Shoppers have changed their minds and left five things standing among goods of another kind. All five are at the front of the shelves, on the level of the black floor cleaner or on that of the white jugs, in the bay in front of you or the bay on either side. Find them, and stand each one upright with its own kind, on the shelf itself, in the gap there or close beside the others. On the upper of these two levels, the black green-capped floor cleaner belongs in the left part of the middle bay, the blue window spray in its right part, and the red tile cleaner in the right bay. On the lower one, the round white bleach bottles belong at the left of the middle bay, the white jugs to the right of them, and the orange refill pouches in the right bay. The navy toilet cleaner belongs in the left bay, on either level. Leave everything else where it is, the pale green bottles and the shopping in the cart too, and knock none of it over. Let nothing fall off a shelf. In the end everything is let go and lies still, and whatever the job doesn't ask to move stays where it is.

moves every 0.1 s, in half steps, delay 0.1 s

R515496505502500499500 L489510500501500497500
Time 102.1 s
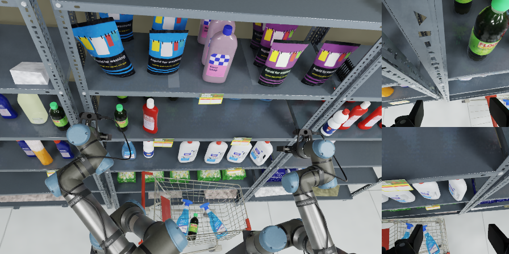C556 R660782410499588547600501499087 L430776410498586552600503498087

R528492510504500498500 L478520500501498493500
R561484523512502497500 L451544501506494493500
R584476531517502500500 L431560500512492497500
R616470541530504499500 L405584500520486501500
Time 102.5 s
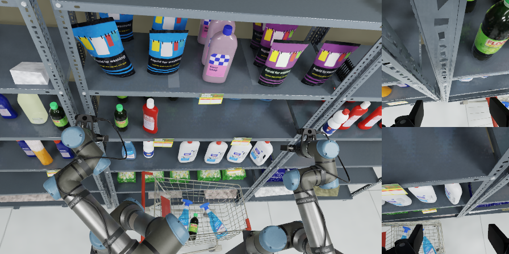C556 R669779413501585553600500498087 L423783410500584555600500500087

R631466546536504498500 L394594500522484502500
R643462550544506497478 L384602502527482502500
R643462550545506499478 L384600502527482502500
R643462550547506498480 L382600502529482503500
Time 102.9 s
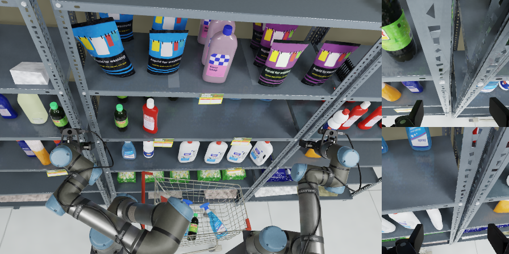C556 R694772422503569573600500495069 L403801410492574567599501511087

R644462552546506496500 L383602500528482504500
R642462557546504496500 L383600500528484504500
R640464562544504497500 L387596498526486505500
R619466564540502497500 L396588499526490505500
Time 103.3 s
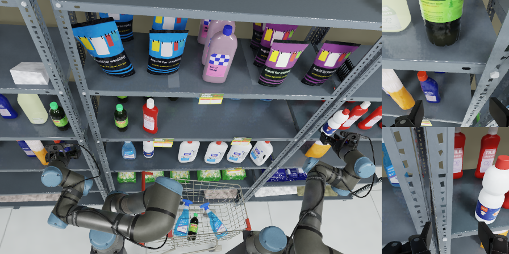C556 R720765433507544590600501492065 L382819411483561578598501521087

R601472563533502497500 L404584498524490505500
R565482549523500499500 L410578497521492504500
R545488536517500500500 L413576499519494503500
R519494516508500499500 L416572500519496505500
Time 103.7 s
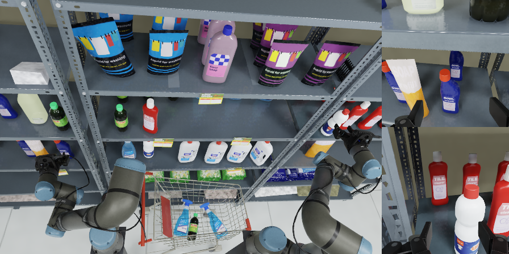C556 R735761442508528596600501492065 L365833411477548585597501526087

R509498507 L418572501521496504500
L417572508521496504500
L415572515521498504500
L417568525522500506500
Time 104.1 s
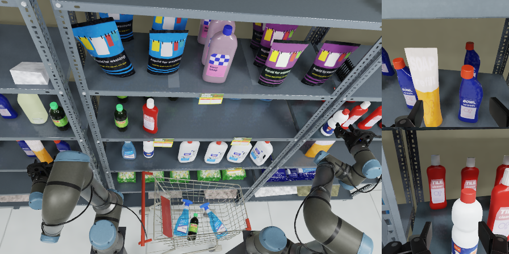C556 R736761443508527596600501492065 L351845412474537589596501528087

L423564533522500506500
L442546532517500504500
L464530530512502502500
L487512516
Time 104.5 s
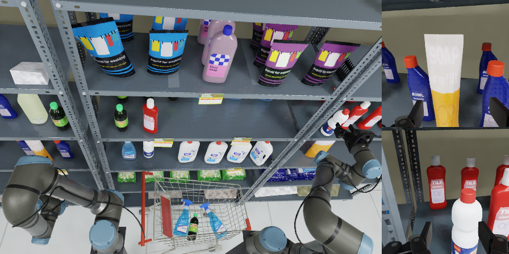C556 R736761443508527596600501492065 L338855417473525593596501528087

L495506509
hold
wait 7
R511498506
R523494514502500499500
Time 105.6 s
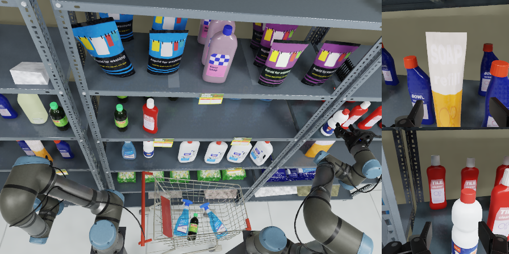C556 R736761443508526596600501492065 L337856418474524593596500527087

R540492535508500499500
R547492552513500499500
R541494570513500501500
R527496577511500500500
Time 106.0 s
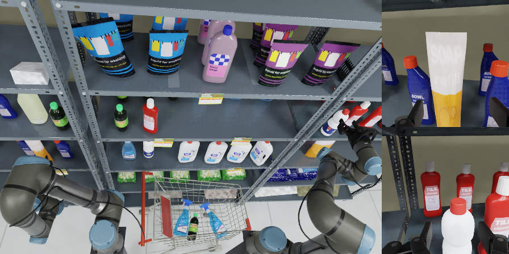C556 R744759452508520598600500492065 L337856418474524594596500527087

R514500576
R508502568
R504502548
R503502533
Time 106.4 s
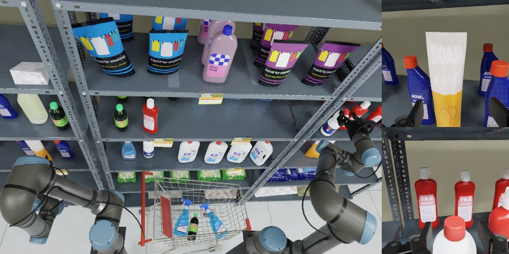C556 R746759465508517598600500492065 L337856418474524594596500527087

R502502514499500503460
R500502506499500503460
R501502502498500501460
R500500500500500500460
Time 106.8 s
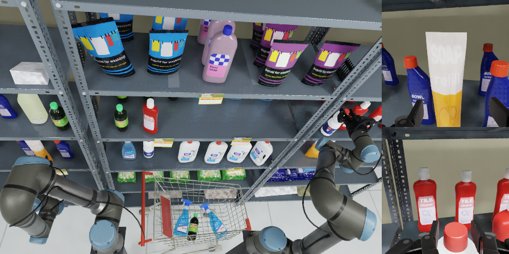C556 R746759467508518598600501492031 L337856418474524594596500527087

R500502500500500500468
R500502500500500500470
R500494500500500500470
R500486500500500500470
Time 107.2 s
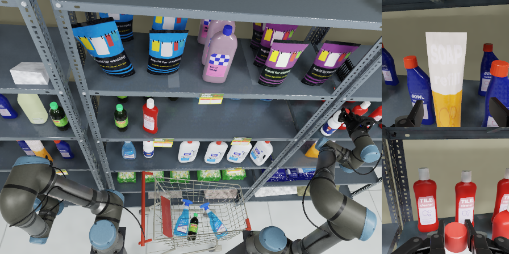C556 R746759467508518598600501492030 L337856418474524594596500527087

R500476500
R499466498
R499474498
R499484498
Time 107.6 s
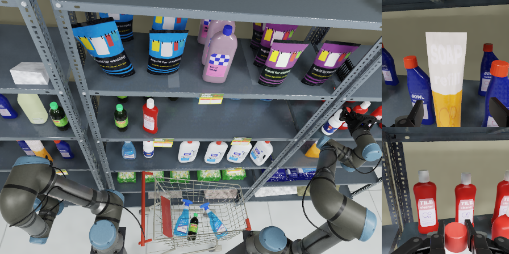C556 R746756467508518598600501492030 L337856418474524594596500527087

R499492498
R499492498
R499494498
R499494498
R499494498
R499494498
hold
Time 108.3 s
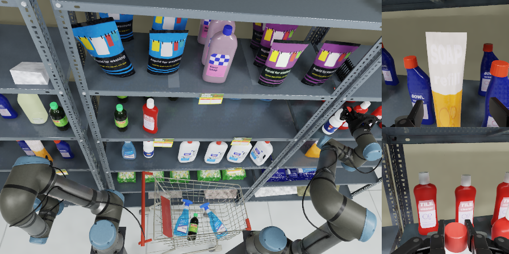C556 R746755467508518598600501492030 L337856418474524594596500527087

hold
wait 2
R500500485
R499500470
R499500440
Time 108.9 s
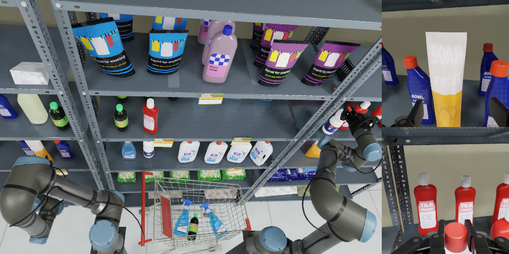C556 R746754465508518598600501492030 L337856418474524594596500527087

R498500421
R483502405500502500490
R465506408
R433516419
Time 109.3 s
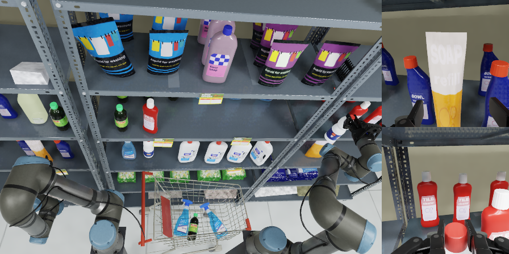C556 R743754449509517598600501491030 L337856418474524594596500527087

R413524430
R379536446
R362544457500498500490
R346552472500494500490
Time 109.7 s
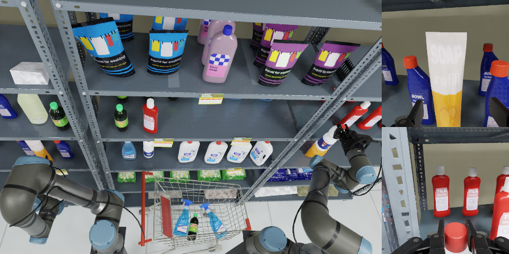C556 R727759438509517598600501491030 L337856418474524594596500527087

R347554478500492500490
R343552486498492501490
R343552486498492501490
R342550489500490500490
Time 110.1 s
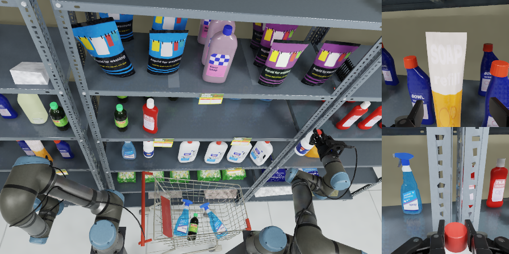C556 R694769434504518598600501496030 L337856418474524594596500527087

R342550489500490500490
R340548489500488500490
R340546489498488501490
R341544491499488498490
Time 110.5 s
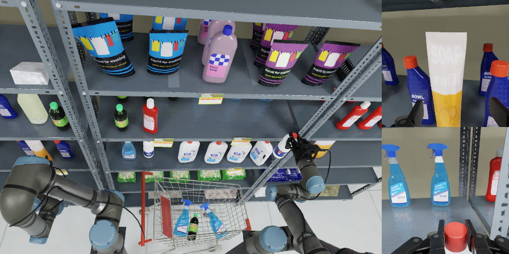C556 R668776432498517598600501502030 L337856418474524594596500527087

R337540493499488498490
R338538495499488498490
R336536495498488501490
R338538495498488501490
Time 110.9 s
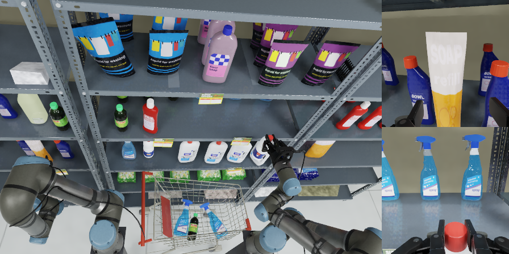C556 R635784431489517598599501511030 L337856418474524594596500527087

R338542495499488498490
R341552491499490498490
R344560488499490498490
R349572484499490498490
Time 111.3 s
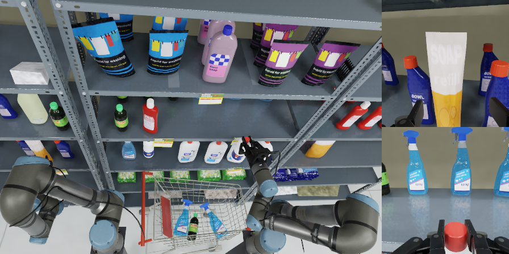C556 R605792429482517597598501518030 L337856418474524594596500527087

R354580481499490498490
R360588479499492498490
R362590478499492498490
R362594480501492497490
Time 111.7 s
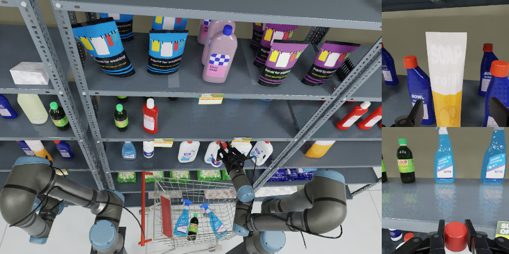C556 R582804426477518596597501523030 L337856418474524594596500527087

R362596480499492498490
R366596483500492500490
R367594485500494500490
R383582489501496497490
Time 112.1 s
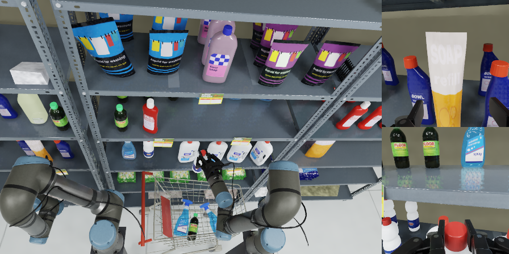C556 R557821423472518594596501528030 L337856418474524594596500527087

R399570491501496497490
R433546495
R452534498
R480516499
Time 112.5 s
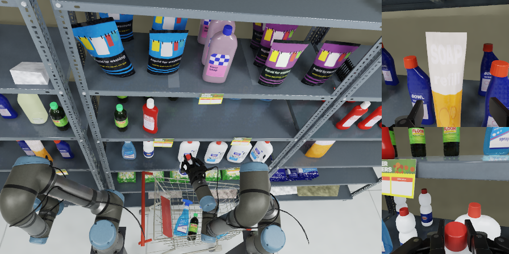C556 R540832421470517594595501531030 L337856418474524594596500527087

R491510499
R502504499
R502504499
R502504499
R502504499
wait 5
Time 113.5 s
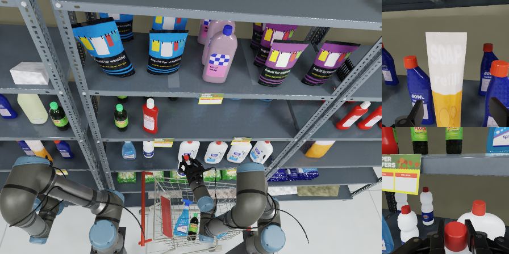C556 R538834421470517594595500531030 L337856418474524594596500527087

R487508501
R475514502
R441530504
R421540506
R398550520498502501490
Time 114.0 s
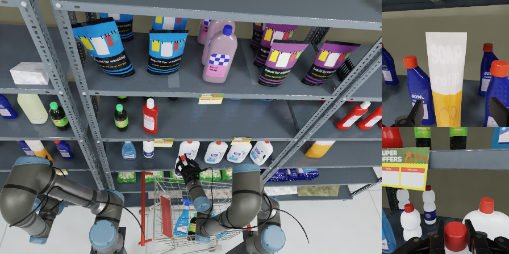C556 R529839422470517594595500531030 L337856418474524594596500527087

R392552533
R404542556500504500490
R424532568500504500490
R453514586500506500490
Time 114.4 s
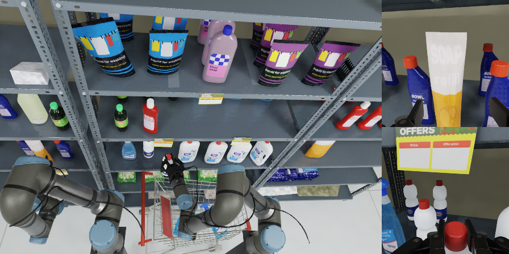C556 R513846429471518594596500529030 L337856418474524594596500527087

R468508591
R482506589
R485510580500502500490
R490524549
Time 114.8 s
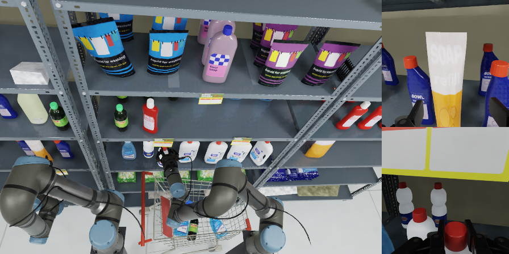C556 R507848445474518595596501527030 L337856418474524594596500527087

R495536524
R498536505
R499524503
R499510503500500500535
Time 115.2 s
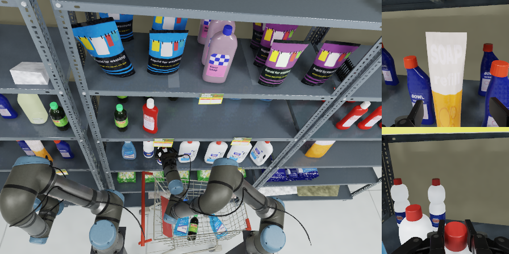C556 R506854449474518595597500526030 L337856418474524594596500527087

R500504500500500500535
R500498500500500500535
R500498500500500500526
R500498500500500500513
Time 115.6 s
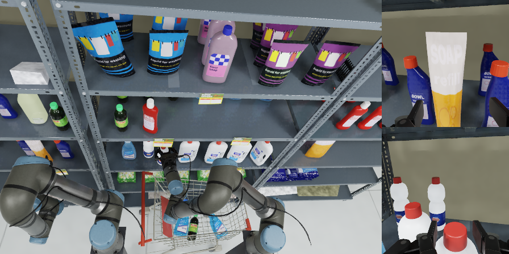C556 R506855449475518595597500526064 L337856418474524594596500527087

hold
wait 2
R503498486
R507500474
R513500443
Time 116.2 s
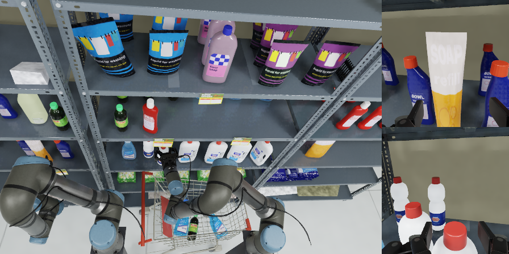C556 R507855448475518595597500526065 L337856418474524594596500527087

R519500425
R506498409500498500500
R492500411500496500500
R449502422500492500506
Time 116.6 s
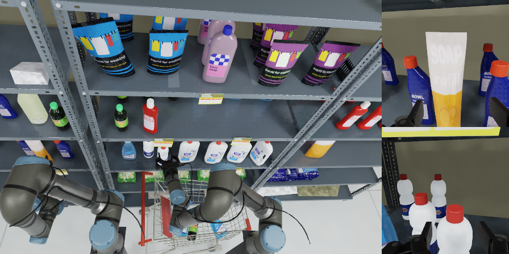C556 R508855432474518595596500527065 L337856418474524594596500527087

R418504436498488501506
R376506462497486499506
R361510477495484498500
R354510507497484497500
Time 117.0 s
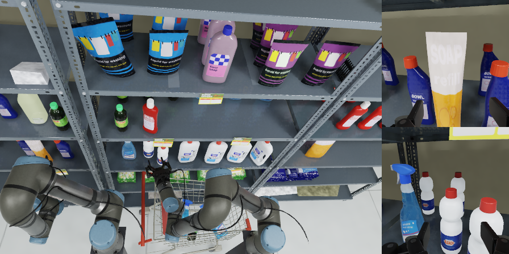C556 R488855424466519592594500535071 L337856418474524594596500527087

R364510527495486498500
R391510551497488499500
R415510556497490499500
R447508550499494498500
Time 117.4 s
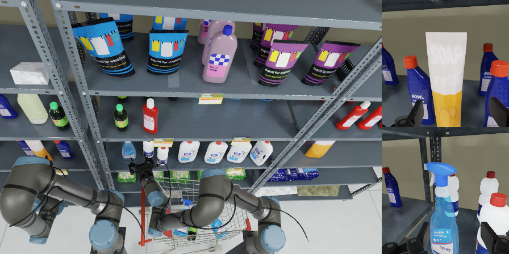C556 R468856429459521589591501542071 L337856418474524594596500527087

R463508537
R486506519
R495508509
R501506502
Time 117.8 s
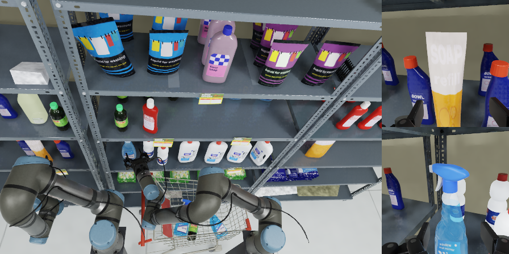C556 R462856435458522588590501543071 L337856418474524594596500527087

R500506500
R500506500
R500506500
R500504500
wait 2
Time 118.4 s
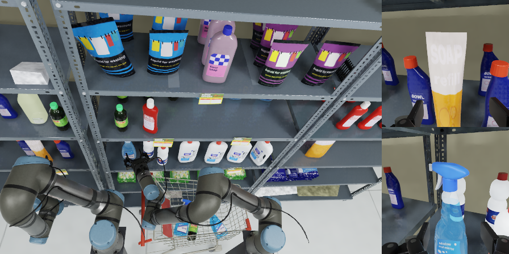C556 R462857435458522588590500543071 L337856418474524594596500527087

hold
R491500515500498500500
R483498528
R471498555499496498500
R461498570
R460500577
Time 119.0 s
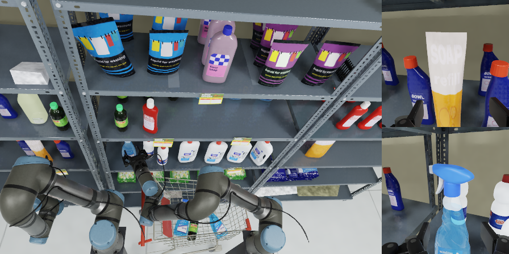C556 R457856444456523587589500545071 L337856418474524594596500527087

R464500571
R475502551
R484502535
R493502516500498500460
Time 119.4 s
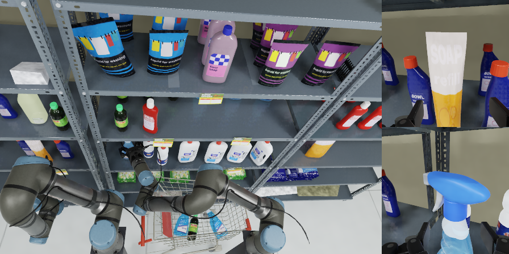C556 R452856454456523587589500545071 L337856418474524594596500527087

R497500510500498500460
R499500503500500500460
R500500500500502500460
R502500499500500500461
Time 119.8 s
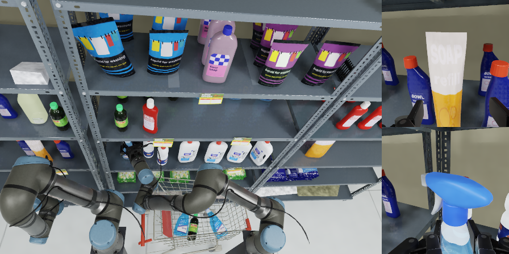C556 R452856455456523587589500546038 L337856418474524594596500527087

R500500500498500501462
R500494500498500501462
R500488500
R499480498
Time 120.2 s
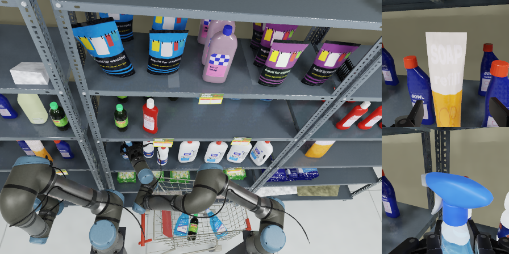C556 R452856455456524587589500545037 L337856418474524594596500527087

R499472498
R500474500
R500484500
R500490500
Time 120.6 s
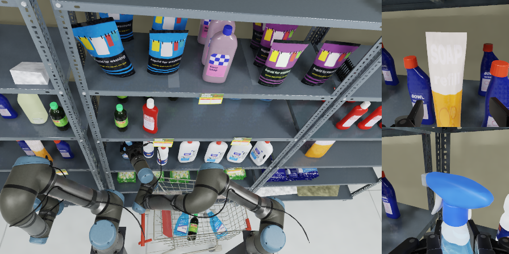C556 R452854455456524587589500545037 L337856418474524594596500527087

R500490500
R500490500
R500490500
R500492500
R500494500
hold
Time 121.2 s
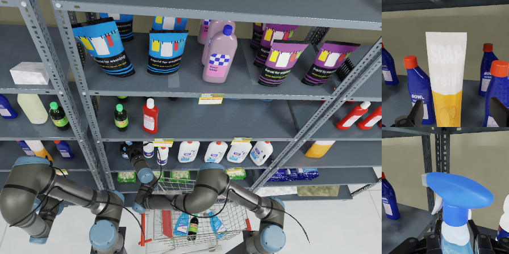C556 R452853455456523587589500545037 L337856418474524594596500527087

hold
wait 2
R502500484
R502500469
R505498438
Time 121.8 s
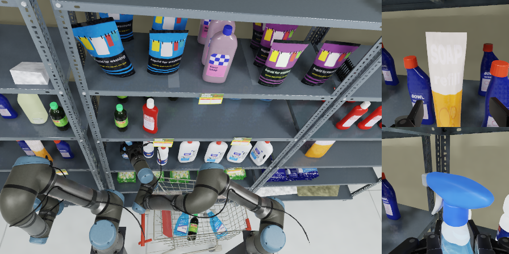C556 R452853452456523587589500545037 L337856418474524594596500527087

R507496417
R507492400
R506490398
R505488396
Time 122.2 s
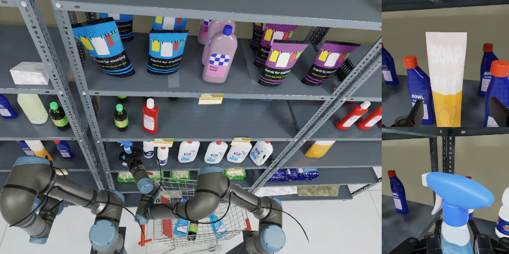C556 R453852438456523587589500545037 L337856418474524594596500527087

R505486394
R508472393
R515460394
R526432425
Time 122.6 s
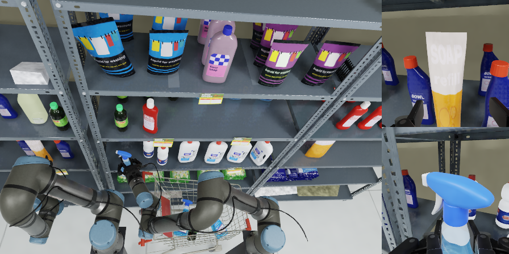C556 R454847416456523587589500545037 L337856418474524594596500527087

R533414454
R560400489
R584402498500502500490
R623416511502504499490
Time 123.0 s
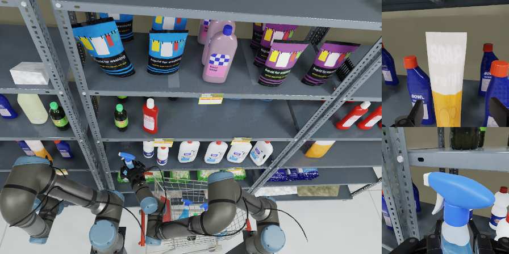C556 R464830411456523587589501545037 L337856418474524594596500527087

R643430513502506499490
R659444515
R659446515
R659442515500502500490
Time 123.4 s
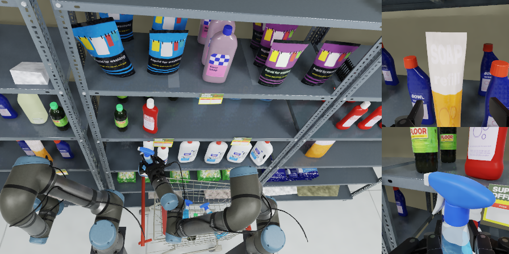C556 R488819413458523588590500543037 L337856418474524594596500527087

R655434515
R648424513
R646418514
R642410514
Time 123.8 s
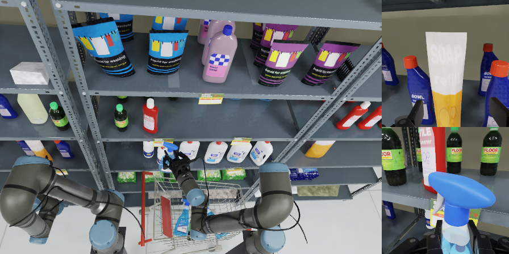C556 R517806415459523588591500542037 L337856418474524594596500527087

R640406515
R635402514
R633400515
R634400517500502500490
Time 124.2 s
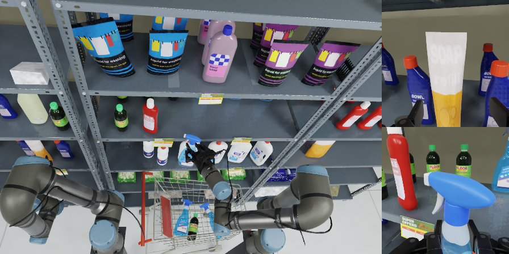C556 R545786418459523588591500542037 L337856418474524594596500527087

R634400517
R632402526500506500490
R630404533500506500490
R613414549500508500490
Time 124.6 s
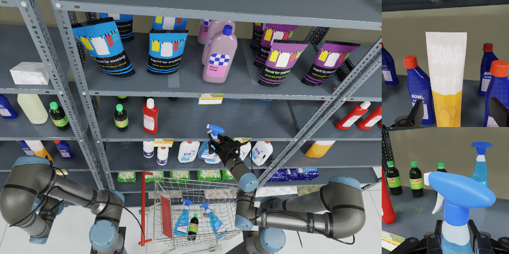C556 R567770422461522589592500540037 L337856418474524594596500527087

R597426558500506500490
R559452571499506498490
R534470579499506498490
R507492571
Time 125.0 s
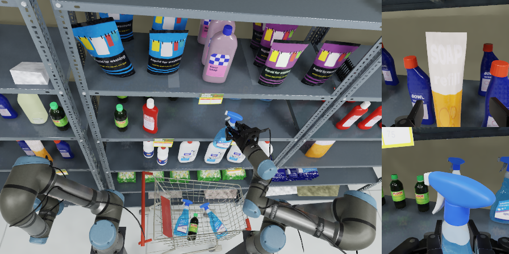C556 R584757434465523591594500535037 L337856418474524594596500527087

R501498556500504500490
R496504528
R496502512
hold
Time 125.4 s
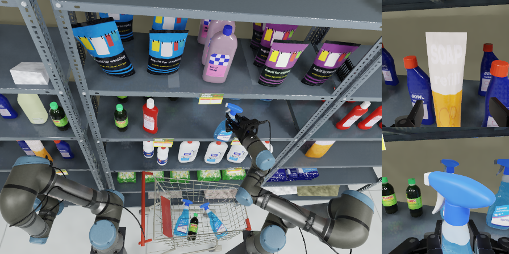C556 R584756441467523592594501534037 L337856418474524594596500527087

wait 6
R499500513
R497500529500502500490
R496502560500504500490
R494504580500506500490
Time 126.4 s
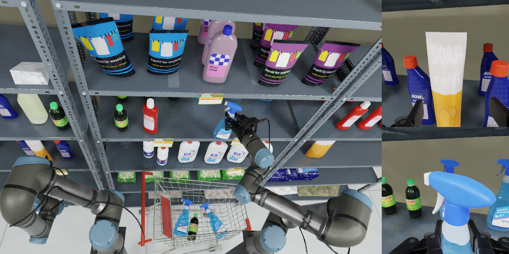C556 R583756446468523592594501533037 L337856418474524594596500527087

R494506597500506500490
R492508598500506500490
R493506600500506500490
R491506601500506500490
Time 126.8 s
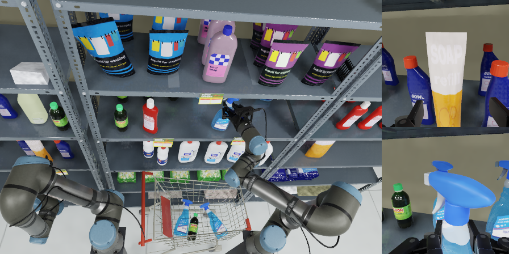C556 R582757464471523593596501529037 L337856418474524594596500527087

R491502601
R493500600500504500490
R492494598
R492494598
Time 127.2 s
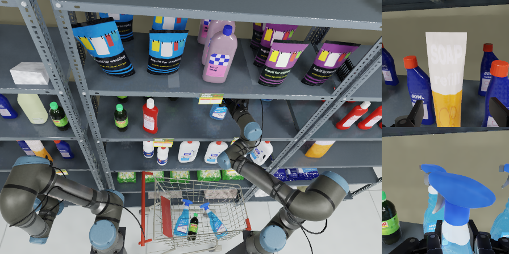C556 R580757483474522594596501527037 L337856418474524594596500527087

R493504585
R494514571
R497518540
R499516520
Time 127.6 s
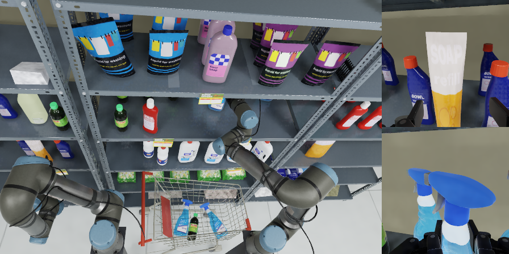C556 R579758495474523594596501527037 L337856418474524594596500527087

R502510504500502500535
R501510502499502498535
R500504500499502498535
R500504500500500500527
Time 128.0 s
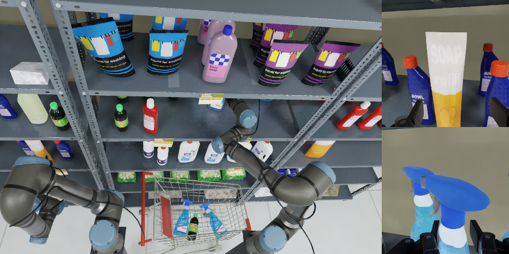C556 R579759497475522594597500526057 L337856418474524594596500527087

R500504500498500501514
hold
R500506500
hold
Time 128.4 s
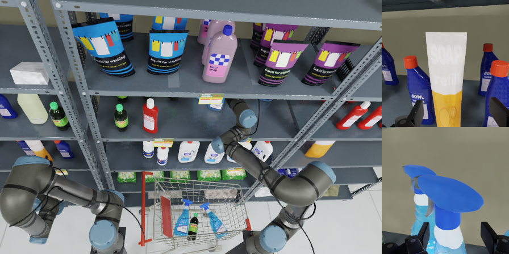C556 R579760497475523594597501526072 L337856418474524594596500527087

hold
R503500486
R508500473
R515498442
R521498424
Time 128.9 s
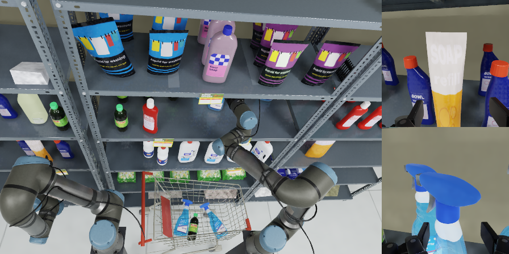C556 R581760492475523594597501526072 L337856418474524594596500527087

R523498409
R524498406
R526498403
R526498403
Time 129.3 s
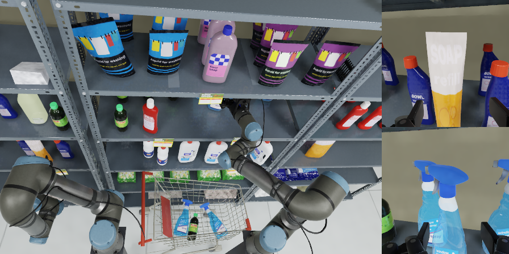C556 R584760477475523594597501526072 L337856418474524594596500527087

R526498405502498499500
R524498406
R524500404
R521500403
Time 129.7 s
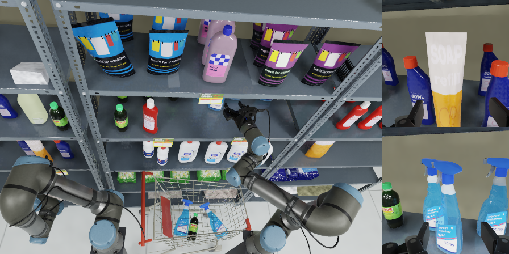C556 R589759460474522594596500527072 L337856418474524594596500527087

R502498404501498502500
R486496406
R451496416503496501500
R433494426
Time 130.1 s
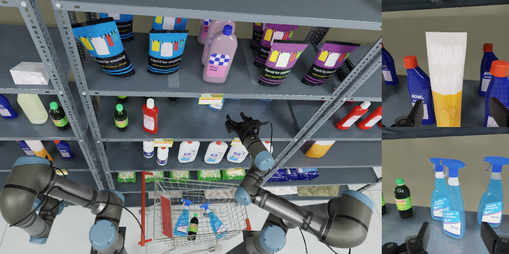C556 R588759440473521594596501528072 L337856418474524594596500527087

R394494441
R376492449500498500500
R356490464
R353490473502498499500
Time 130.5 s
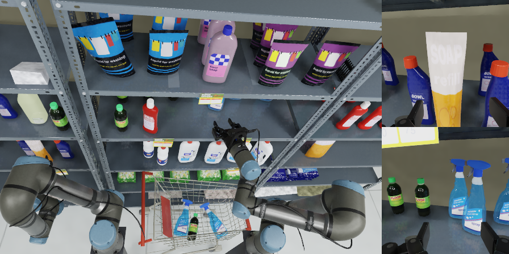C556 R566757430471520594596501529072 L337856418474524594596500527087

R351492483
R350492486
R350492487501500502500
R350492487
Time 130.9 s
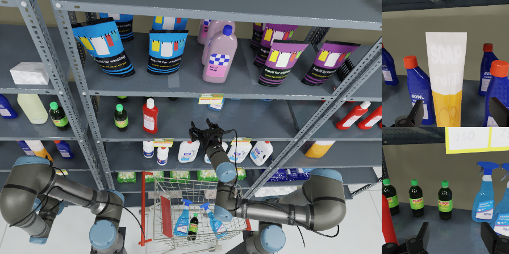C556 R538755428471520594596500530072 L337856418474524594596500527087

R351492496503502501500
R352492502
R370494514502504499500
R389496519
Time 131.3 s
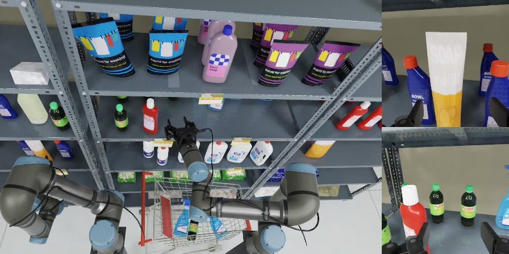C556 R512753428472518594596501529072 L337856418474524594596500527087

R424498520
R447500517
R476502510
R489502505
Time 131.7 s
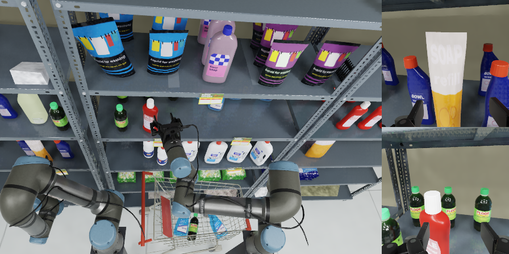C556 R501753431473518594596501528071 L337856418474524594596500527087

hold
hold
R487502501
R475502502500502500500
R452500515
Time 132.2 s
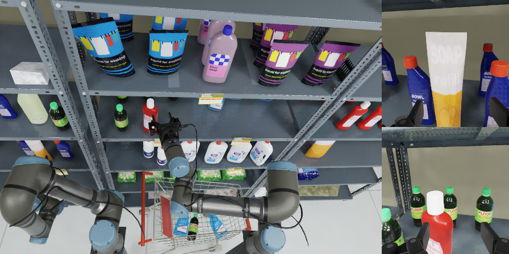C556 R499753431473518595596500528071 L337856418474524594596500527087

R439498525
R443500551500502500500
R458502567
R475502571
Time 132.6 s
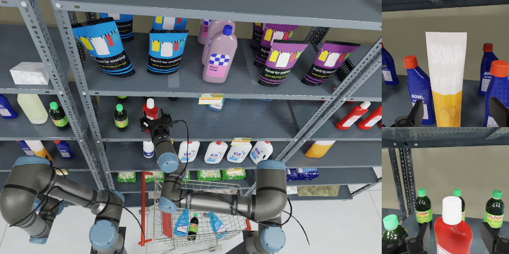C556 R490753437474518595596500526071 L337856418474524594596500527087

R481500560
R487500542
R491500532
R495500515500500500460
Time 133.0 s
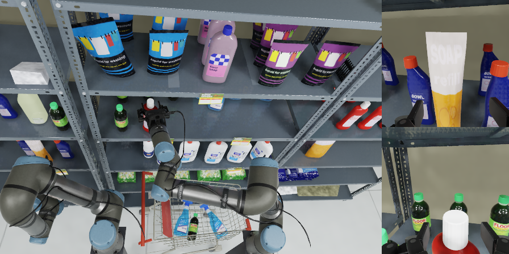C556 R486753448474518595597500526071 L337856418474524594596500527087

R499500507500500500460
R500500500500500500460
R500500500500500500460
R500500500500500500463
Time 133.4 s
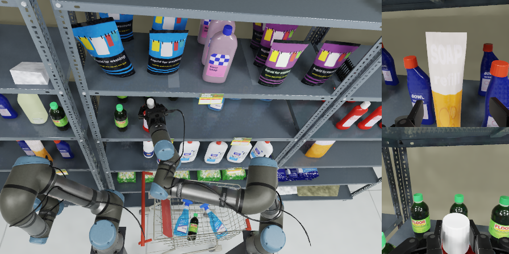C556 R486753449474518595597500526034 L337856418474524594596500527087

R500500500500500500466
R500494500500500500466
R500488500500500500466
R500476500
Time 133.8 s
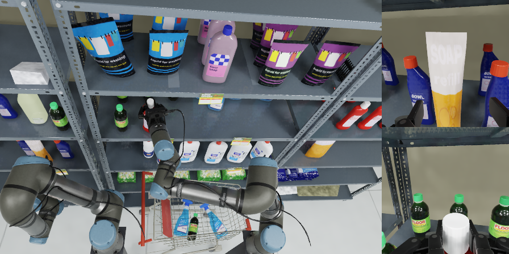C556 R486753449474518595597500526033 L337856418474524594596500527087

R500466500
R502460499
R502460499
R504472498
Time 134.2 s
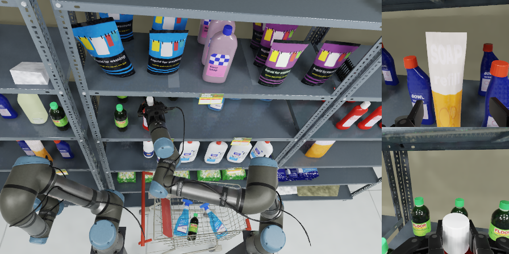C556 R486748449474519595597500526033 L337856418474524594596500527087

R504484498
R504494498
R504494498
R504494498
R502494499
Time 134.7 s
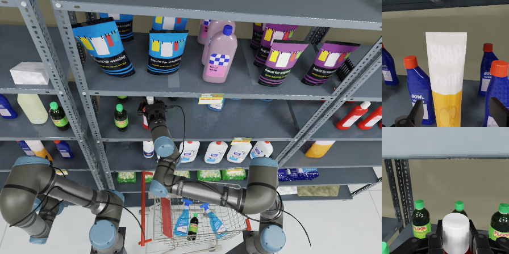C556 R486746449474518595597500526033 L337856418474524594596500527087

hold
hold
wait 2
R503500486
R506500472
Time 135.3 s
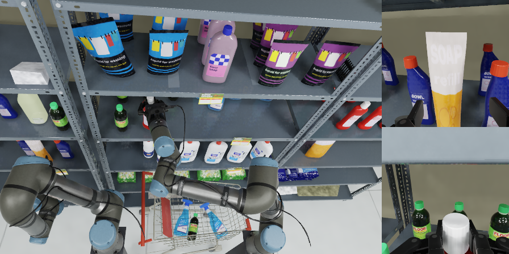C556 R486746448474518595597500526033 L337856418474524594596500527087

R511502442
R514500423500498500490
R521500409500496500490
R528500409500494500490
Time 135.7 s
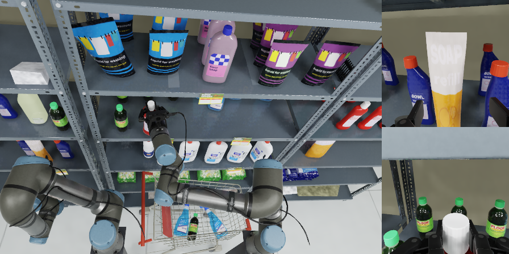C556 R488745435473518595596500527033 L337856418474524594596500527087

R552502421500494500490
R574502431500492500490
R608502452500494500490
R627502461500494500490
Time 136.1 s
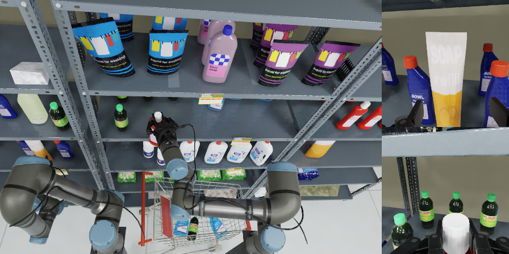C556 R501746422469518593595500531033 L337856418474524594596500527087

R648502481
R654500491500496500490
R659502504
R660504511
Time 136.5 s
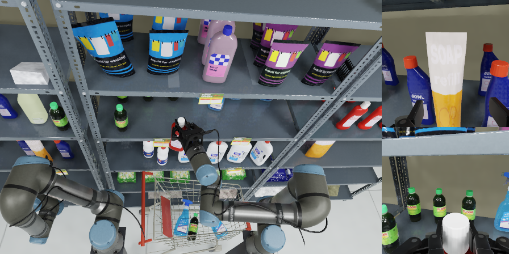C556 R525745420467518593594500533033 L337856418474524594596500527087

R661504514
R660504517
R660504517
R660506517
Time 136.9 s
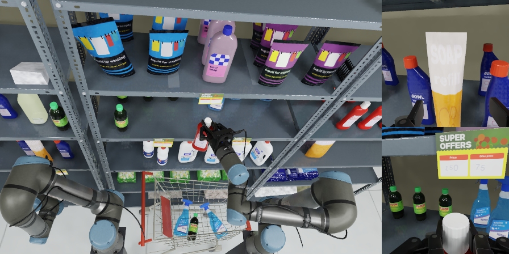C556 R555746422467518593594501534033 L337856418474524594596500527087

R659504515
R659504515
R659504515
R660506517
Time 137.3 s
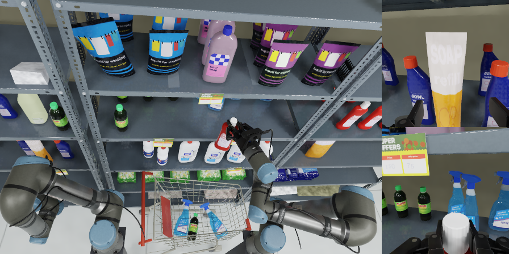C556 R585746425467518593594501534033 L337856418474524594596500527087

R659506515500504500490
R661506514
R658504511500506500490
R659504513501506497490
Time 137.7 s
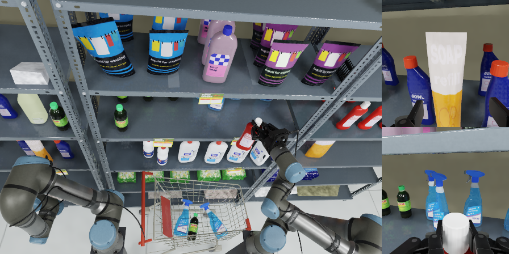C556 R619747428469518593595501531033 L337856418474524594596500527087

R652504512500508500490
R650506513500508500490
R648504513500506500490
R650502514499506498490
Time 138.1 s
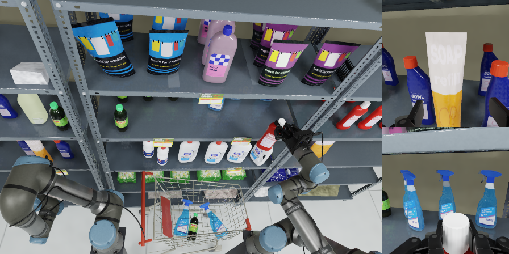C556 R647747430473517595596501527033 L337856418474524594596500527087

R656502517
R658502516500506500490
R662504516
R661504514500506500490
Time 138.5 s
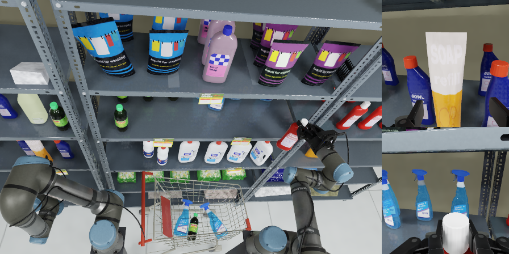C556 R676747433477518596597501523033 L337856418474524594596500527087

R661504514
R658506516500506500490
R637506513
R617506513500504500490
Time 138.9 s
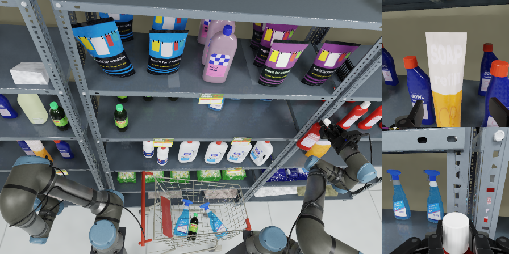C556 R705748435480517596598501520033 L337856418474524594596500527087

R579504509
R555504508
R523504504
R512504502
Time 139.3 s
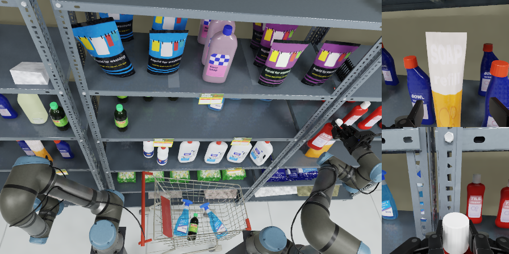C556 R715748436481517597598500520033 L337856418474524594596500527087

R501504502
R501504502
hold
hold
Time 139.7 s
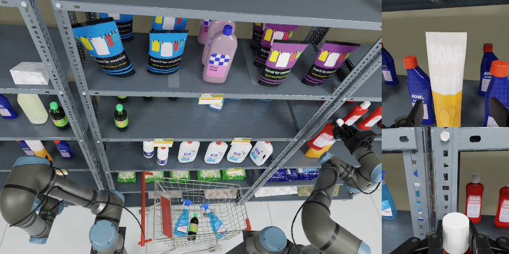C556 R716748437481518597598501520033 L337856418474524594596500527087

hold
R514500503500502500490
R526500505
R558500511
R577500514500502500490
R607502530
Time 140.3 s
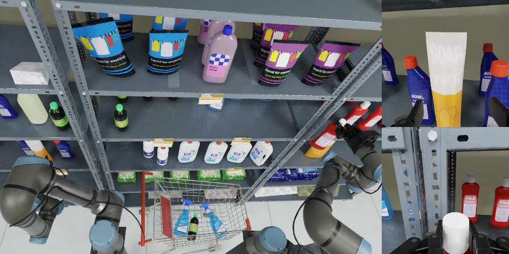C556 R725748438482518597598501519033 L337856418474524594596500527087

R618502541
R609502557
R590502563
R551500578
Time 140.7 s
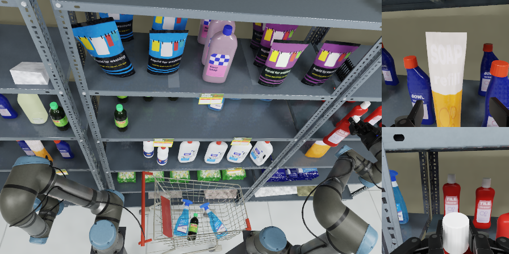C556 R744749448482518597598501518033 L337856418474524594596500527087

R528500586
R501500592
R496502590
R492510570
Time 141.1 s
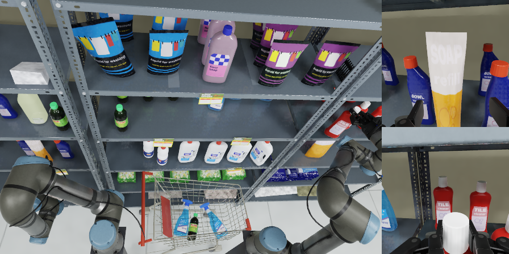C556 R747749464482518597598501518033 L337856418474524594596500527087

R494520548
R498520520
R499516509
R501510502500502500534
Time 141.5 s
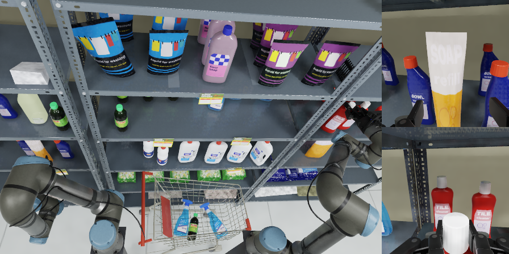C556 R746751470482518597598501518033 L337856418474524594596500527087

R500508500500502500534
R500502500500502500534
R499500498500500500526
R500498500500500500513
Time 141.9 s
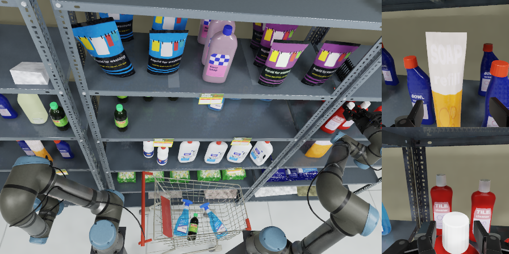C556 R747753470483518597598500517066 L337856418474524594596500527087

hold
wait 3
R503498486 L494506507
R506498472 L489512515
R509500442 L478522535507502501500
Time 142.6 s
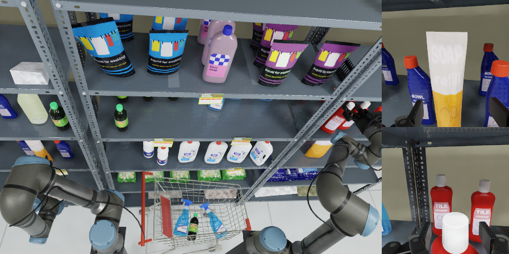C556 R747752468483518597598500517067 L336857419473524593596500527087

R510502425 L470528549510502503500
R493504414 L469524562510502503500
R473506418500502500500 L476514568505502502500
R430510423501504502500 L483504565
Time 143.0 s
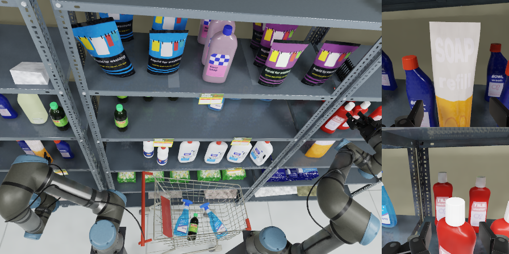C556 R747753455483518597599501517067 L331861428474519595596501526087

R402514428503506501500 L487502557
R374518439503508501500 L491502541
R367518448502508499500 L494502528
R358518458503506501500 L499502513502500499460
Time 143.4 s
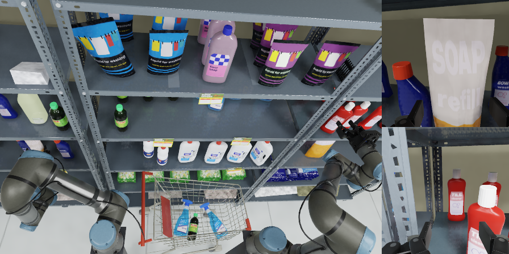C556 R725756442488516598599501512067 L328861438474518595597501526087

R358518465504506500500 L500500506502500499460
R377518472 L501502502500500500460
R393514476 L501500502500500500460
R427510484500502500500 L501502502499500498460
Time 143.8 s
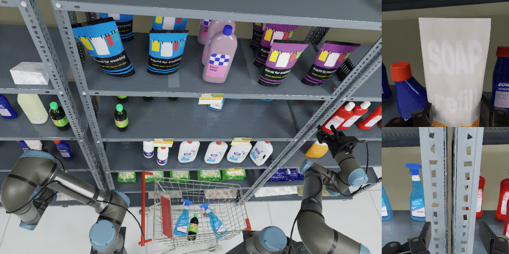C556 R704758436490515598600500510067 L328861438474517595597501526062

R446508490 L501500502499500498460
R478506494 L501492502500500500460
R490504497 L501484502
L501466502
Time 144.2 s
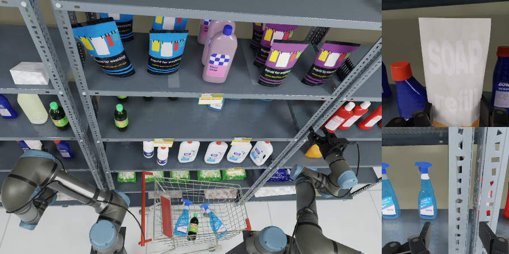C556 R695760434491514599600500509067 L328861438474517595597500526061

L503452501
L503448501
L502454499
L500472500
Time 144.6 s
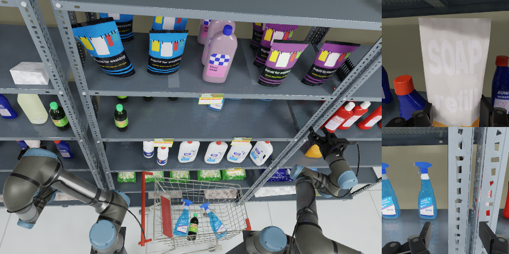C556 R695760434491514599600500509067 L328853438474517595596500526061

L500486500
hold
hold
L503498486
L506498472
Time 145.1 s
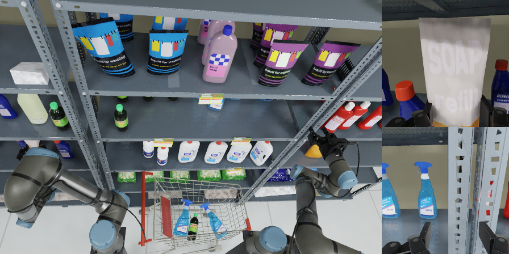C556 R695760434491514599600500509067 L329851438474517595597500526061

L507496437500492500490
L508494415500486500490
L511492399500472500490
L511492400500466500490
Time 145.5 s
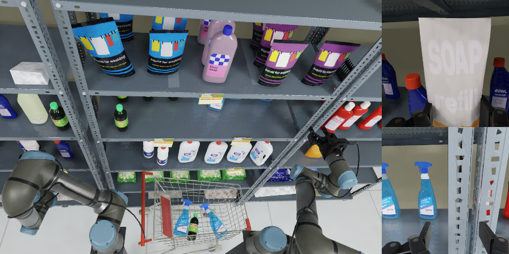C556 R695760434491515599600500509067 L331851427469517594595500531061

L529486411500456500490
L545480424500454500490
L572472449500450500490
L589468468500450500490
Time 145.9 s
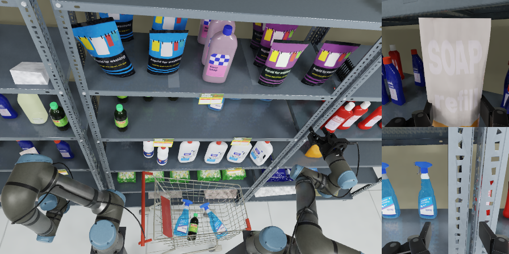C556 R695760434491515599600500509067 L338847411442517579581500559061

L594468488500454500490
L587470491500458500490
L584472498500464500490
L584472500500468500490
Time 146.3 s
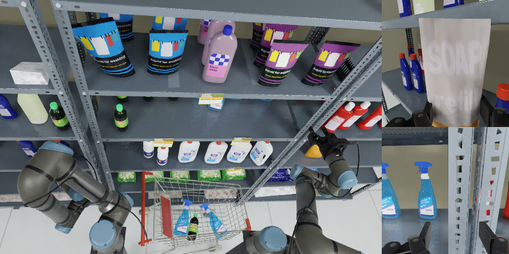C556 R695760434491515599600500509067 L353842409424518562563500577061

L589470501500472500490
L594470498500472500490
L611464496501476502490
L623460493501478502490
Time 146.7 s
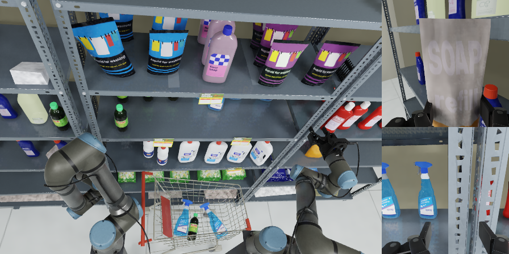C556 R695760434491515599600500509067 L370837409413518547547501588061

L640452493501488502490
L651448495502494499490
L657444499502506499490
L658442501502514499490
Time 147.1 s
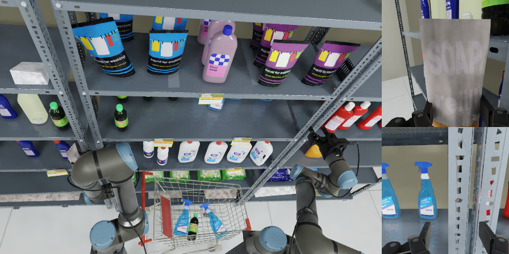C556 R695760434491515599600500509067 L396829408410518540541501591061

L656442508500526500490
L658442511500532500490
L658442516500540500490
L658442518501544502490
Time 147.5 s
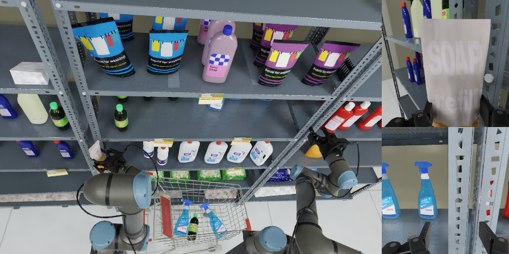C556 R695760434491515599600500509067 L428817410420518557558501581061

L656444519500548500490
L658444518500548500490
L659444515502546499490
L661444514502544499490
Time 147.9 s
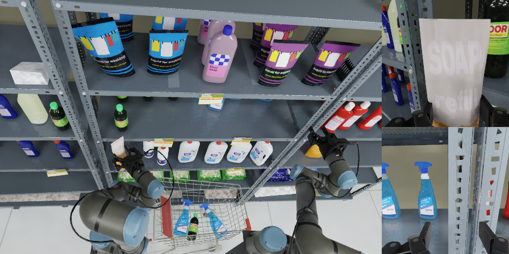C556 R695760434491515599600500509067 L454808412438518576578501563061

L659446515500540500490
L659442513500538500490
L659444513500536500490
L658442511500534500490
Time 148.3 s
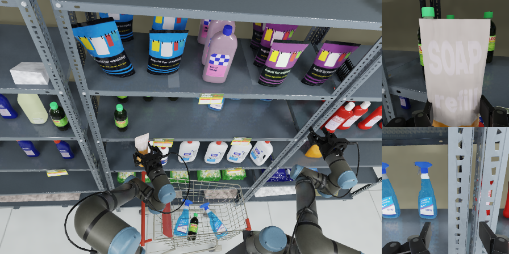C556 R695760434491515599600500509067 L483798415459518590591501541061

L659444513500530500490
L659444513500528500490
L658444516500524500490
L658444516500524500490
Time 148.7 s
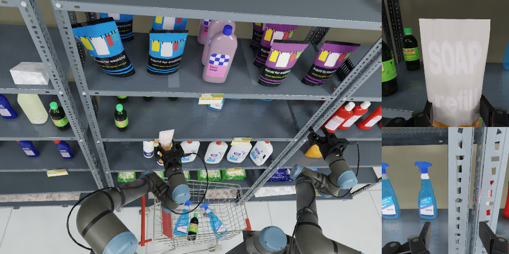C556 R695760434491515599600500509067 L513787418478518596597500523061

L657444514500520500490
L654446513500516500490
L634452510500510500490
L614458510500508500490
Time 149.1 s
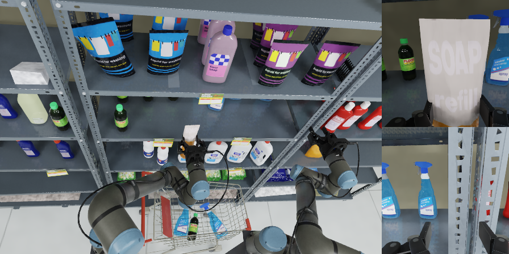C556 R695760434491515599600500509067 L544776421490518598600501510061

L578472505
L556480505
L523492504
L510496503
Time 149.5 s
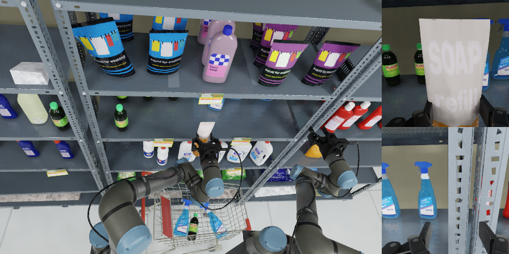C556 R695760434491515599600500509067 L556772422492518598600501508061

hold
hold
L513496501
L525492503
L556480510
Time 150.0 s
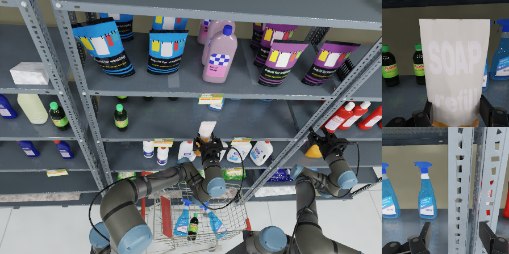C556 R695760434491515599600500509067 L557771422492518598600501508061

L576472517502502499490
L603462531
L612460541
L601464556
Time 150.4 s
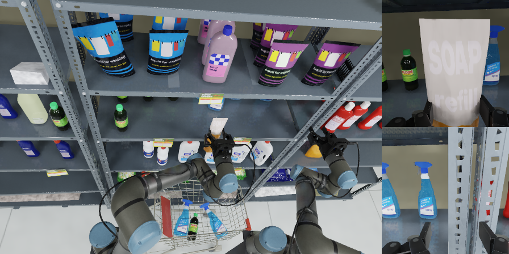C556 R695760434491515599600500509067 L574765427493517598600500507061

L582472564
L547484578498498501490
L521492593
L497500598500496500490
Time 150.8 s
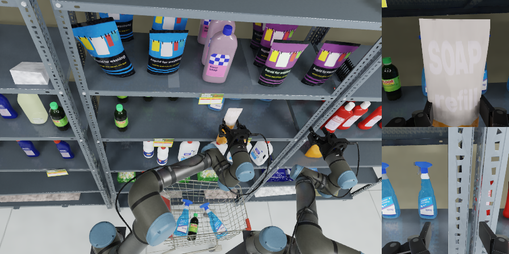C556 R695760434491515599600500509067 L585761440493518598600500507061

L492502598
L489512578
L491520558
L494522528
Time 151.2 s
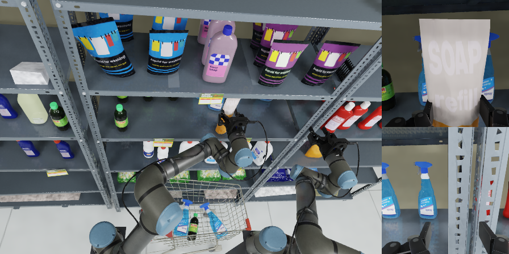C556 R695760434491515599600500509067 L585763454492517598600500508061

L493516516
L496510506500498500526
L496508506500498500526
L496504506500498500526
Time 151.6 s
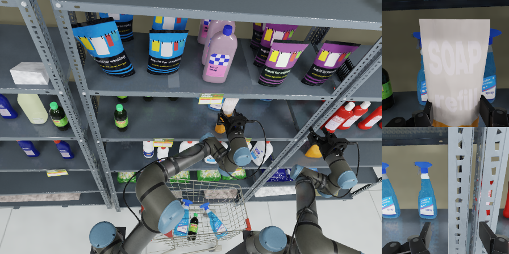C556 R695760434491515599600500509067 L585765455492517598600500508064

L495500504500498500520
L495502504500498500507
L495502504
L497502503
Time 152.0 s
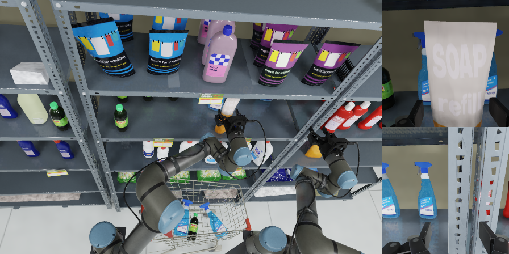C556 R695760434491515599600500509067 L584765456491517598600500509087

L497502503
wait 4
R485500500 L503502486
R470500499 L503500471
R432502497 L506498435
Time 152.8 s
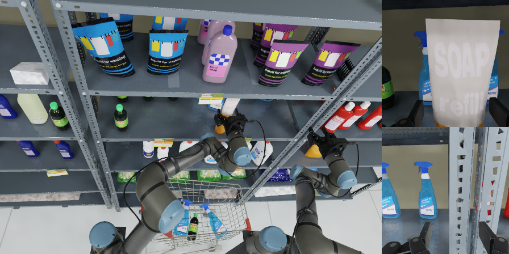C556 R694760435491515599600500509067 L584765455491517598600500510087

R408504496500498500500 L508494408
R371504496500496500500 L486496402
R356504496500494500500 L461496410498502501500
R343506495500492500500 L417494424
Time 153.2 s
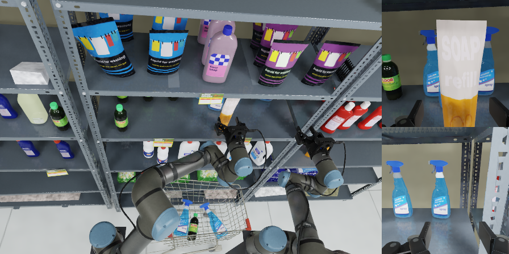C556 R676761434490515598599500510067 L582766441490518598600501510087

R343506497500492500500 L390494430497504499500
R343508497498492501520 L362494448497502499500
R343506497498492501520 L349496462496502500500
R343508497498494501519 L343496475
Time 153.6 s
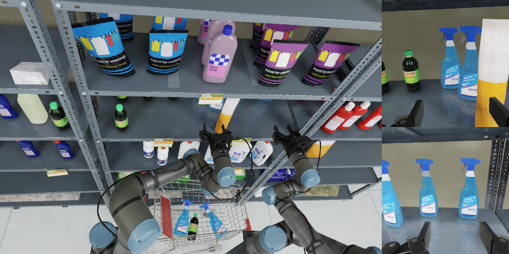C556 R646762434485516598599500515075 L561766430492520598600501508087

R343506497500494500505 L343496480497502497500
R345508500 L341496487497500497500
R345508507 L342496489495498498500
R363506519498500501500 L342496489496496500500
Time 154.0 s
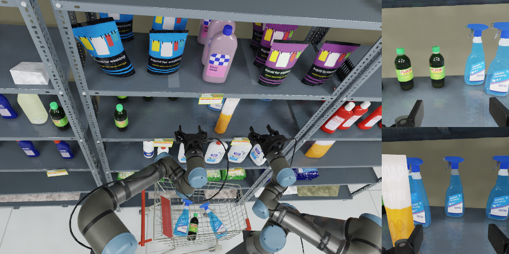C556 R617764434482516597598500519087 L532766427493523597600500508087

R381502525 L343496486494496500500
R421502523 L342498484494496500500
R445502518499502498500 L342498484491496499500
R479500511 L342498484488494498500
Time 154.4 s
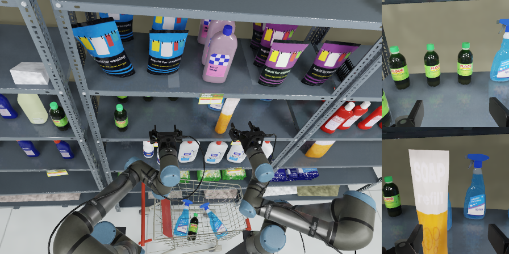C556 R597765438482517597598500518087 L500766424490527596599501511087

R490498506 L342498484486494497500
L345498485484494498500
L347500484482494499500
L356500485480496498500
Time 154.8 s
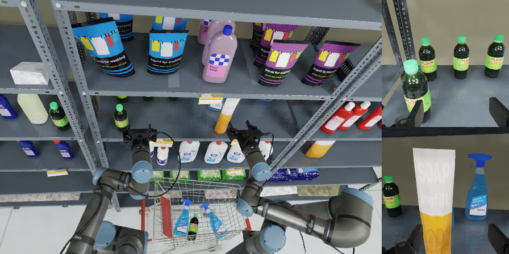C556 R595765439483517597598500518087 L474766422487536592599500514087

L363500487479496496500
L370498488481500495500
L372496487481500497500
L371498485487504499500
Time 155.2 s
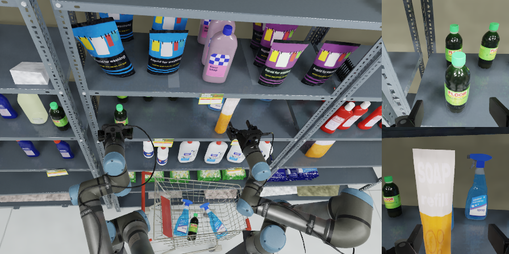C556 R595765439483517597598500518087 L446767419487550585599500515087

L369498486489504500500
L364498484496508502479
L363496482500510500479
L355498483507512501480
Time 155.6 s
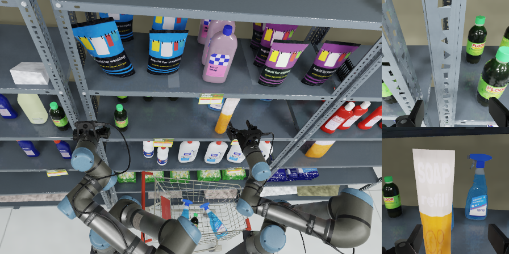C556 R595765439483517597598500518087 L424767417490554583599500512078

L353498484510514503500
L349498494514518503500
L348496503516522502500
L366496526517522500500
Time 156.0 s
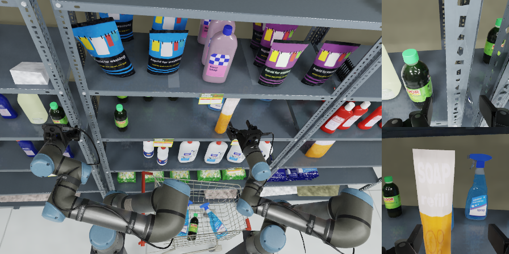C556 R595765439483517597598500518087 L393767415500547588600500500066

L388496539517522500500
L432496545514516498500
L462496539511512500500
L491498525504506500500
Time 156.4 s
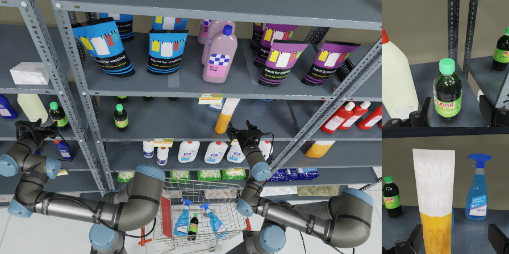C556 R595765439483517597598500518087 L377767422510539592599500490066

L498498512
L506498504
L505496502
L505496502
L505498502
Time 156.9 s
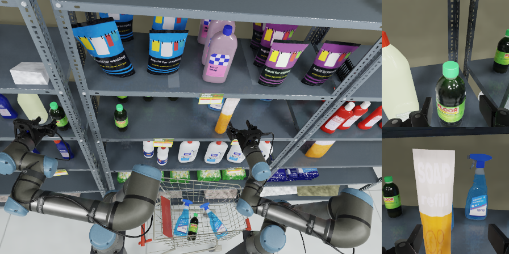C556 R595765439483517597598500518087 L376767423511538592599500489066

L505498502
hold
hold
hold
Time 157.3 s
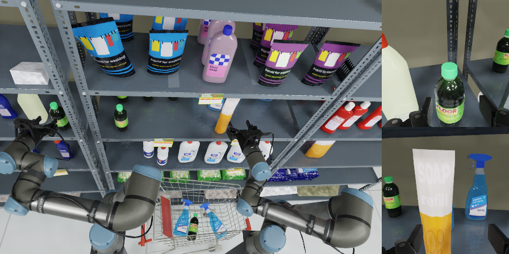C556 R595765439483517597598500518087 L377766423511538592599500488066

hold
R489500500
R477502501
R456504514
R446506526
R452504552
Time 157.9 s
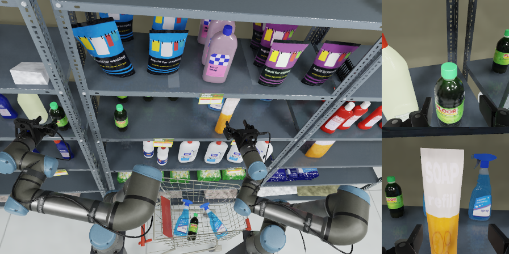C556 R590765440483517597598500518087 L377766423511538592599500488066

R469502567498500501500
R483502570
R487502559
R492502540
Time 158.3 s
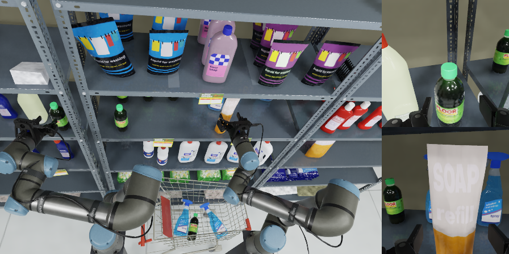C556 R584765452482518597598500518087 L377766423511538592599500488066

R497500529
R499500513500500500460
R499500507500500500460
R498500501500500500460
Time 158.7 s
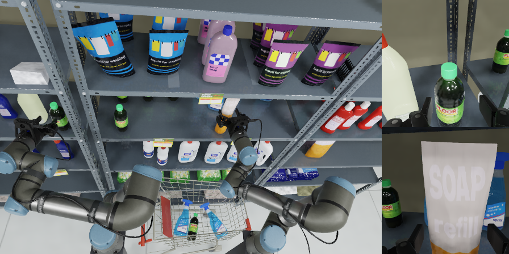C556 R584765456483518597598500518077 L377766423511538592599500488066

R498500501500500500460
R500502500500500500460
R500502500500500500460
R500494500500500500460
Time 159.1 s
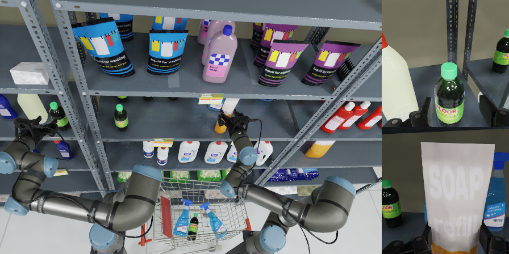C556 R584765456482518597598501518062 L377766423511538592599500488066

R500486500500500500460
R500476500
R502468499
R502476499
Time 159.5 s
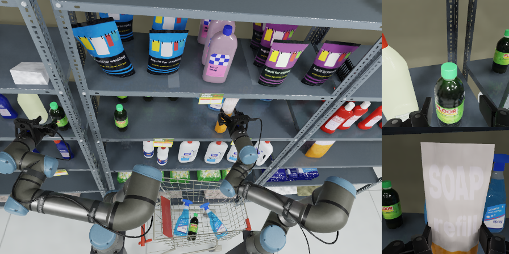C556 R583763456483518597598500518062 L377766423511538592599500488066

R501488497
R502496499
R502496499
R502496499
R502496499
R502496499
hold
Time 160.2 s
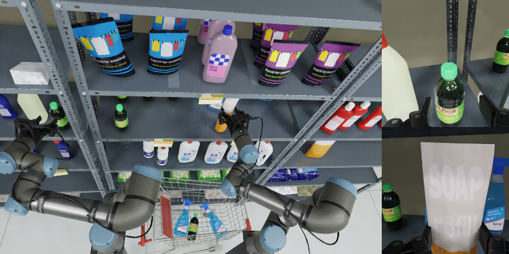C556 R584761456482518597598500518062 L377766423511538592599500488066

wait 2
R501500487
R503500471
R506500441
R509500421500496500490
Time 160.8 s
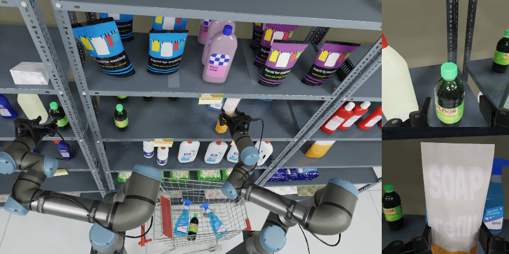C556 R584761453482517597598501518062 L377766423511538592599500488066

R519502408500492500490
R525504408500490500490
R550520421499488498490
R568532434500488500490
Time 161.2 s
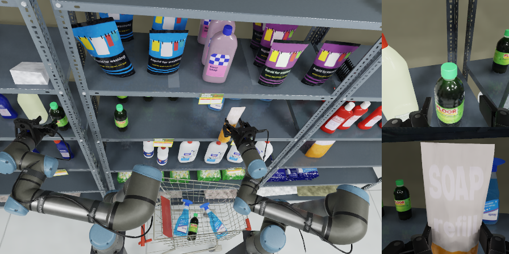C556 R589761435477517596597501523062 L377766423511538592599500488066

R599556456499486498490
R612568467500486500490
R626582486499486498490
R623584493500488500490
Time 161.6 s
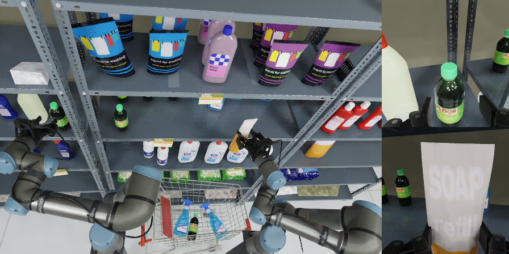C556 R609773428468517593595501532062 L377766423511538592599500488066

R624586503500492500490
R623586506
R625586510
R627586511
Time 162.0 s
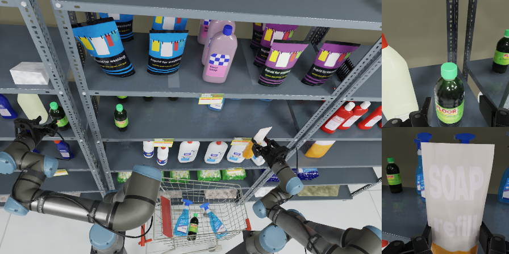C556 R632788429465517592594501535062 L377766423511538592599500488066

R627586511
R629586510
R629584510497504499490
R630582512
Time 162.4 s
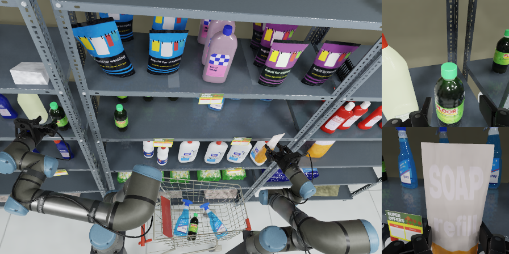C556 R653801431465517592594501535062 L377766423511538592599500488066

R627582511500506500490
R630584512500506500490
R628584513500508500490
R628582513498508501490
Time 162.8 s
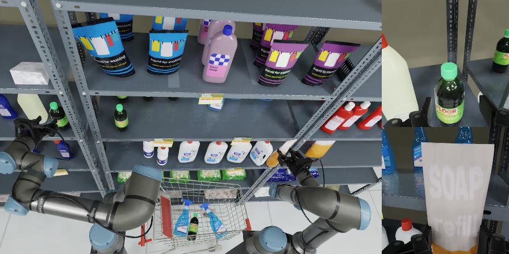C556 R680818433470517594595500531062 L377766423511538592599500488066

R627584511498506501490
R629586508498506501490
R627586511
R626584512500506500490
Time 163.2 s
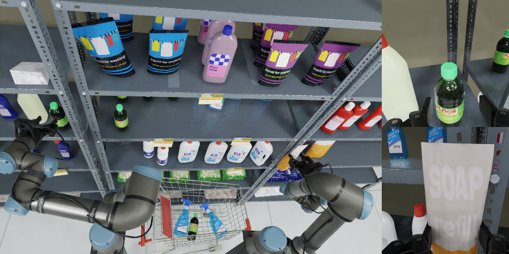C556 R704833435473518595596501527062 L377766423511538592599500488066

R627584520500506500490
R626586524498508501490
R619582538498508501490
R610578548498508501490
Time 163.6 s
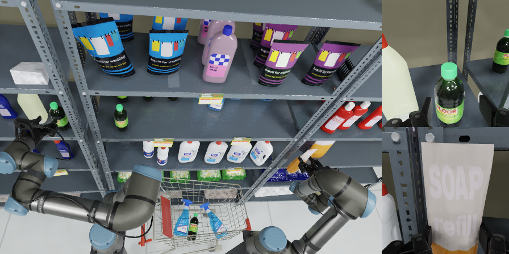C556 R724845439477518596597500523062 L377766423511538592599500488066

R583562566501506502490
R562548574501504502490
R526528586499504503490
R507518592
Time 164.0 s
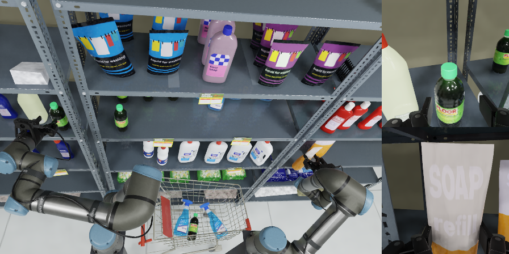C556 R739855451481517597598500519062 L377766423511538592599500488066

R488510598
R488508598500502500490
R488516576
R492524555
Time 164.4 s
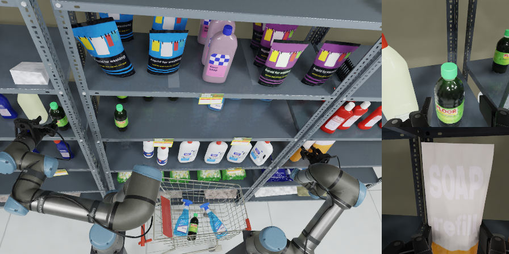C556 R738857471483517597598500517062 L377766423511538592599500488066

R495528526
R498524512
R498516501498500501525
R500510500498500501525
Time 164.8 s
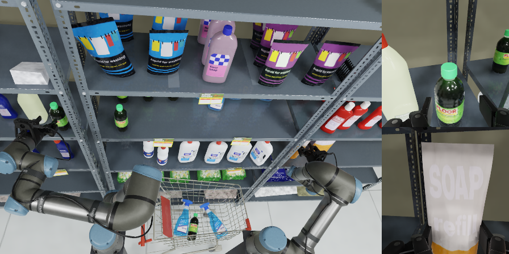C556 R738860474483517597598500517062 L377766423511538592599500488066

R500506500498500501525
R500504500498500501519
R498504501500500500506
hold
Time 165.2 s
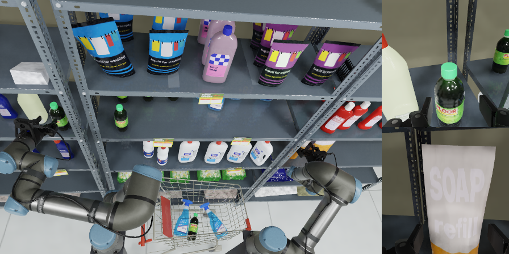C556 R738861474483518597599500517087 L377766423511538592599500488066

hold
R500504500
R500504500
hold
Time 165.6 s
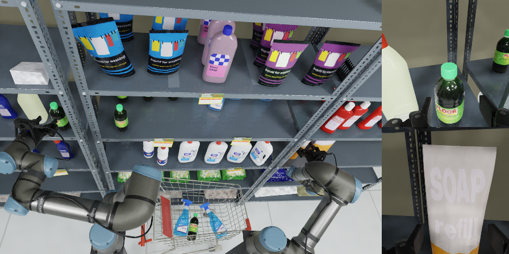C556 R738861474483518597598500517087 L377766423511538592599500488066

hold
hold
hold
R502500484 L498500516503502501500
R504500468 L496498532
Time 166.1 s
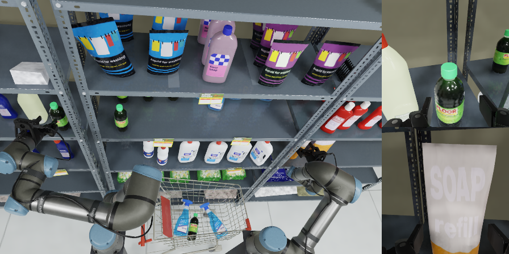C556 R738861474483518597599500517087 L377766424511538592599501488066

R510500435 L497498562506508500500
R516494416 L500498580507510497500
R518494402 L507498586506508498500
R518494402 L510498578
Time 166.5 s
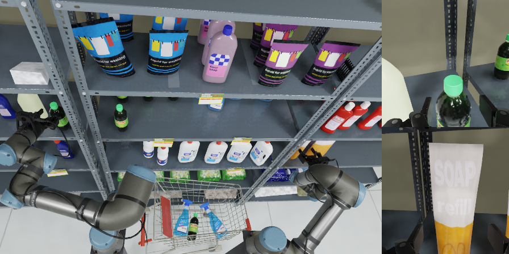C556 R740862460483518597599501517087 L377766437516534593599500483066

R514494423 L509500555
R512494443 L504502537
R505494474 L502500516500500500460
R502494488 L501500508500500500460
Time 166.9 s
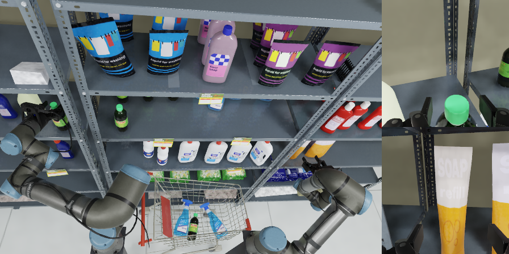C556 R742862448483518597599501517087 L378766445516535593599500483065

R499494498 L501500502500500500460
R499496498 L498500501500500500460
L498502501500500500468
L498502501500500500468
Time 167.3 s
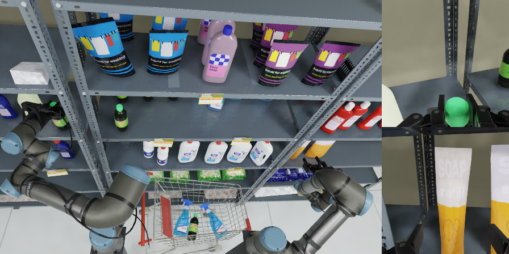C556 R742861448483518597598500517087 L378765445516534593599501483032

L500494500500500500468
L500486500
L500476500
L500470500
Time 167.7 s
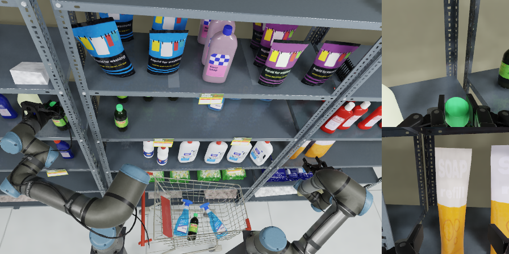C556 R742861448483518597598500517087 L378764445516535592599500483032

L502478499
L502488499
L500496500
hold
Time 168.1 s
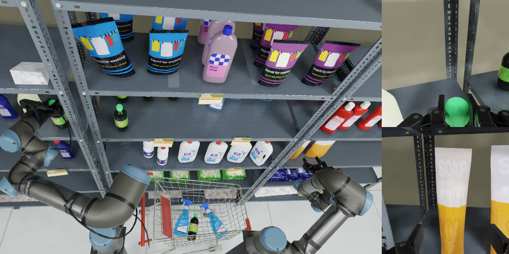C556 R742861448483518597598500517087 L378761445516534593599500483032

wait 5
L500500485
L499500470
L495500439500492500490
L493502419500486500490
L493502403500476500490
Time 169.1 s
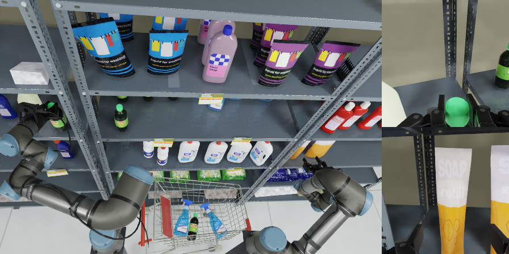C556 R742861448483518597598500517087 L378761436513534593599501486032

L491502402500470500490
L510502414501464497490
L532502424499464498490
L573502447499464498490
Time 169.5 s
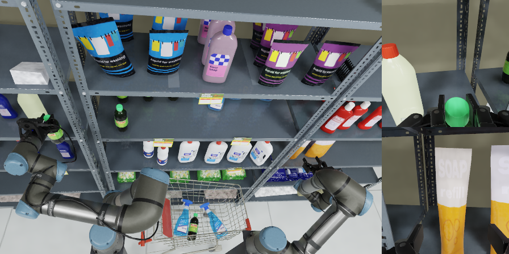C556 R742861448483518597598500517087 L379761422497534594600501503032

L597502458500460500490
L619502475502462499490
L627500487500464500490
L624502497499474498490
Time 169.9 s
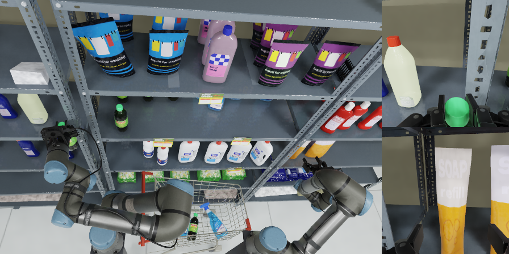C556 R742861448483518597598500517087 L400761415472534590595501530032

L620502499499478498490
L609504503500486500490
L606502505500490500490
L605504509500500500490
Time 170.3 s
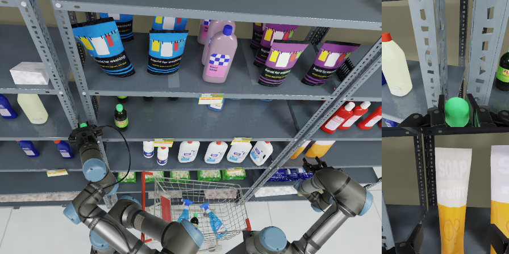C556 R742861448483518597598500517087 L421760415462534586591501540032

L612504511499504498490
L630500516500514500490
L642502520500520500490
L651502525500528500490
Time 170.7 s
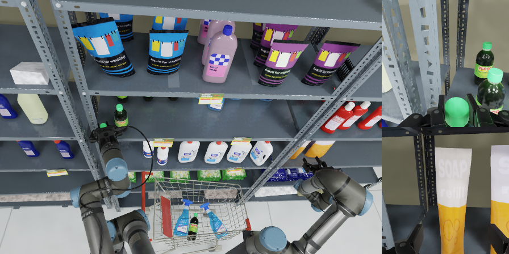C556 R742861448483518597598500517087 L444761418468534588594501534032

L653502531500528500490
L638500543500526500490
L627500552500524500490
L586500564500520500490
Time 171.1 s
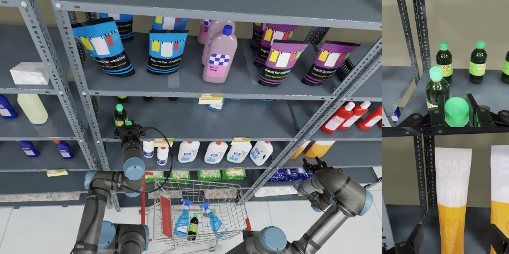C556 R742861448483518597598500517087 L470761425484534593599501517032

L559502571500516500490
L521502584500508500490
L503502592500504500490
L490510577
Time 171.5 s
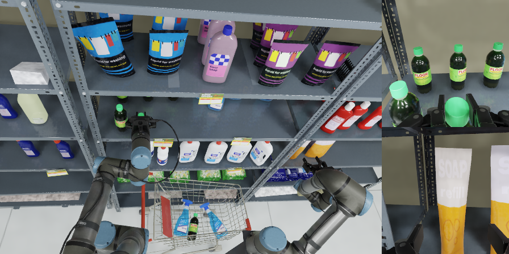C556 R742861448483518597598500517087 L478761437491534594600500509032

L488518557
L492522527
L492518512
L494512502500500500534
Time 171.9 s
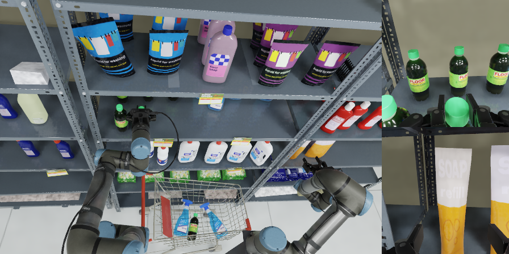C556 R742861448483518597598500517087 L478764447492534594600501509032

L494508500500500500534
L494504500500498500534
L494506500500498500525
L494506502498498501512
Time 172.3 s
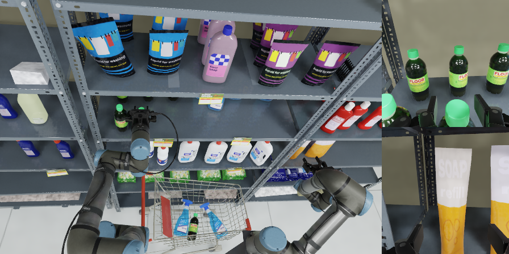C556 R742861448483518597598500517087 L477764447492534594600500508060

L498506501
L496504500
hold
hold
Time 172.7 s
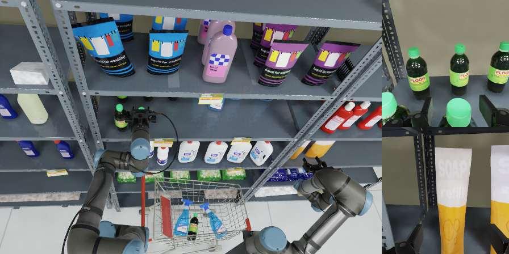C556 R742861448483518597598500517087 L477765447492534594600501509066

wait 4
L500500485
L502500469
L507502437
L513502415
L515502399
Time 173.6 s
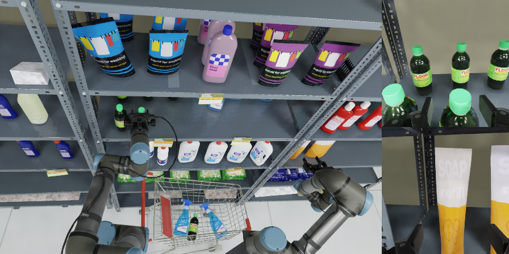C556 R742861448483518597598500517087 L477765440491534593600501510066

L515502399
L513502421
L511500442
L508502473
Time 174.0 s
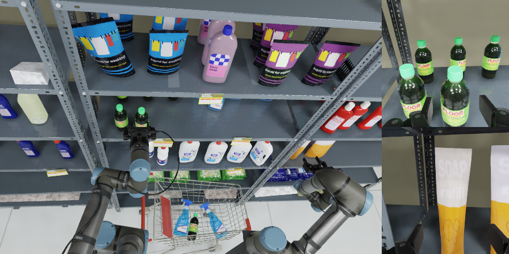C556 R742861448483518597598500517087 L478765423491534594600501510066

L507502486
L506504498
L504502498
L504502498
L504502500
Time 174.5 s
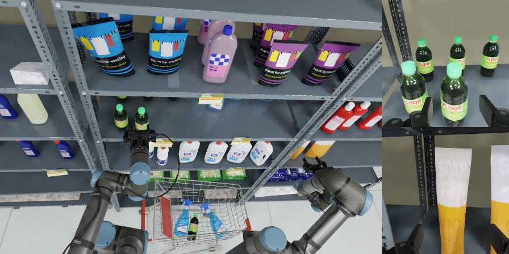C556 R742861448483518597598500517087 L479765421491534594600501509066

hold
hold
hold
hold
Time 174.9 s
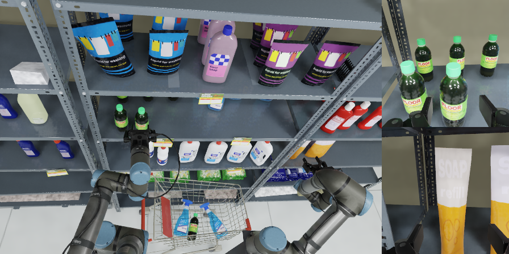C556 R742861448483518597598500517087 L479765421491534594600501509066

hold
hold
hold
hold
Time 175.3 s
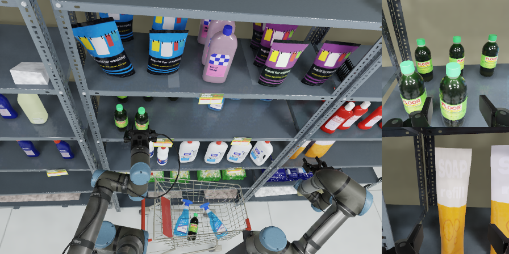C556 R742861448483518597598500517087 L479765421491534594600501509066

hold
hold
hold
hold
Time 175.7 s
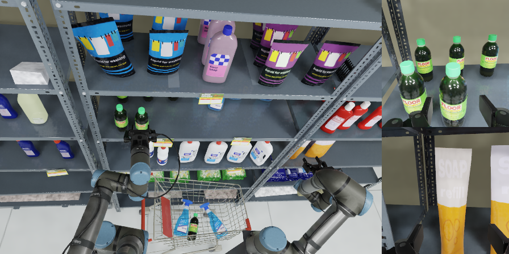C556 R742861448483518597598500517087 L479765421491534594600501509066

done
